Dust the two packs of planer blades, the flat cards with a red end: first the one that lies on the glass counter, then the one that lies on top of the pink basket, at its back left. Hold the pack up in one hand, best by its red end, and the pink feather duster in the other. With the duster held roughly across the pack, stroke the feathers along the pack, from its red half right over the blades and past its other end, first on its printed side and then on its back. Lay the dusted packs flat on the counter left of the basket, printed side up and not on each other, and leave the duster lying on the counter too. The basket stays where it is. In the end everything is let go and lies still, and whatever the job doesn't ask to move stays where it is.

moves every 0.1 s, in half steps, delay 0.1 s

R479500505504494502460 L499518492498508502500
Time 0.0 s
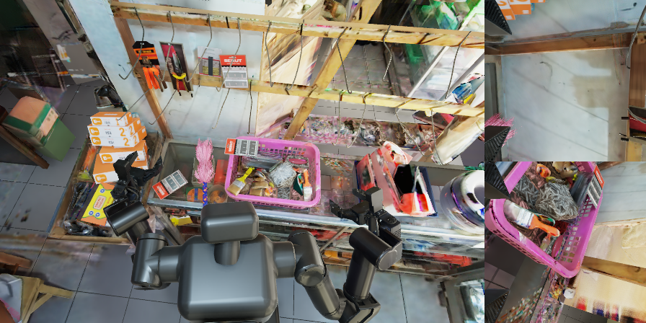C560 R596755360464557574590502543103e587767260 L405754408522525594597499477104e422784291

R459498509505486505460 L496536483493516505500
R417496517511474506460 L486568470487524508500
R388496524515464506464e478516501 L485584462482532512500
R365496527520456505478e478512499 L479600457480534514500e416472433
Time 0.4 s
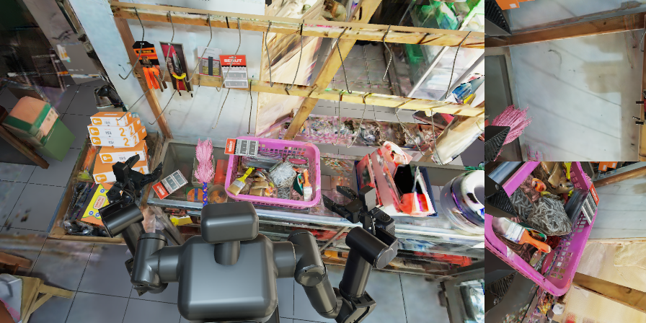C560 R588755362456553572586501551067e585769261 L406760405533529590594501465103e418784287

R362498524520456501487 L480598455480536514500e415466439
R354498523520452499495 L476604451478536515500
R350496523521450495500 L480600453480536514500
R350498521521450491500 L484598456480536512500
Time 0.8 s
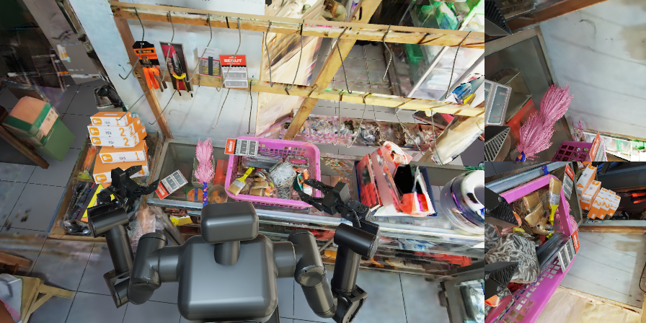C560 R557754368432542560562490578046e582772263 L403781395554544572579503439103e402777276

R351500517524450487500e541490542 L486596456480536512500
R351502515527450481500e557484560 L488574466485528510500
R351506513525448477500 L489556474489522509500
R351508511528448473500 L496530487493512505500
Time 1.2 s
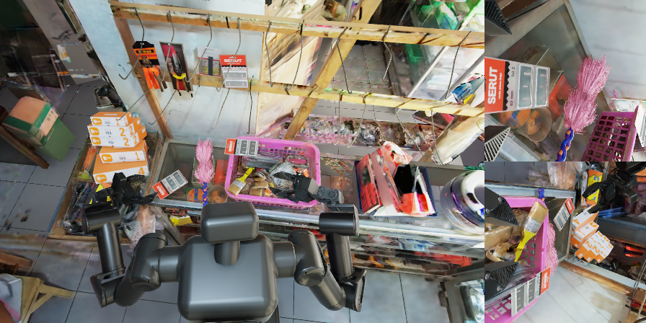C560 R527754372419542542531469590046e590770274 L401797388564556553563501422103e393772275

R355510511532448472500 L497512496
R362512508532450468500
R372514510533452466500
R380516509535454462500
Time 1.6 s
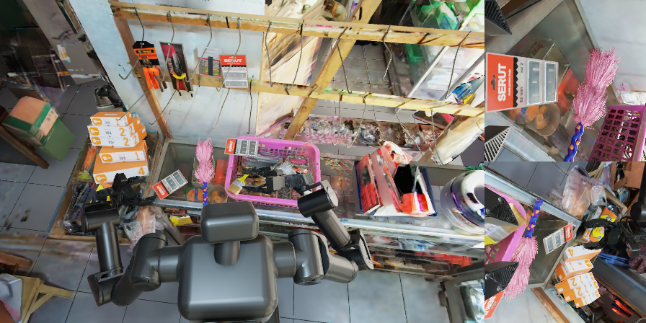C560 R500756375418553524491448585046e598763300 L401799386565558549560500420103e391771275

R386520509535456462500
R394522506535458460500
R400526507537460460500
R409532504537460460500
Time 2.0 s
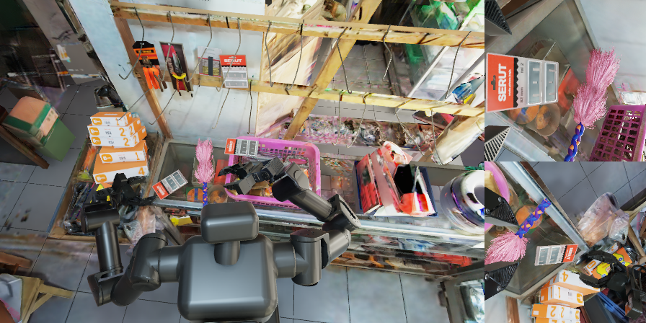C560 R479762377430569517453437562046e590756329 L401799386565558549560500420103e391771275

R419538502536462458500
R431546503536466456500
R439552502536466456500
R454562500534468454500
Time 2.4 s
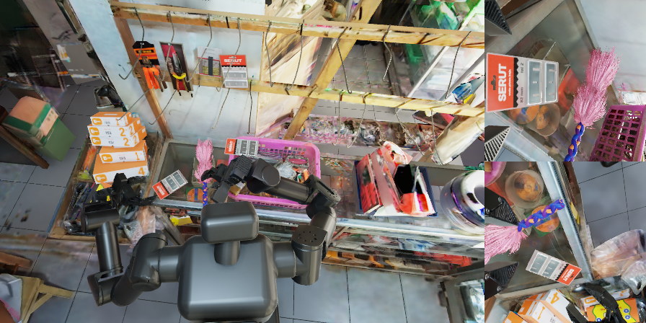C560 R464771379449583521422444530046e575750346 L401799386565558549560500420103e391771275

R464568499534470452500
R480578497532472454500
R492582497530474455500e448464530
R504570497522482467500e467468522
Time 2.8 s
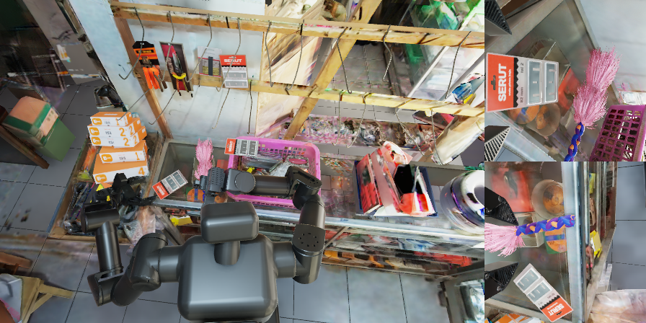C560 R458785379472590534405469502046e561744354 L401799386565558549560500420103e391771275

R508552499517488478500
R506528501507496489500
R501510496
hold
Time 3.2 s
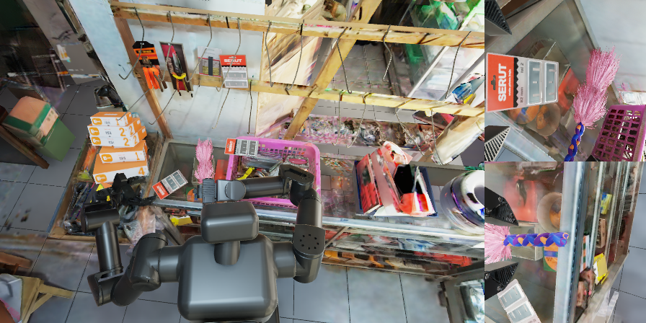C560 R459794379481589541402483493046e557741356 L401799386565558549560500420103e391771275

hold
hold
R499516506 L507516505500500500495
R500532512501498496500 L517534510500498500495
R501552520499500494500 L524552513
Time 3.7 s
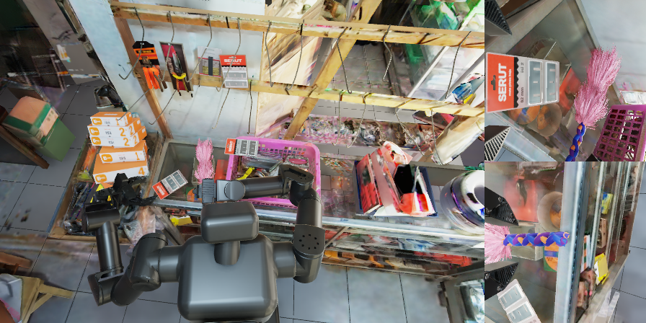C560 R459795380482589541402483493046e557741356 L402801387565558549560501420102e392771276

R499562524499500494500 L527560512
R497554520 L519546509
R496540514 L511528506
R497522508500500500460 L501512504
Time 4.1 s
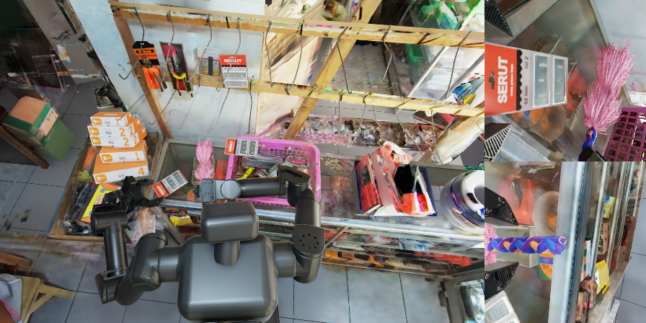C560 R459805385484590541401486493046e555743356 L406811389565558549561500421099e395773276

R498514502500500500460 L500508502
R498508500500500500465e498492504 L496502499500500498489
R498506500500500500484e499492504 L494498497500500498489
R500504498500498500490 L494496497500498500482
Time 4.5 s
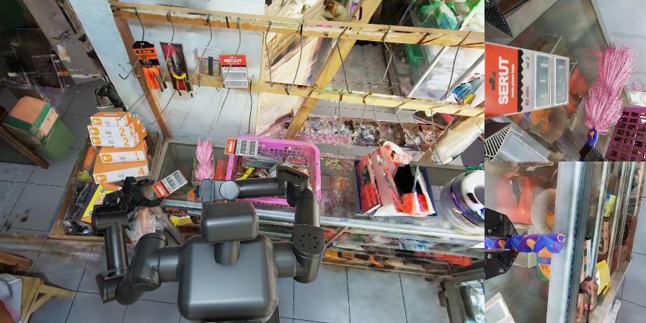C560 R458808385484590542401486493012e554743356 L406812389565558550560500420095e395774277

R500502498500498500489 L496500498500498500487
R502502498500500500489 L498502498500500500491
L496502498500500500492
L496502498500498500492
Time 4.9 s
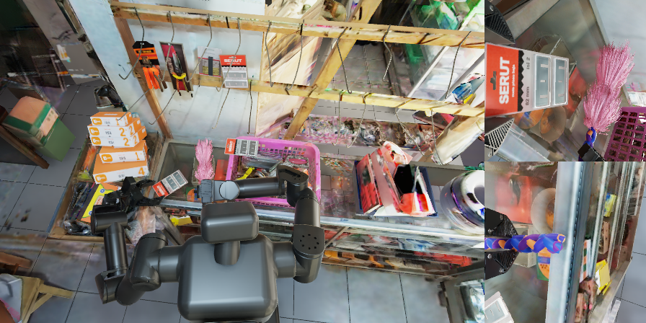C560 R458808385484590542401486492012e554742356 L405811389565558550561501420089e395774276

hold
hold
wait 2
R498478500 L504500486500490500490
R494456497500500502490 L510498473500480500490
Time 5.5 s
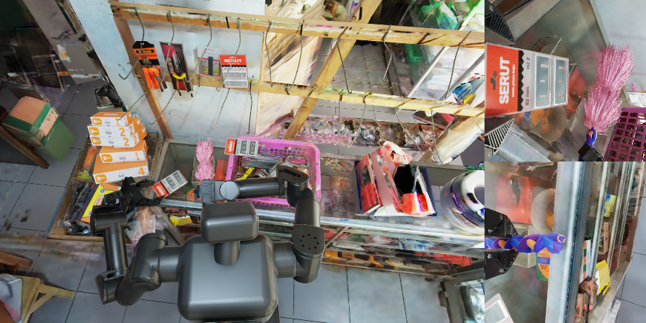C560 R458808385484590541401486493012e554742356 L405811388564558551562501422088e396774274

R486410498499498508490 L521496444498466498490
R484376500499498510490 L528494427498454498490
R477354493502498518490 L533496416500450498490
R470354482501498526490 L533500414500450498490
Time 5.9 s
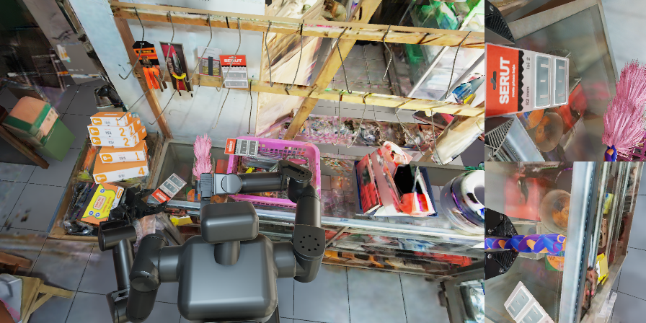C560 R457791383480590539402482492012e556737358 L408810379547558566581501442088e410775258

R465364459497496540490 L527502431498462498490e580460399
R461368446496494548490 L523502449498474498490e540454423
R459382428491494555490e540516487 L514502468498490500490
R456388422490494559490e537532479 L511500481
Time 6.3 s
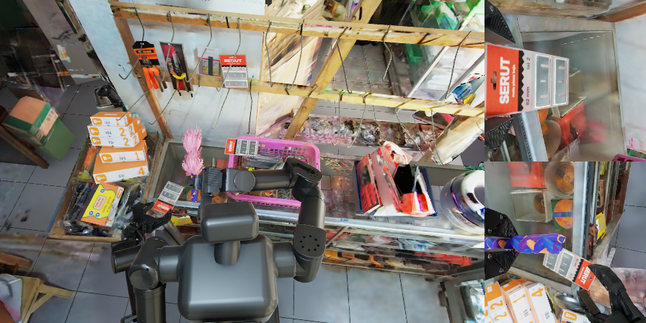C560 R449764374454582535411454491012e561736358 L411811367529558576593501464088e425770240

R455404426490492559490 L503496492500500500514e470478480
R452414431490492561490 L501494494500500500511e458474478
R455450458491496553490 L495494477501498490509
R454482478492496543490 L489492464505492480500
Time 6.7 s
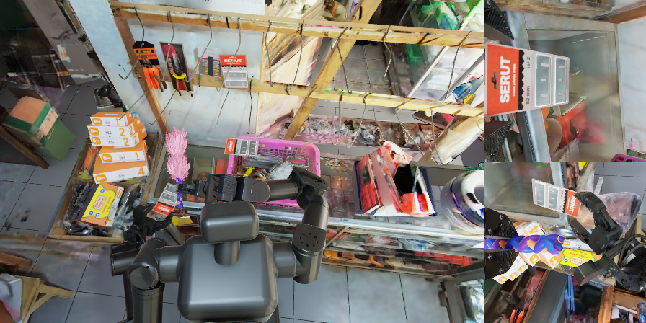C560 R439746360422557528439421490012e567745352 L412810365529557576594499465097e423766236

R462506495492496531490 L483496457504484468500e524474467
R469514502493496525490 L487496462505480460500e522474471
R485510506496500514490 L488502468507472446460
R498508502 L497502477509464433460
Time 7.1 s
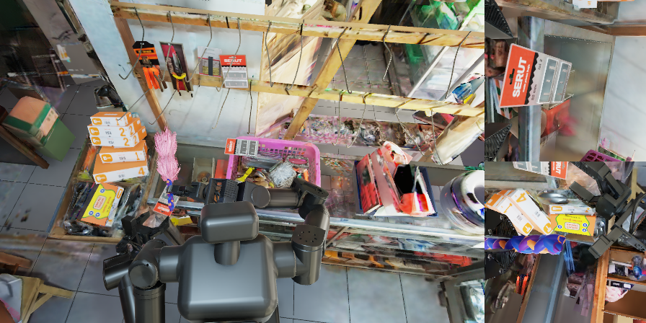C560 R432745358411539523458409493012e569753346 L410809358534546582594475475096e427762231

L502504484512460427460e507472475
L504508484510462427460e495470473
R500496500 L510514485508464424474
R500496500 L511508491510464427484
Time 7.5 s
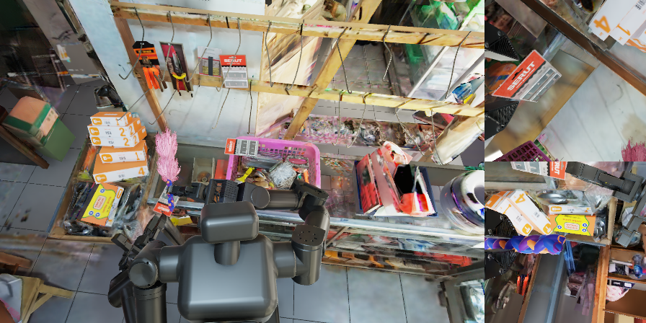C560 R432746358411539523459409493012e569754346 L410808355526521594572431496047e431758227

L513508496510462425494e505488491
L512510498510464425500e501490492
L513512506509470435500
L508510517509474445500
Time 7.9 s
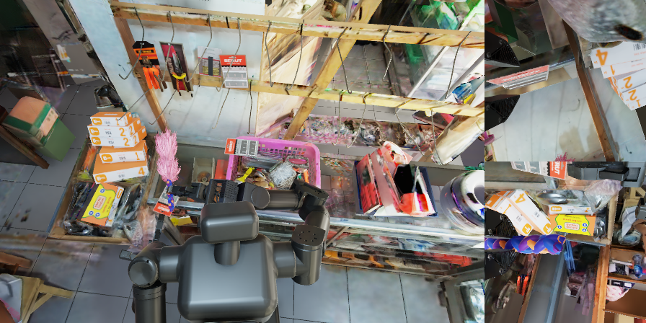C560 R432746358411539523459409493012e569754346 L410808355508505600531405502036e433756225

L504502535507480461500e494520515
L502502547505488474500e483524520
L504496545504496488500
L501496540
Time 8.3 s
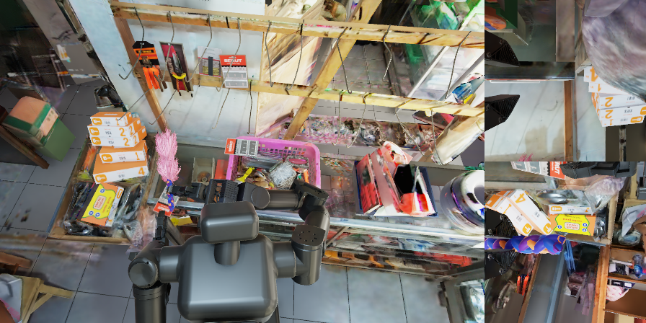C560 R432746358411539524459409493012e569754346 L411810360494501600501400501036e433759228

L498492528502500500464e460508511
L498492518504500501464e449502505
L507496509502504500474
L505498505500502500493
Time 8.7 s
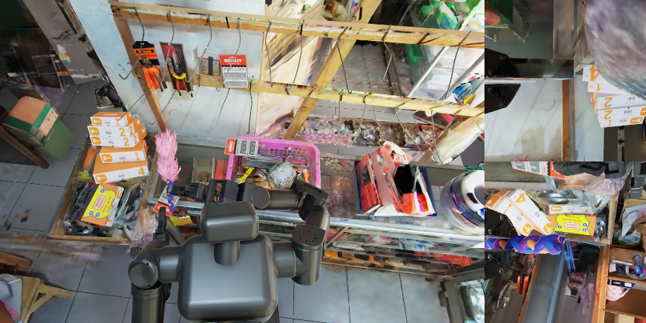C560 R432746359411539524459409493012e569754346 L410810365493500600500400500007e427762230

L501498504500500500494
L501498504500500500494e476498501
L500498502502500500494e476496501
L504496502
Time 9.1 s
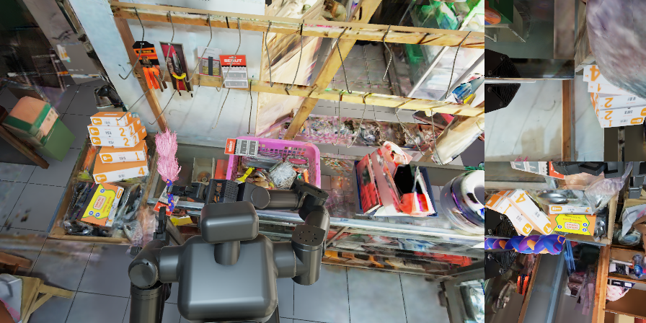C560 R432746359411539524459409493012e569754346 L411810366493500600500400500006e425761231

L500498500
hold
hold
hold
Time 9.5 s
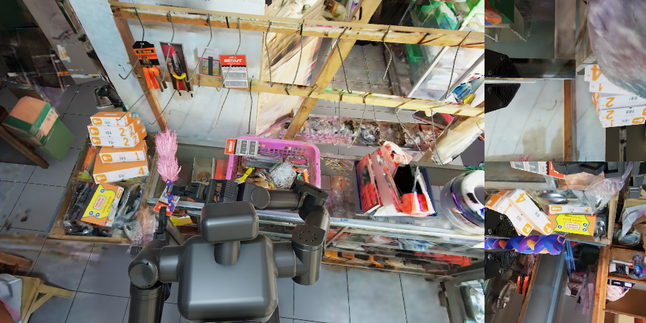C560 R432746359411539524459409493012e569754346 L411810366493500600500400500006e424761231

L500486502
L500472502
L502444502e464470483
L498422502e455458476
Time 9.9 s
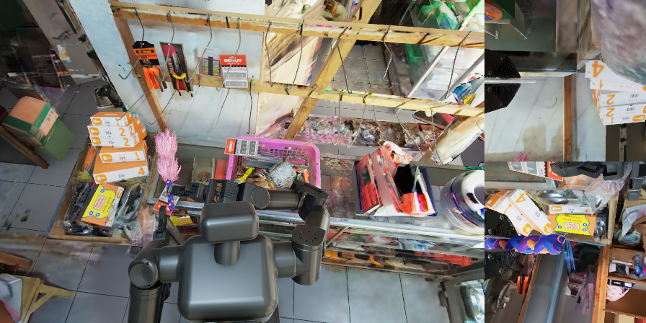C560 R432746359411539524459409493012e569754346 L410806366493500600500400500006e423760229

L511400511500508498494
L506390517500512498494
L503398541504528497494
L504418561507542493494
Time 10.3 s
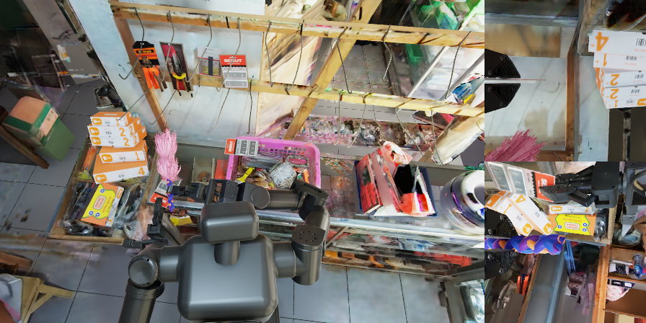C560 R432746359411539524459409493012e569754346 L411788369499500600497400500006e412752228

L502438579511550493494
L501452585511552493494
L499462589511554493494
L498464591511554493494
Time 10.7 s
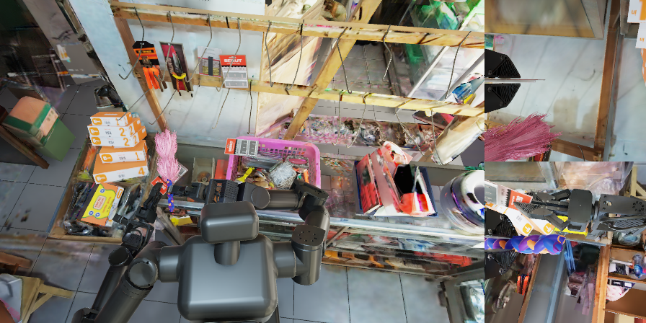C560 R432746359411539524459409493012e569754345 L413777383534493594487401497006e388750244

R490514497 L497468588511550493494
R483528494 L497468586511548493494
R474556486 L495474570508536497494
R470574484 L491472557508522499494
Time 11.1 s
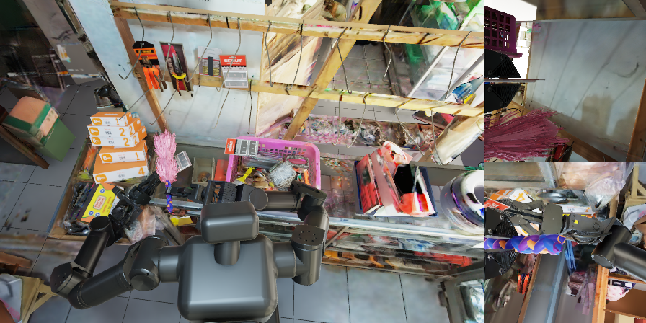C560 R429749358411538524459409492012e568756345 L414773397563485576478402498006e370747274

R482570486 L496476532506510499494
R497554492 L496482518
R504536499 L497492506
R506532501
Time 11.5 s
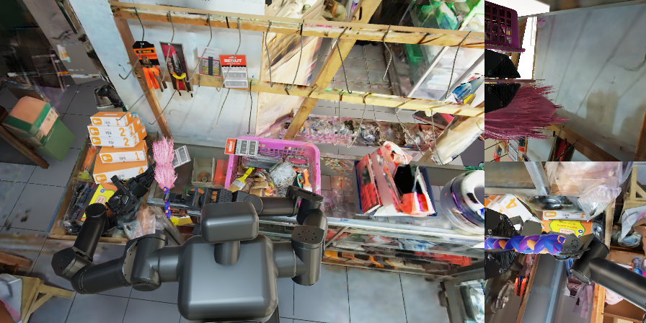C560 R426758356410538524460409493012e567759342 L414770402569482571478403497006e369747285

R504520501
R504514499
R504512499
R502512500
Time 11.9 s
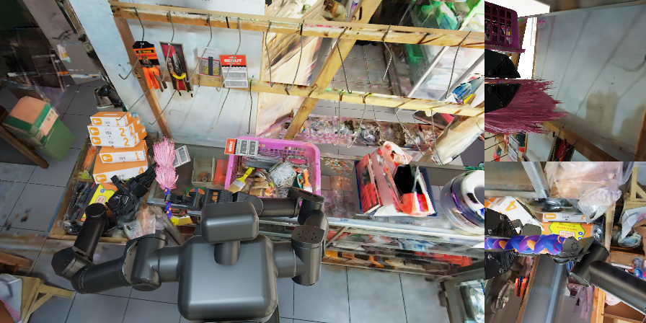C560 R427761356410537524460409493012e568760341 L413771402569483571478402497006e369747285

R502512500
R502512498
R502510498
R502508500
R502508500
R502506500
R502506500
R502506500
R502504500
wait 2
R502500502
R504498502
R513494506
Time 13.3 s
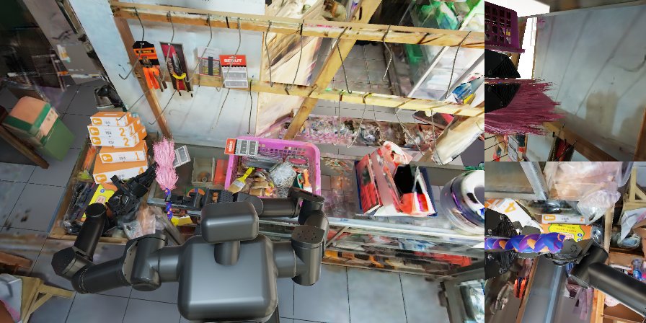C560 R427762356411538523459409493012e568760341 L413771402569483571478402497006e369747285

R523492511
R536488517
R546484522
R553482527
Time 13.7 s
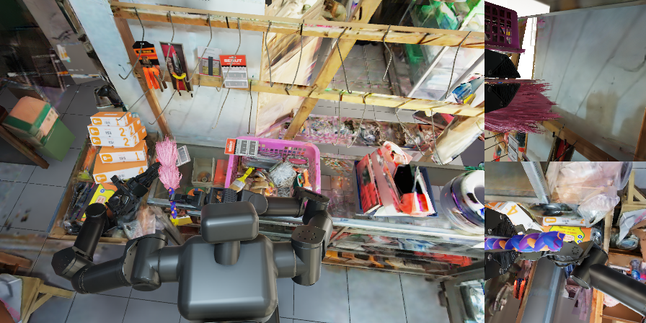C560 R432761357411539522459409493013e574758340 L413771402569483571478402497006e369747285

R557482530
R560480532
R560480532
R560480532e551478476
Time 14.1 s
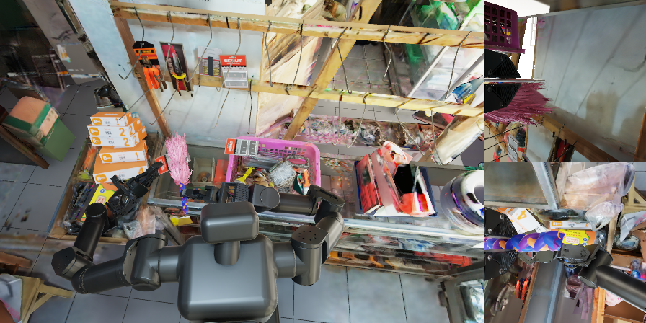C560 R443759361410539522459409494013e585753338 L413771402569483571478402497006e369747285

R559480530e550480474
R559480530
R559480530
R559478530
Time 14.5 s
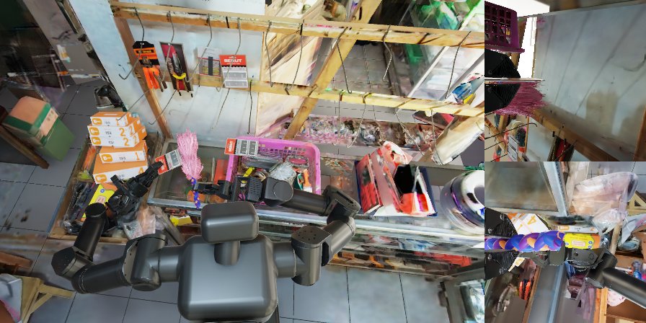C560 R455757366411540522458409495012e595748333 L413769403568481571477403496006e369747285

R553466525508502503490 L507516495
R544468522508502503490 L507516495
R532472514507498505490 L504512497
R513476508505498505490 L502508498
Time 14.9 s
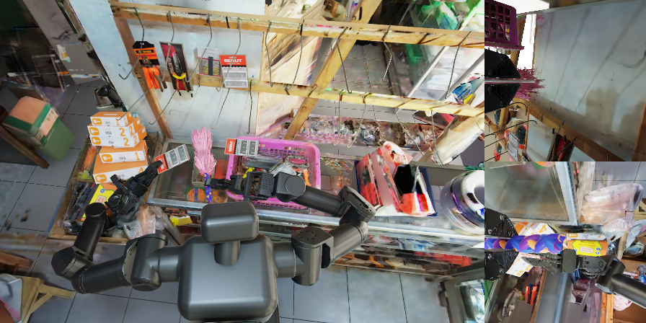C560 R466756371412541524457410495012e603741329 L413769403568481571477403496006e369747285

R501480506 L500504498
R492480499505498505490
R492480497505498505490
R492480497506498503490
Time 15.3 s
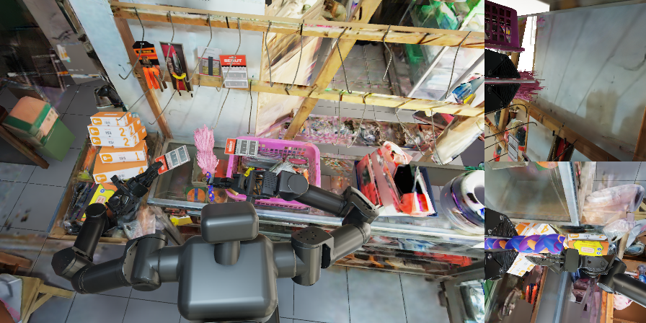C560 R468755372412540524458410495012e605740327 L413770402568482571478403497006e369747285

R494484497
R496490499
R498496500
hold
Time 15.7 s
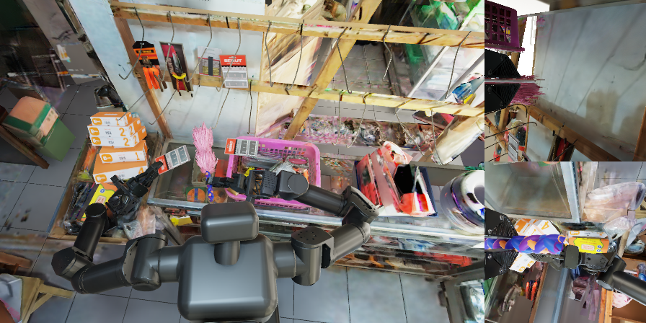C560 R468754372411539524458409493012e605740328 L413770402568482571478403497006e369747285

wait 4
R510510503499500506490 L498490500500500498494
R518524504499500510490 L496478499502500496494
R520532505496502516490 L494456499503500490494
R512526500493500523490 L492438499504500486494
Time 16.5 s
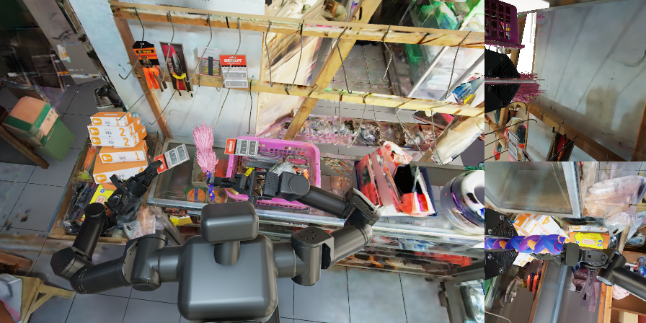C560 R469754372409532524465407492012e606740325 L413767403568480571476403496006e368746285

R478522485491500525490 L490432497506500487494
R447518477493500525490 L490434497506502489494
R409510456493498523490 L492448497503502490494
R393514454492500517490 L492458497503500492494
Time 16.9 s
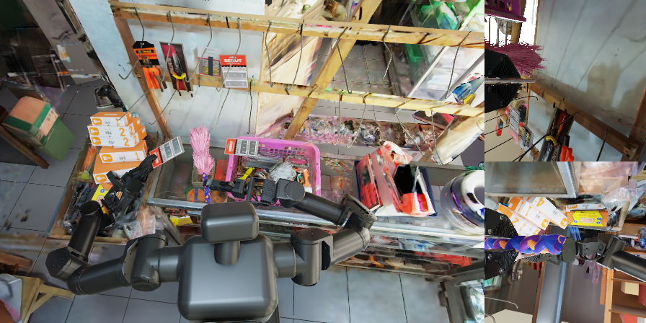C560 R462756370404516524482402494012e603748323 L411754402566471570467406493006e367743284

R388516449494498511490e409594504 L497476496503500494494
R393522452495496507490e405584498 L498488498
R410516460494498503490 L500494500
R424510466
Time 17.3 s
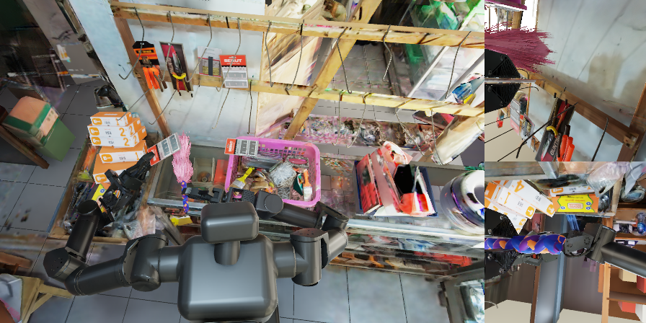C560 R441758362403509523489401496012e586763324 L410749402565469569464407491006e366742283

R441492474
R454480480
R469470488
R479468489
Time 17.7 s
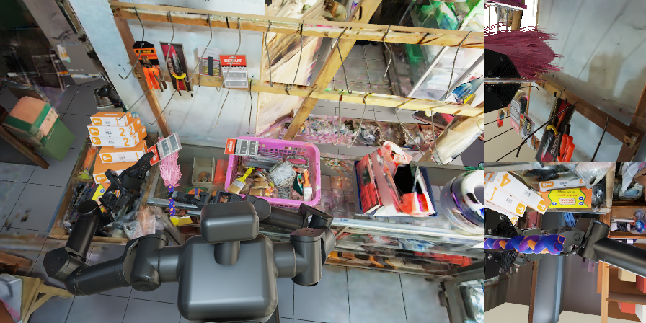C560 R431757358403510523489401498012e576769326 L410749402565468569464407491006e366742283

R489478493
R495486493
R504488497 L502504498
R510486499 L502504498
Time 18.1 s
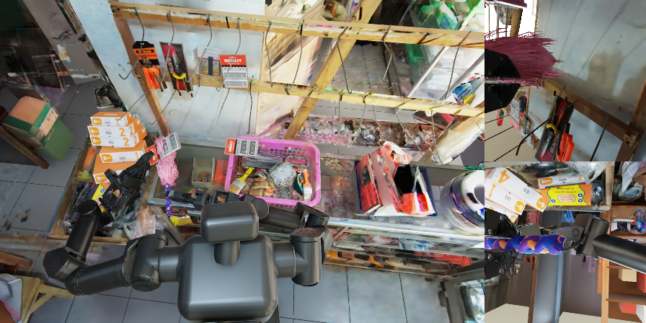C560 R428753357403511523488401499012e573769328 L410748402565468569463407491006e366742283

R524482505
R535480511
R546476516e539486491
R552474519e544484490
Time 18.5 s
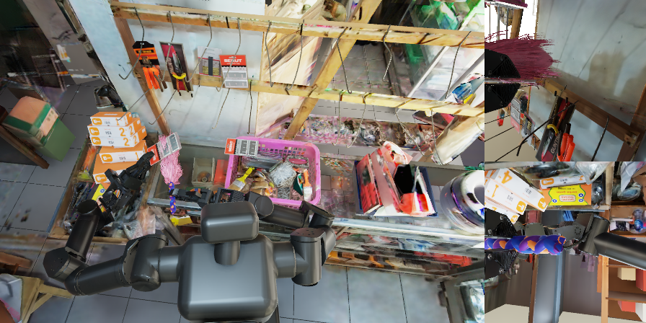C560 R434751359403511523488401499012e578767327 L410748402565468569464407491006e366742283

R556470521
R556470521
R556470521
R556470521
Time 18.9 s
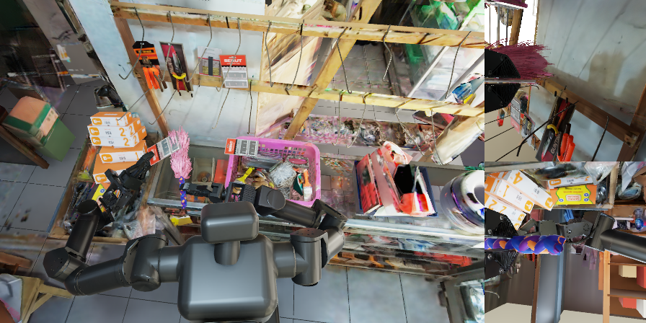C560 R444747363403511522489401499012e587762326 L410749402565468569464407491006e366742283

R556470521
R553470523
R553470523
R556470521
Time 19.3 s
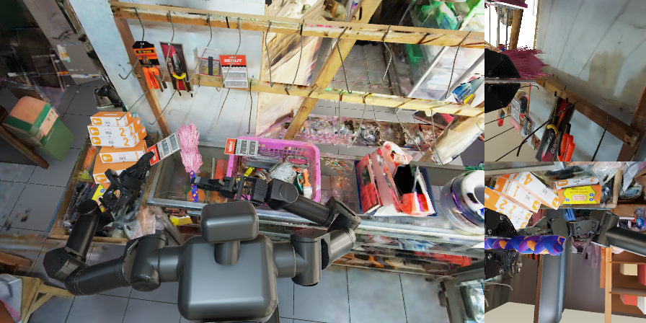C560 R455741367403510522489401499012e596756324 L410749402565468569464407491006e366742283

R552486521e535476480 L496494501
R544494518e527482479 L496494501
R525504511 L498494502
R509506505 L500494500
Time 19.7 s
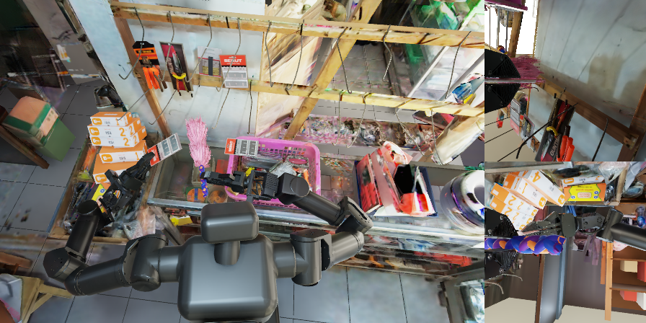C560 R464738370403509523490401497012e602751322 L410750402565469569464407492006e366742283

R502504500
R502504500
R502504500
hold
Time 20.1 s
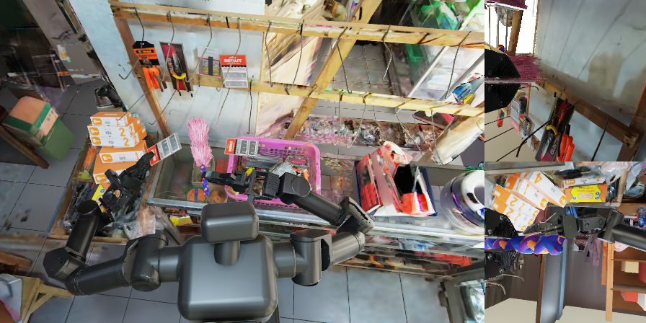C560 R464738370403510523489401497012e603750321 L410749402565468569464407491006e366742284

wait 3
R522506499501504494490 L501518510497500506494
R542512499502506486490 L501536520496500512494
R569520499503510476490 L503570539493500523494
R587524499504514472490 L505588553492500531494
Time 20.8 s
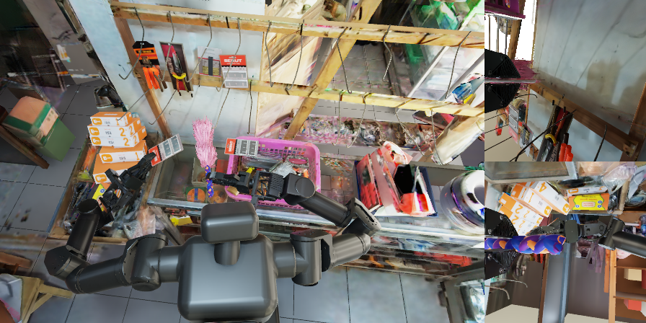C560 R471740370405516526483402498012e608744317 L410755404567474570470405494006e367743286

R595526496506514469490 L506598563491498535494
R595528496504514468490 L505596569493498535494
R595528496504514468490 L505600569493498535494
R595530496504514468490 L507598569493500535494
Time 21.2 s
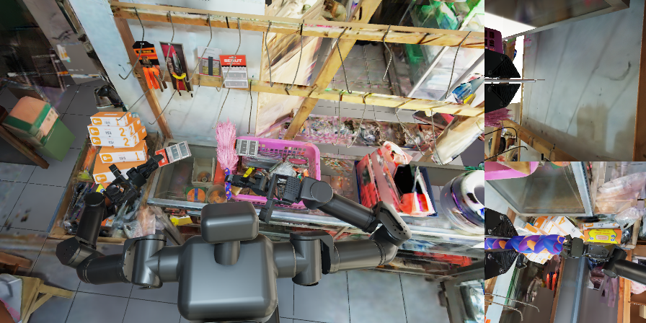C560 R489745370413534535463407498012e619722306 L411778416570498571496400501006e371749296

R577524496504512472490 L510590560492500531494
R563520498503510478490 L512582550492500529494
R533510498502504488490e493430479 L512564530495500524494
R512506502e495470495 L512548516496500516494
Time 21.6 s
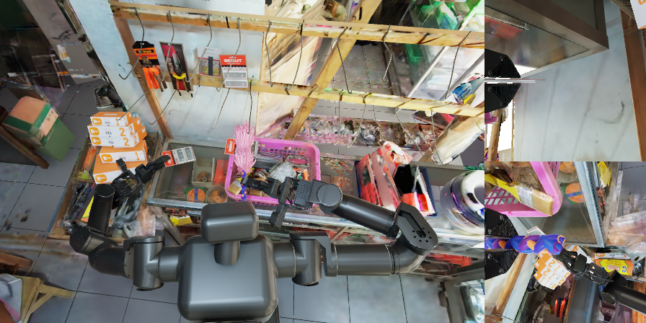C560 R503749369422547542448415499012e622698296 L413797425569519570520402507006e376752307

L505530505491500523520
L502520502486498532520
L490514497487500537517
L483524490487502537507
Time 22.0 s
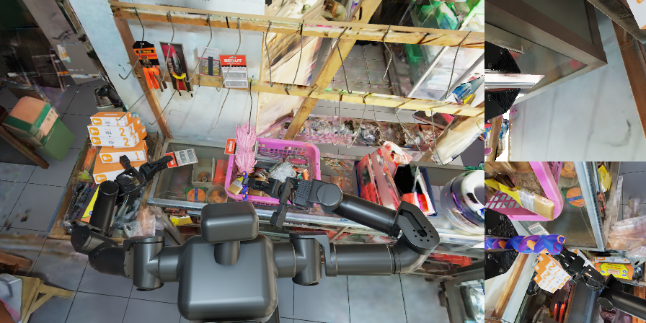C560 R504749369423548542447415499012e621694296 L414803427563536569537408514021e376752307

L487518494493500521500e497498494
L496504498499500506500e502506496
L500506498
L502506498
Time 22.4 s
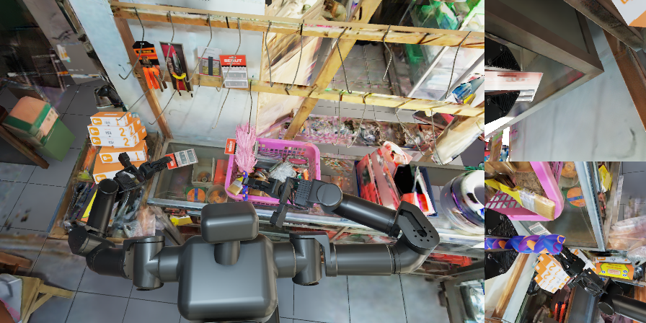C560 R504749369423548542447415499012e621694296 L412805426558546567548414517025e374751305

L500504500
L500504500
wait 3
L479500491
L458500484
L442492480
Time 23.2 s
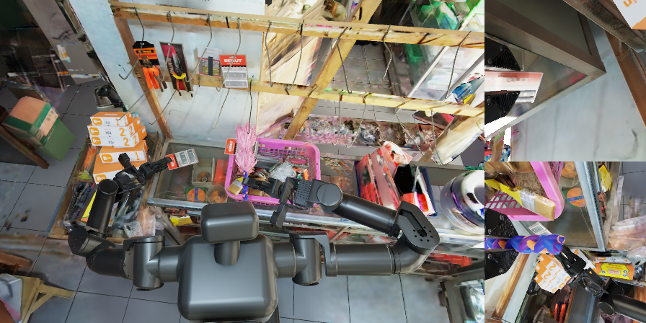C560 R504749369423548542447415499012e621694296 L410806425559546567548414517025e374750305

L442484482500502502500
L461450487504510501540
L478420497506516499540
L516408504508520497535
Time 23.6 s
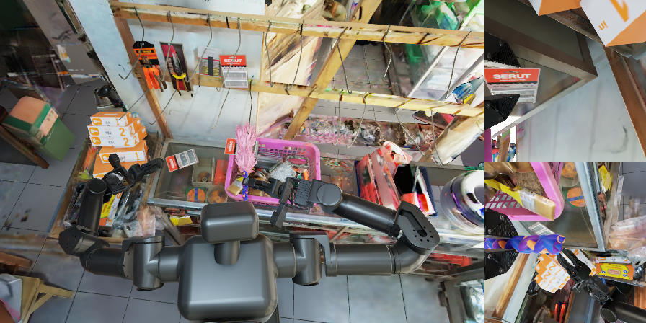C560 R504749369423548542447415499012e621694296 L403800421562545564548414514043e371746305

L542412505510520497517
L587422499510524497507
L611430496508526497500
L630442495508526497500e523524525
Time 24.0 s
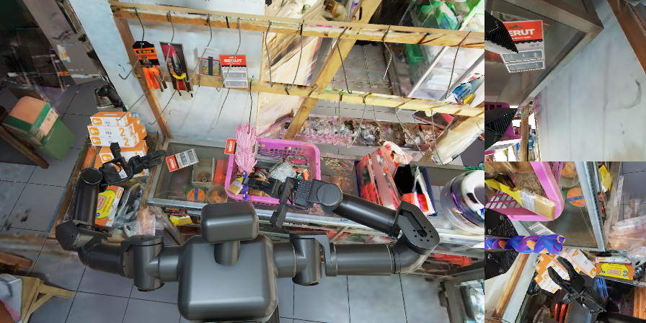C560 R504749369423548542447415499012e621694296 L411786421571541557548412504069e370742309

L636448495509524495500e529532528
L640448496509524493500
L638454496509524495500
L639460500508522497500
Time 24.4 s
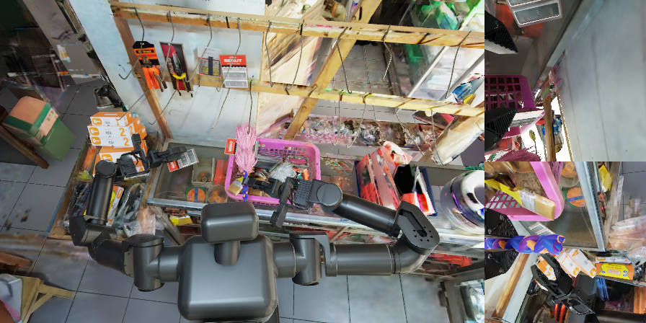C560 R504749369423548542447415499012e621694296 L436776420580537547546412491069e375746314

L641464502508520497500
L629484513506514497500
L614502523504508497500
L586514523
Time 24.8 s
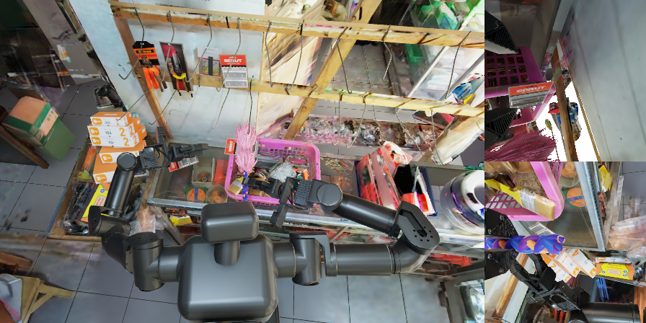C560 R504749369423548542447415499012e621694296 L465771422586533538543412481069e385752324

L562514520e547520528
L531508512e528512516
L514498502
hold
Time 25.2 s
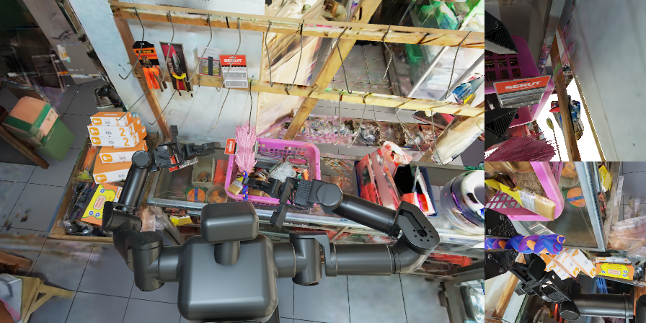C560 R504749369423548542447415499012e621694296 L476773425587533537542411480069e392755329

hold
hold
L502500502493500489467
L507504505489498478467
L515510508483494463474
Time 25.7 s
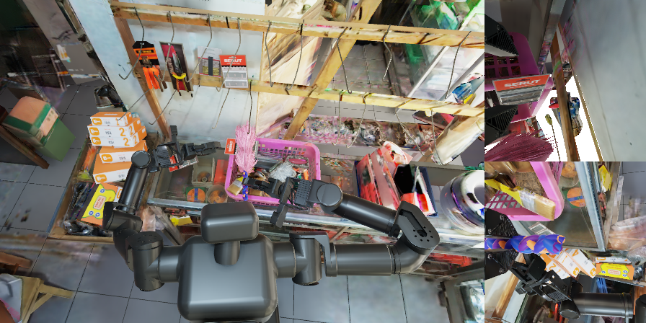C560 R504749369423548542447415499012e621694296 L476773425589529536537409482054e393756329

L521514507478494451490
L525522509478494453500
L531520510479494459500
L537512511487498476487
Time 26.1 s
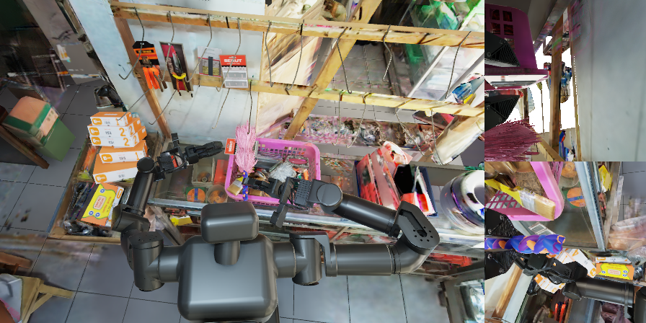C560 R504749369423548542447415499012e621694296 L479774427592508538511401494037e399760329

L539512511495500491487
L527498512500500498466
L515498506500500500472
L506500503500500500483
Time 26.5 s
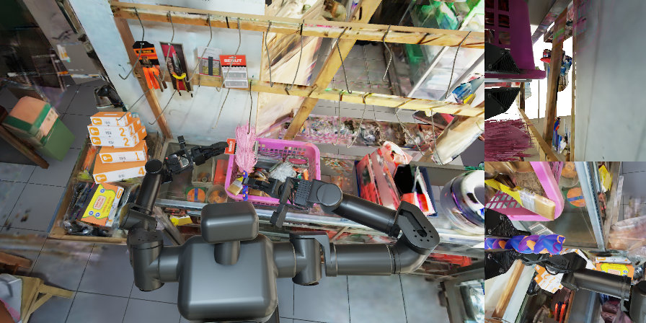C560 R504749369423548542447415499012e621694296 L486775430592500539500400500011e405762331

L504502501500500500495
L486502502500500500494
L465502504500500500494
L469502504
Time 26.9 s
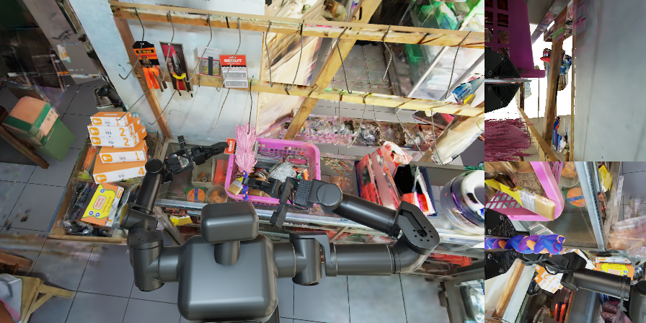C560 R504749369423548542447415499012e621694296 L485775430592499538499400500006e405762332

L483500504
L496500499500500502514
L498498500500500502510
L518500498500500500508
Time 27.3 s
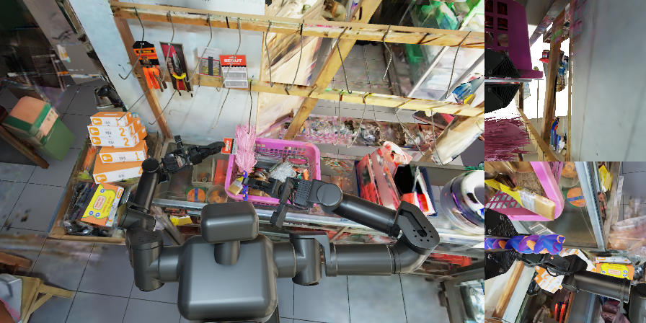C560 R504749369423548542447415499012e621694296 L482776430592500539500400500007e403760332

L539502497
L533502492
L517500494
L502502498500502500485
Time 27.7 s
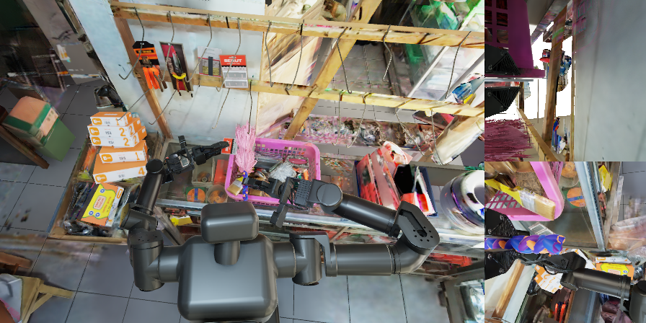C560 R504749369423548542447415499012e621694296 L486775430592500539500400500014e405762331

L500500498500502500485
L500500500500500500491
L502500500500500500494
L502500498500500500494
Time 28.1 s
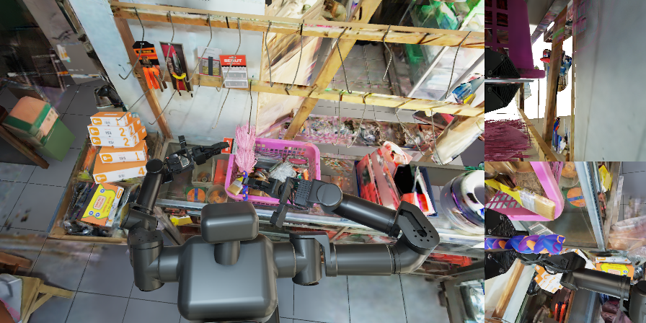C560 R504749369423548542447415499012e621694296 L486776430592500539500400500006e405762332

L502500498500500500494
hold
hold
hold
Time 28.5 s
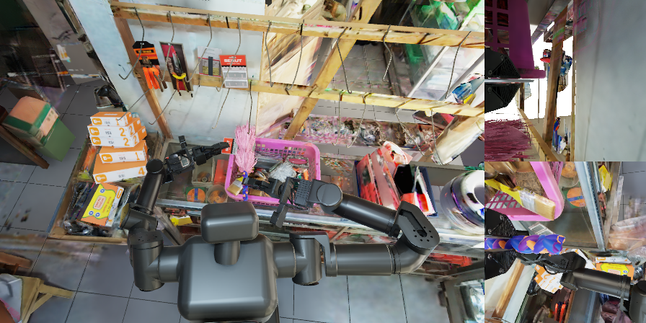C560 R504749369423548542447415499012e622697296 L487776430592500539500400500006e405762332

R480500497 L496486501499500494494
R459498493500496502490 L490474503499500490494
R417492483499492508490 L461470505500500486494
R393490482499490510490 L436470510500500484494
R372480477498488516490 L395484519500496488494
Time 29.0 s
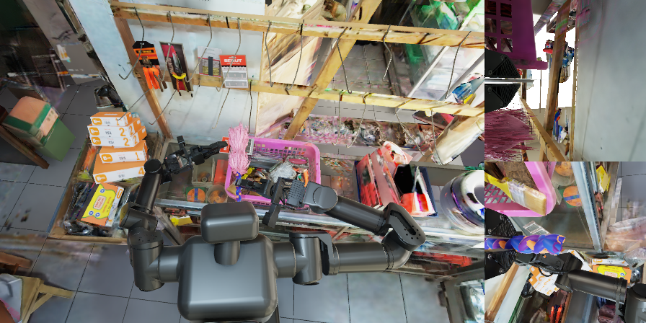C560 R495751368423549541446416499012e619718304 L483772429592493537492400501006e404760333

R370482477498488512490e385680590 L370492521499496490494
R372484477499488510490e376634585 L358496504497490492494
R372484475498488512490 L360492488499482494494
R374490476499488510490 L365500456499476494494
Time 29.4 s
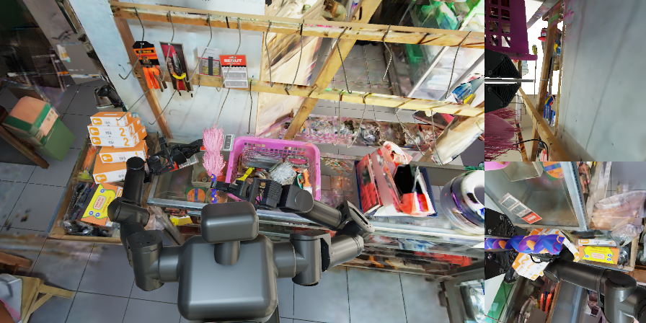C560 R470749365418544535451413496012e599754320 L459770430590486542484401501006e397754333

R374494474497488508490 L371508435495472495494
R376498474497488506490 L380514416495468495494
R378500474499488506490 L385518406494466497494
R388508475499490504490 L396520402492468497494
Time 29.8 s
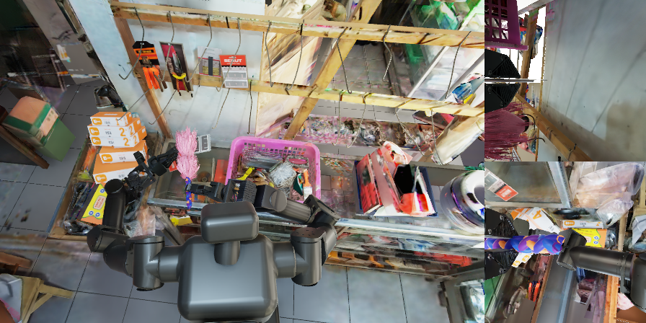C560 R446748361413540529456410494012e576765331 L433767420578481560479402497006e384760308

R398516475498492504490e412520513 L399520404492470499494e476496342
R426534476499494504490e446518497 L425518424492478499494e495498384
R452550478 L444512446494482497494
R478560485 L475506473498492498494
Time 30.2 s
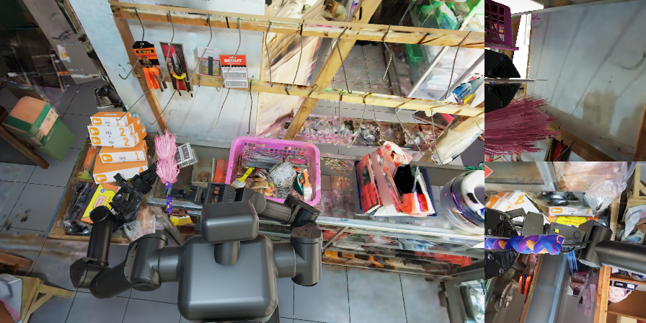C560 R429753358411538525459409493012e562768333 L416769405565483574478402497006e378760282

R492554487 L493502489
R501542494
R504532497 L498496500
R502520496 L498494500
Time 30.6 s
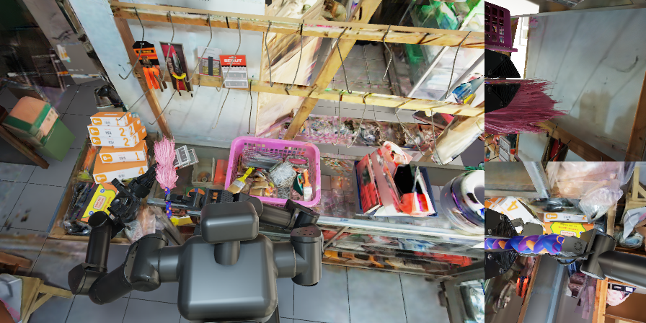C560 R427761357411537525460409492012e563770330 L414771402563484576478402498006e378760277

R502516498 L498492500
R502514498 L498492502
R502512498 L498492502
R502512498 L500492502
R502512498 L500494500
R502512498 L500496500
R502510500 L500496500
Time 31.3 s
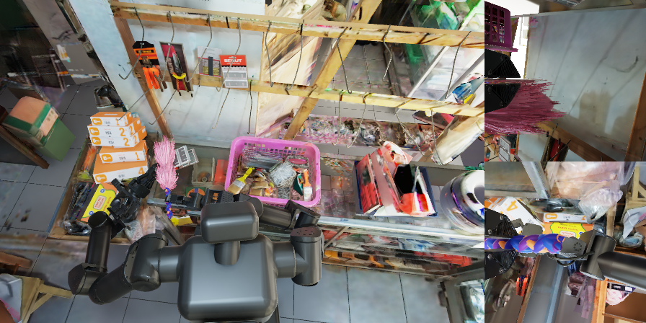C560 R427761356410537525460409492012e564771330 L414771402563484576478402498006e378760277

R502508500 L498496502
R500508500 L500496500
R500506500
R500504500
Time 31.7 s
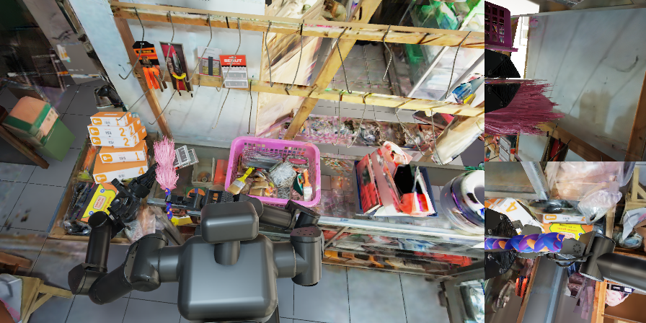C560 R427762356410537524460409492012e564771330 L414771402563484576478403498006e378760277

R502504500
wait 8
R502496502
R503490504
R513488508
R521488511
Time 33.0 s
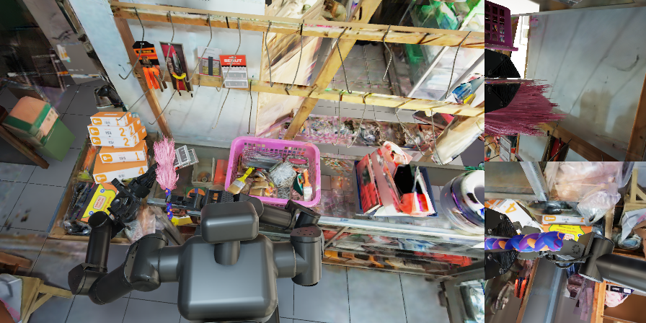C560 R427762356411538524459409492012e564770330 L414770402563483576478403497006e378760277

R536488519
R545484524
R555484529
R558482532
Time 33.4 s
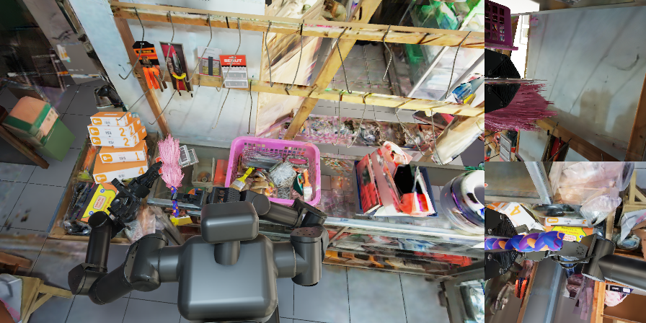C560 R433760357411538523459409493013e569769330 L414770402563483576477403497006e378760277

R560482532
R560480532
R560480532
R560480532
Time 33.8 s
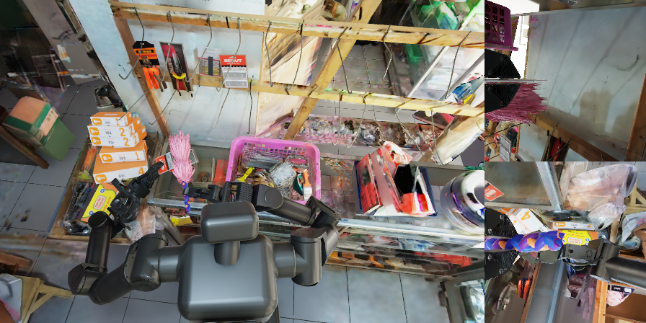C560 R446758362411538523459409493013e582763329 L414770402563483576478403497006e378760277

R561480530
R561480530
R561478530
R553468525504500502490 L504514499
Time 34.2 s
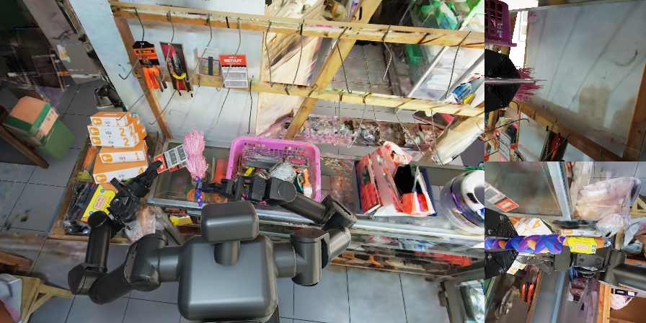C560 R459757368412540524458410495011e592757326 L413768403562482576477403496006e378760277

R544472522504500502490e530480486 L504512499
R534476519505500505490e522488487 L504508499
R515480508503500504490 L502506498
R504482502 L502504498
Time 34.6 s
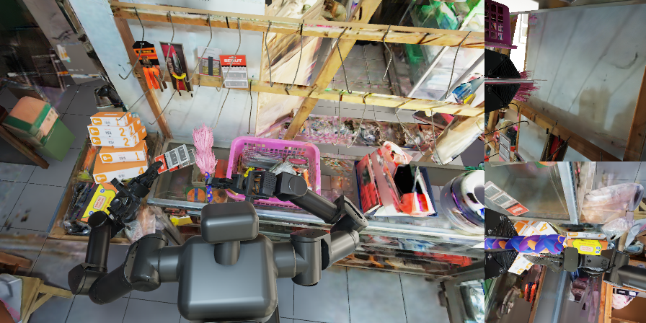C560 R467755371412540524457410494011e598753324 L413769403563483576477403497006e378760277

R494480497503498504490
R494480497505498505490
R494482497505498505490
R494482499
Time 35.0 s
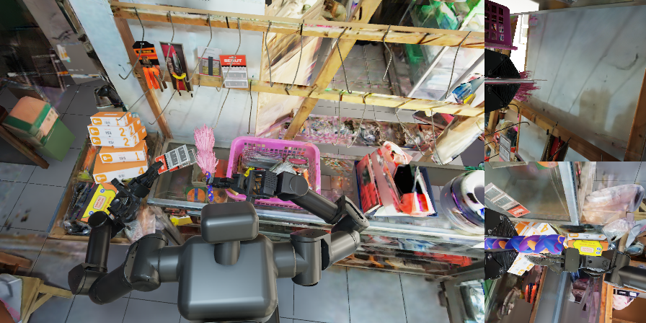C560 R468755372412541524457410495012e599753323 L414770402563483576478403497006e378760277

R496486498
R496490498
R498494500
hold
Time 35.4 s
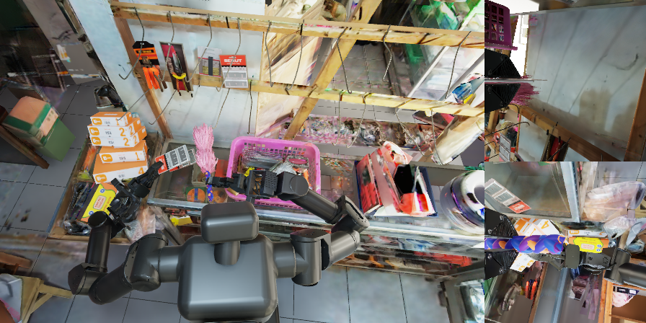C560 R467753371411539524459409493012e599753323 L414770402563483576478403497006e378760277

hold
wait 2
R506510503499500504490 L498488500500500498494
R512522504497500510490 L496478499501500496494
R516528502494500517490 L492454501503500492494
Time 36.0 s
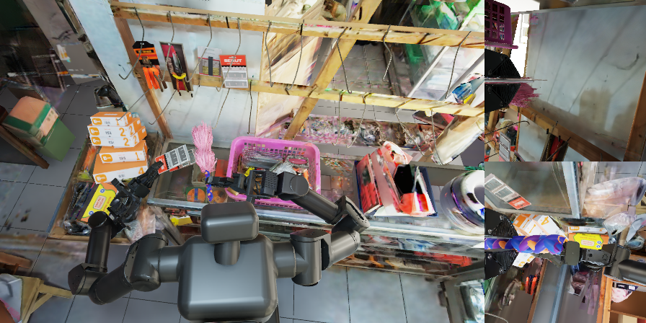C560 R467753372410535524462408492012e599753322 L414769402563482576476403497006e378759277

R512524500493500523490 L488438500506500489494
R479518487493500525490 L488430498508500487494
R449512477493500525490 L488434496506500487494
R413508458493498523490 L490444497505500491494
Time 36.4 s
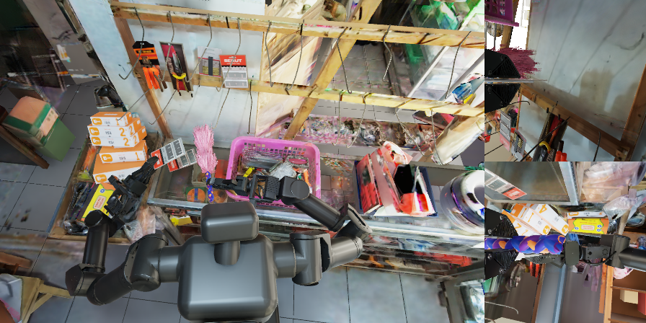C560 R466755371405520523478403494012e599757317 L412756402561474575467406494006e377758276

R393510454494498517490 L492458499503500494494
R388512449494498513490e404574492 L494474501
R393516452495498507490e405564490 L498486500502500498494
R408514460 L498494500
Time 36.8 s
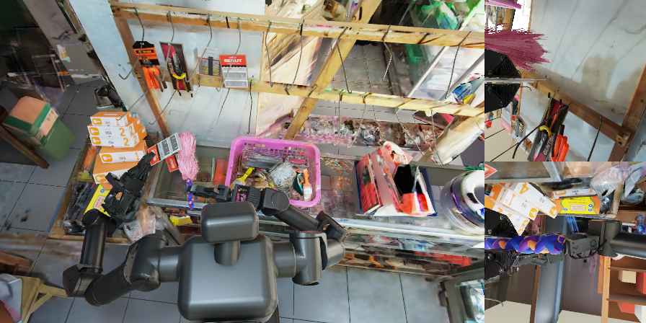C560 R446757363403510523489401496012e584770315 L410749402560470574463407492006e376757276

R422506466 L498496500
R441490474
R454476478
R469466488
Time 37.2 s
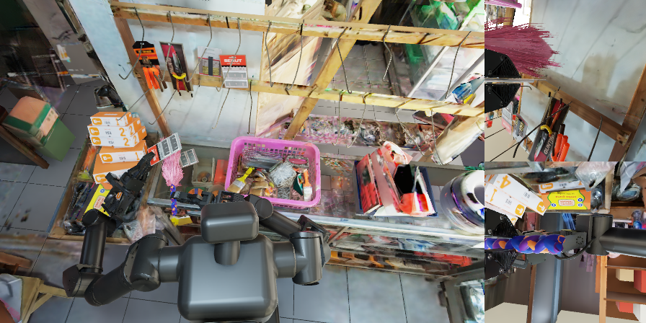C560 R432757358403510522490401498012e571776315 L410749402560470574463407492006e376757276

R477464489
R489474494
R495484493
R504486497 L502504500
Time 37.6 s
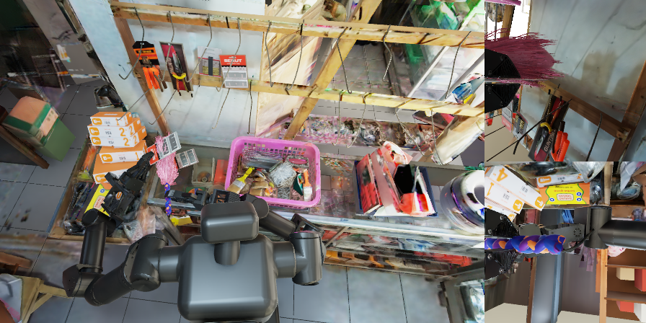C560 R428753357403510522489401498012e566777317 L410748402559469574463408491006e376757276

R510486499 L502504500
R526482505 L502504500
R535478511 L502504500
R546474516
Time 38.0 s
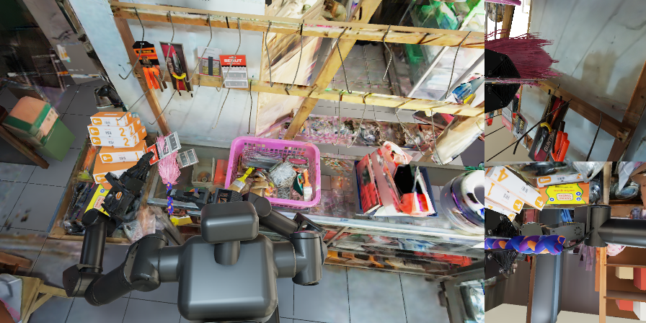C560 R431751358403510521489401499012e569776317 L410748402559469574463408491006e376757276

R552472519
R556470521
R556470521
R556470521
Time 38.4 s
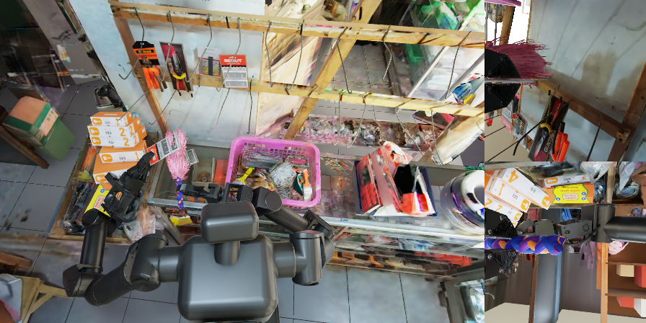C560 R440748361403510521489401499012e576773318 L410748402559469574463408491006e376757276

R556470519
R556468521
R556468521
R556468521
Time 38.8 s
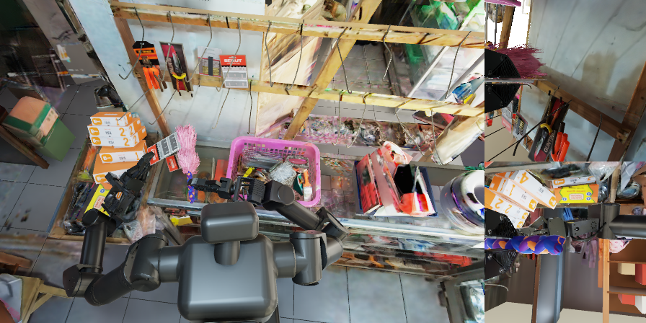C560 R452743366403510521489401499012e586767318 L410748402559469574463408491006e376757276

R554470519
R550486521 L496494499
R544494518 L496494499
R525502511 L498496500
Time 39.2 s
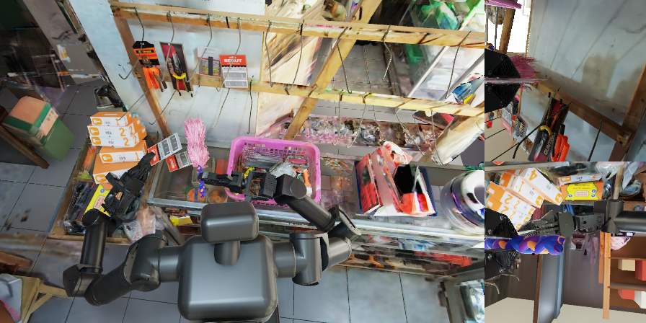C560 R462737369403509521490400498012e593762318 L410749402560470574463407492006e376757276

R509504505 L498496500
hold
hold
hold
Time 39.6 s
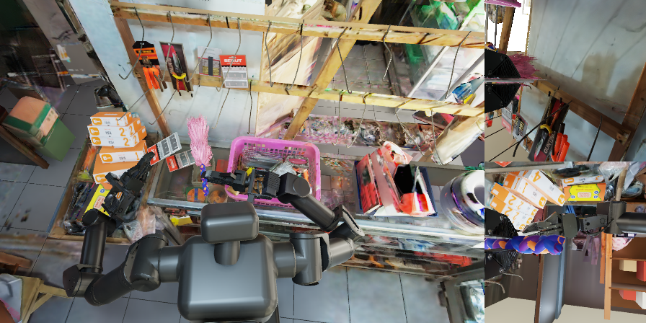C560 R464737370403509522490401497012e595760318 L410749402560469574463407492006e376757276

hold
R498514504501502490490 L499516496497498506494
R493524509501506480490 L499534494496498512494
R484538518503510464490 L500568486493500523494
R475548521504512450490 L497592479490500529494
R471550522505514446490 L493608477489500535494
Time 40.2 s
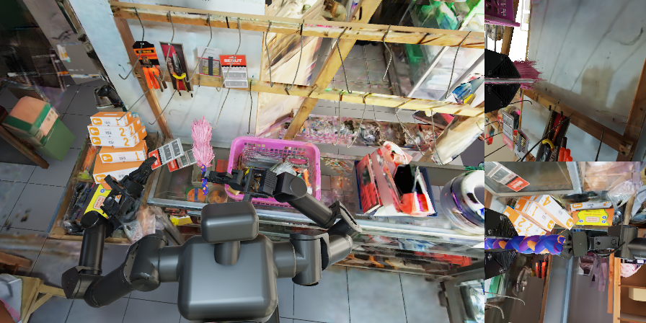C560 R464744374407525527474403499011e594760321 L410755400562477575472404493006e376757274

R467548522505512446490 L493614475489500537494
R467554522505512444490 L493616475489498539494
R466556526505512444490 L493616475489498537494
R467564520505512444490 L501606480490500533494
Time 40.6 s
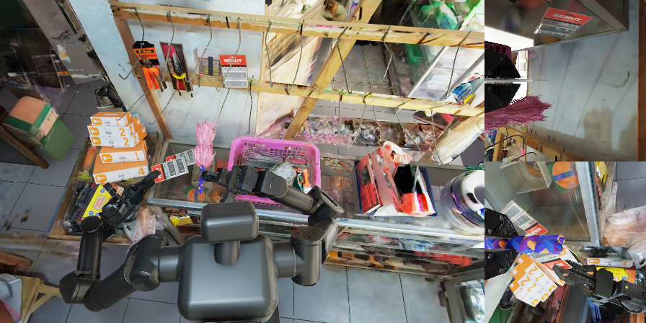C560 R459759381432563538433426503012e577758338 L409782395565503576503400502006e377756271

R471572522505512442490e393468563 L504598486490500531494
R478594515501508444490 L511572493491500523494
R486612512501506446490 L512550498494500515494e514516498
R499630504499504458490 L508530501491500521520e507506495
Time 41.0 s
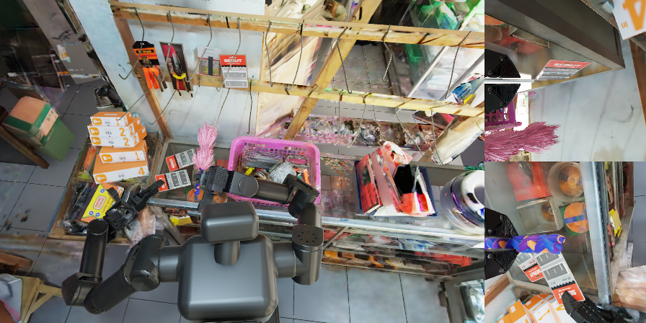C560 R456776385466583544410458508012e558753349 L409800393562521576523403508006e378757269

R504636497498500467490e473494507 L502516502488500531520
R511622493497500479490e496496503 L492514497487500537517
R510596497501498490490 L487522492487502537507
R508560499 L493516493493502521500
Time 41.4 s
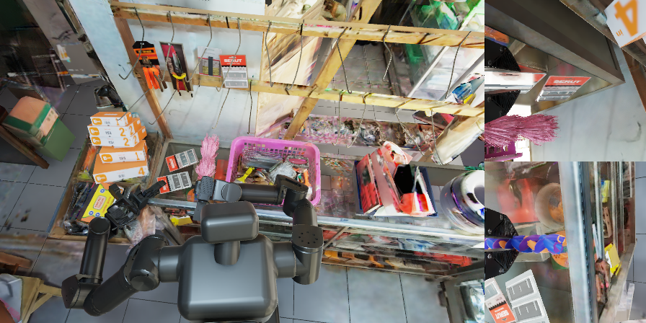C560 R456798385482588543403476510012e552753350 L409804393556537574540410516023e378756267

R511542495 L498504500499500506500
R504518499
R504508499e499494504
Re499492506
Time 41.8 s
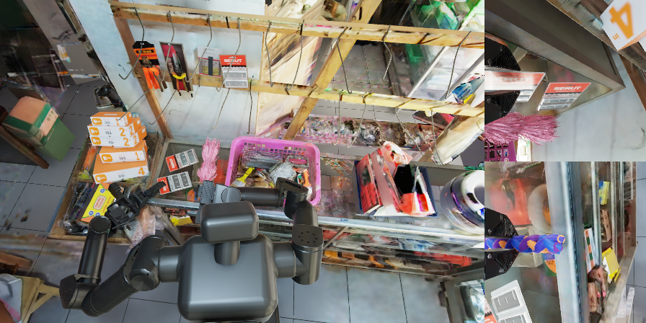C560 R457807385483588544403477509012e554755349 L408805392553544572547414518025e377755267

hold
hold
R500500498500500500535 L479502491
R500500498500500500535 L458500482
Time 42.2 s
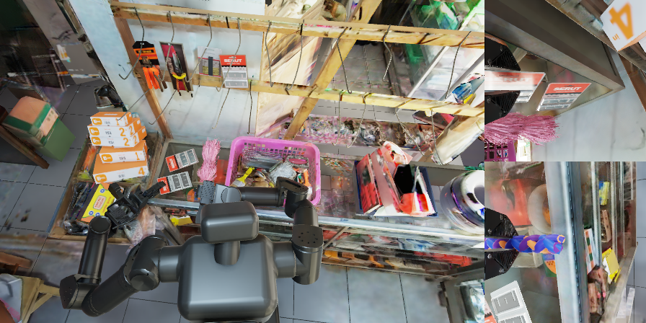C560 R457807385483588544403477509014e554754349 L407806392553544572547414518025e377754267

R500498498500500500528 L440492478
R502496498500500498511 L441482476
R500482498496500499500e498478516 L456450478500500502535
R497466496e497470522 L471422478498500502535
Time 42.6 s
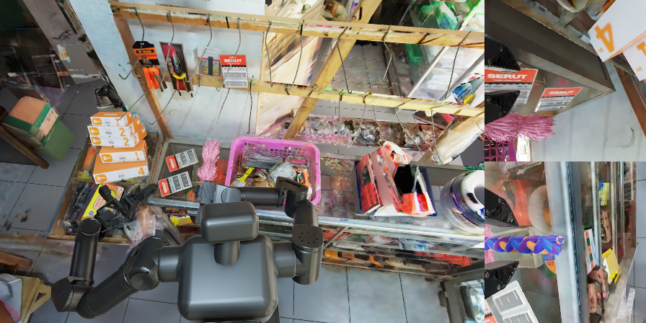C560 R457806385483589543403477509044e554753350 L398802388553544573547414518029e374750265

R494432499494500501500 L482424482500500502526
R493414493488500500500 L486442484499500504510
R486414500492500503500 L493472489
R486430500494500503500e492450527 L497490496
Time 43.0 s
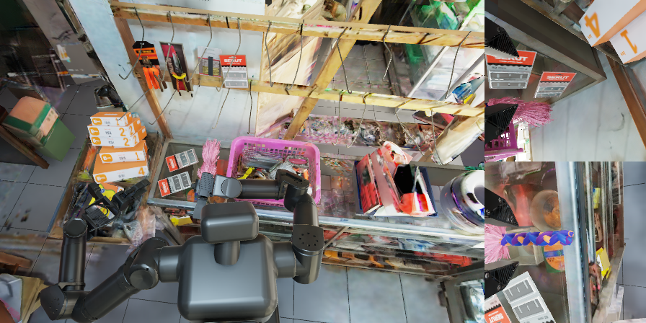C560 R457794383484592537403478511044e553747354 L395789385552545573548414518059e373746261

R492464499e497462520
R497482508
hold
hold
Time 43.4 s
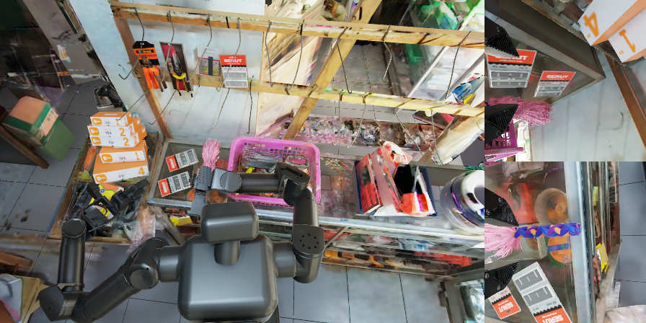C560 R456788383483592535403477512044e552741357 L394788384552545572548414518059e373745261

hold
hold
hold
hold
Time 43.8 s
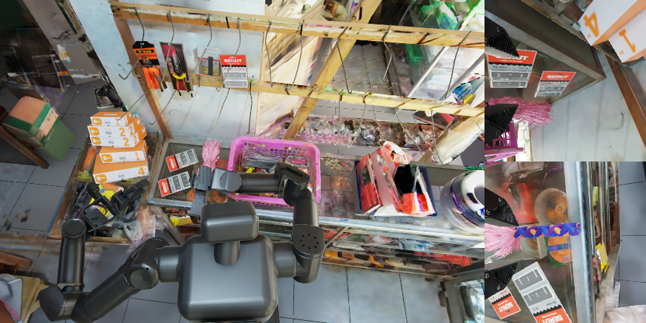C560 R456788383483592535403477512044e552741357 L394788384552545572548414518059e373745260

hold
hold
hold
hold
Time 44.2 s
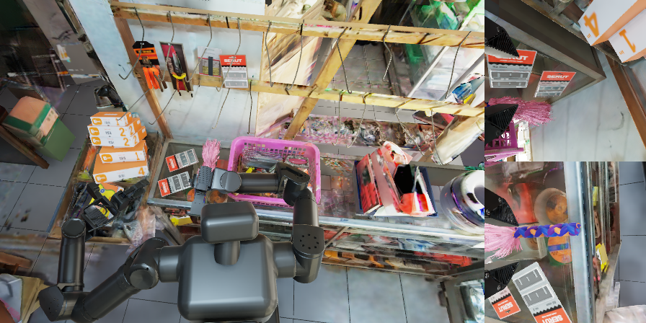C560 R456788383483592535403477512044e552741357 L394788384552545572548414518059e373745260

hold
hold
hold
hold
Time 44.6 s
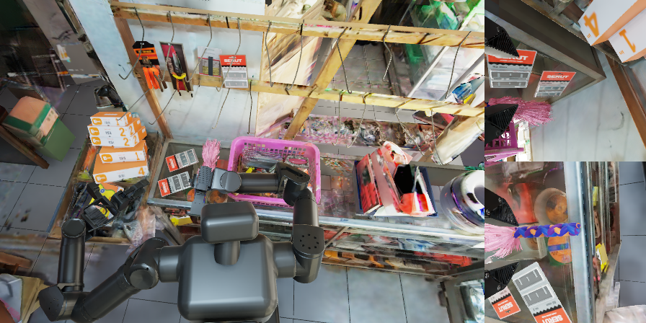C560 R456788383483592535403477512044e552741357 L394788384552545572548414518059e373745261

done
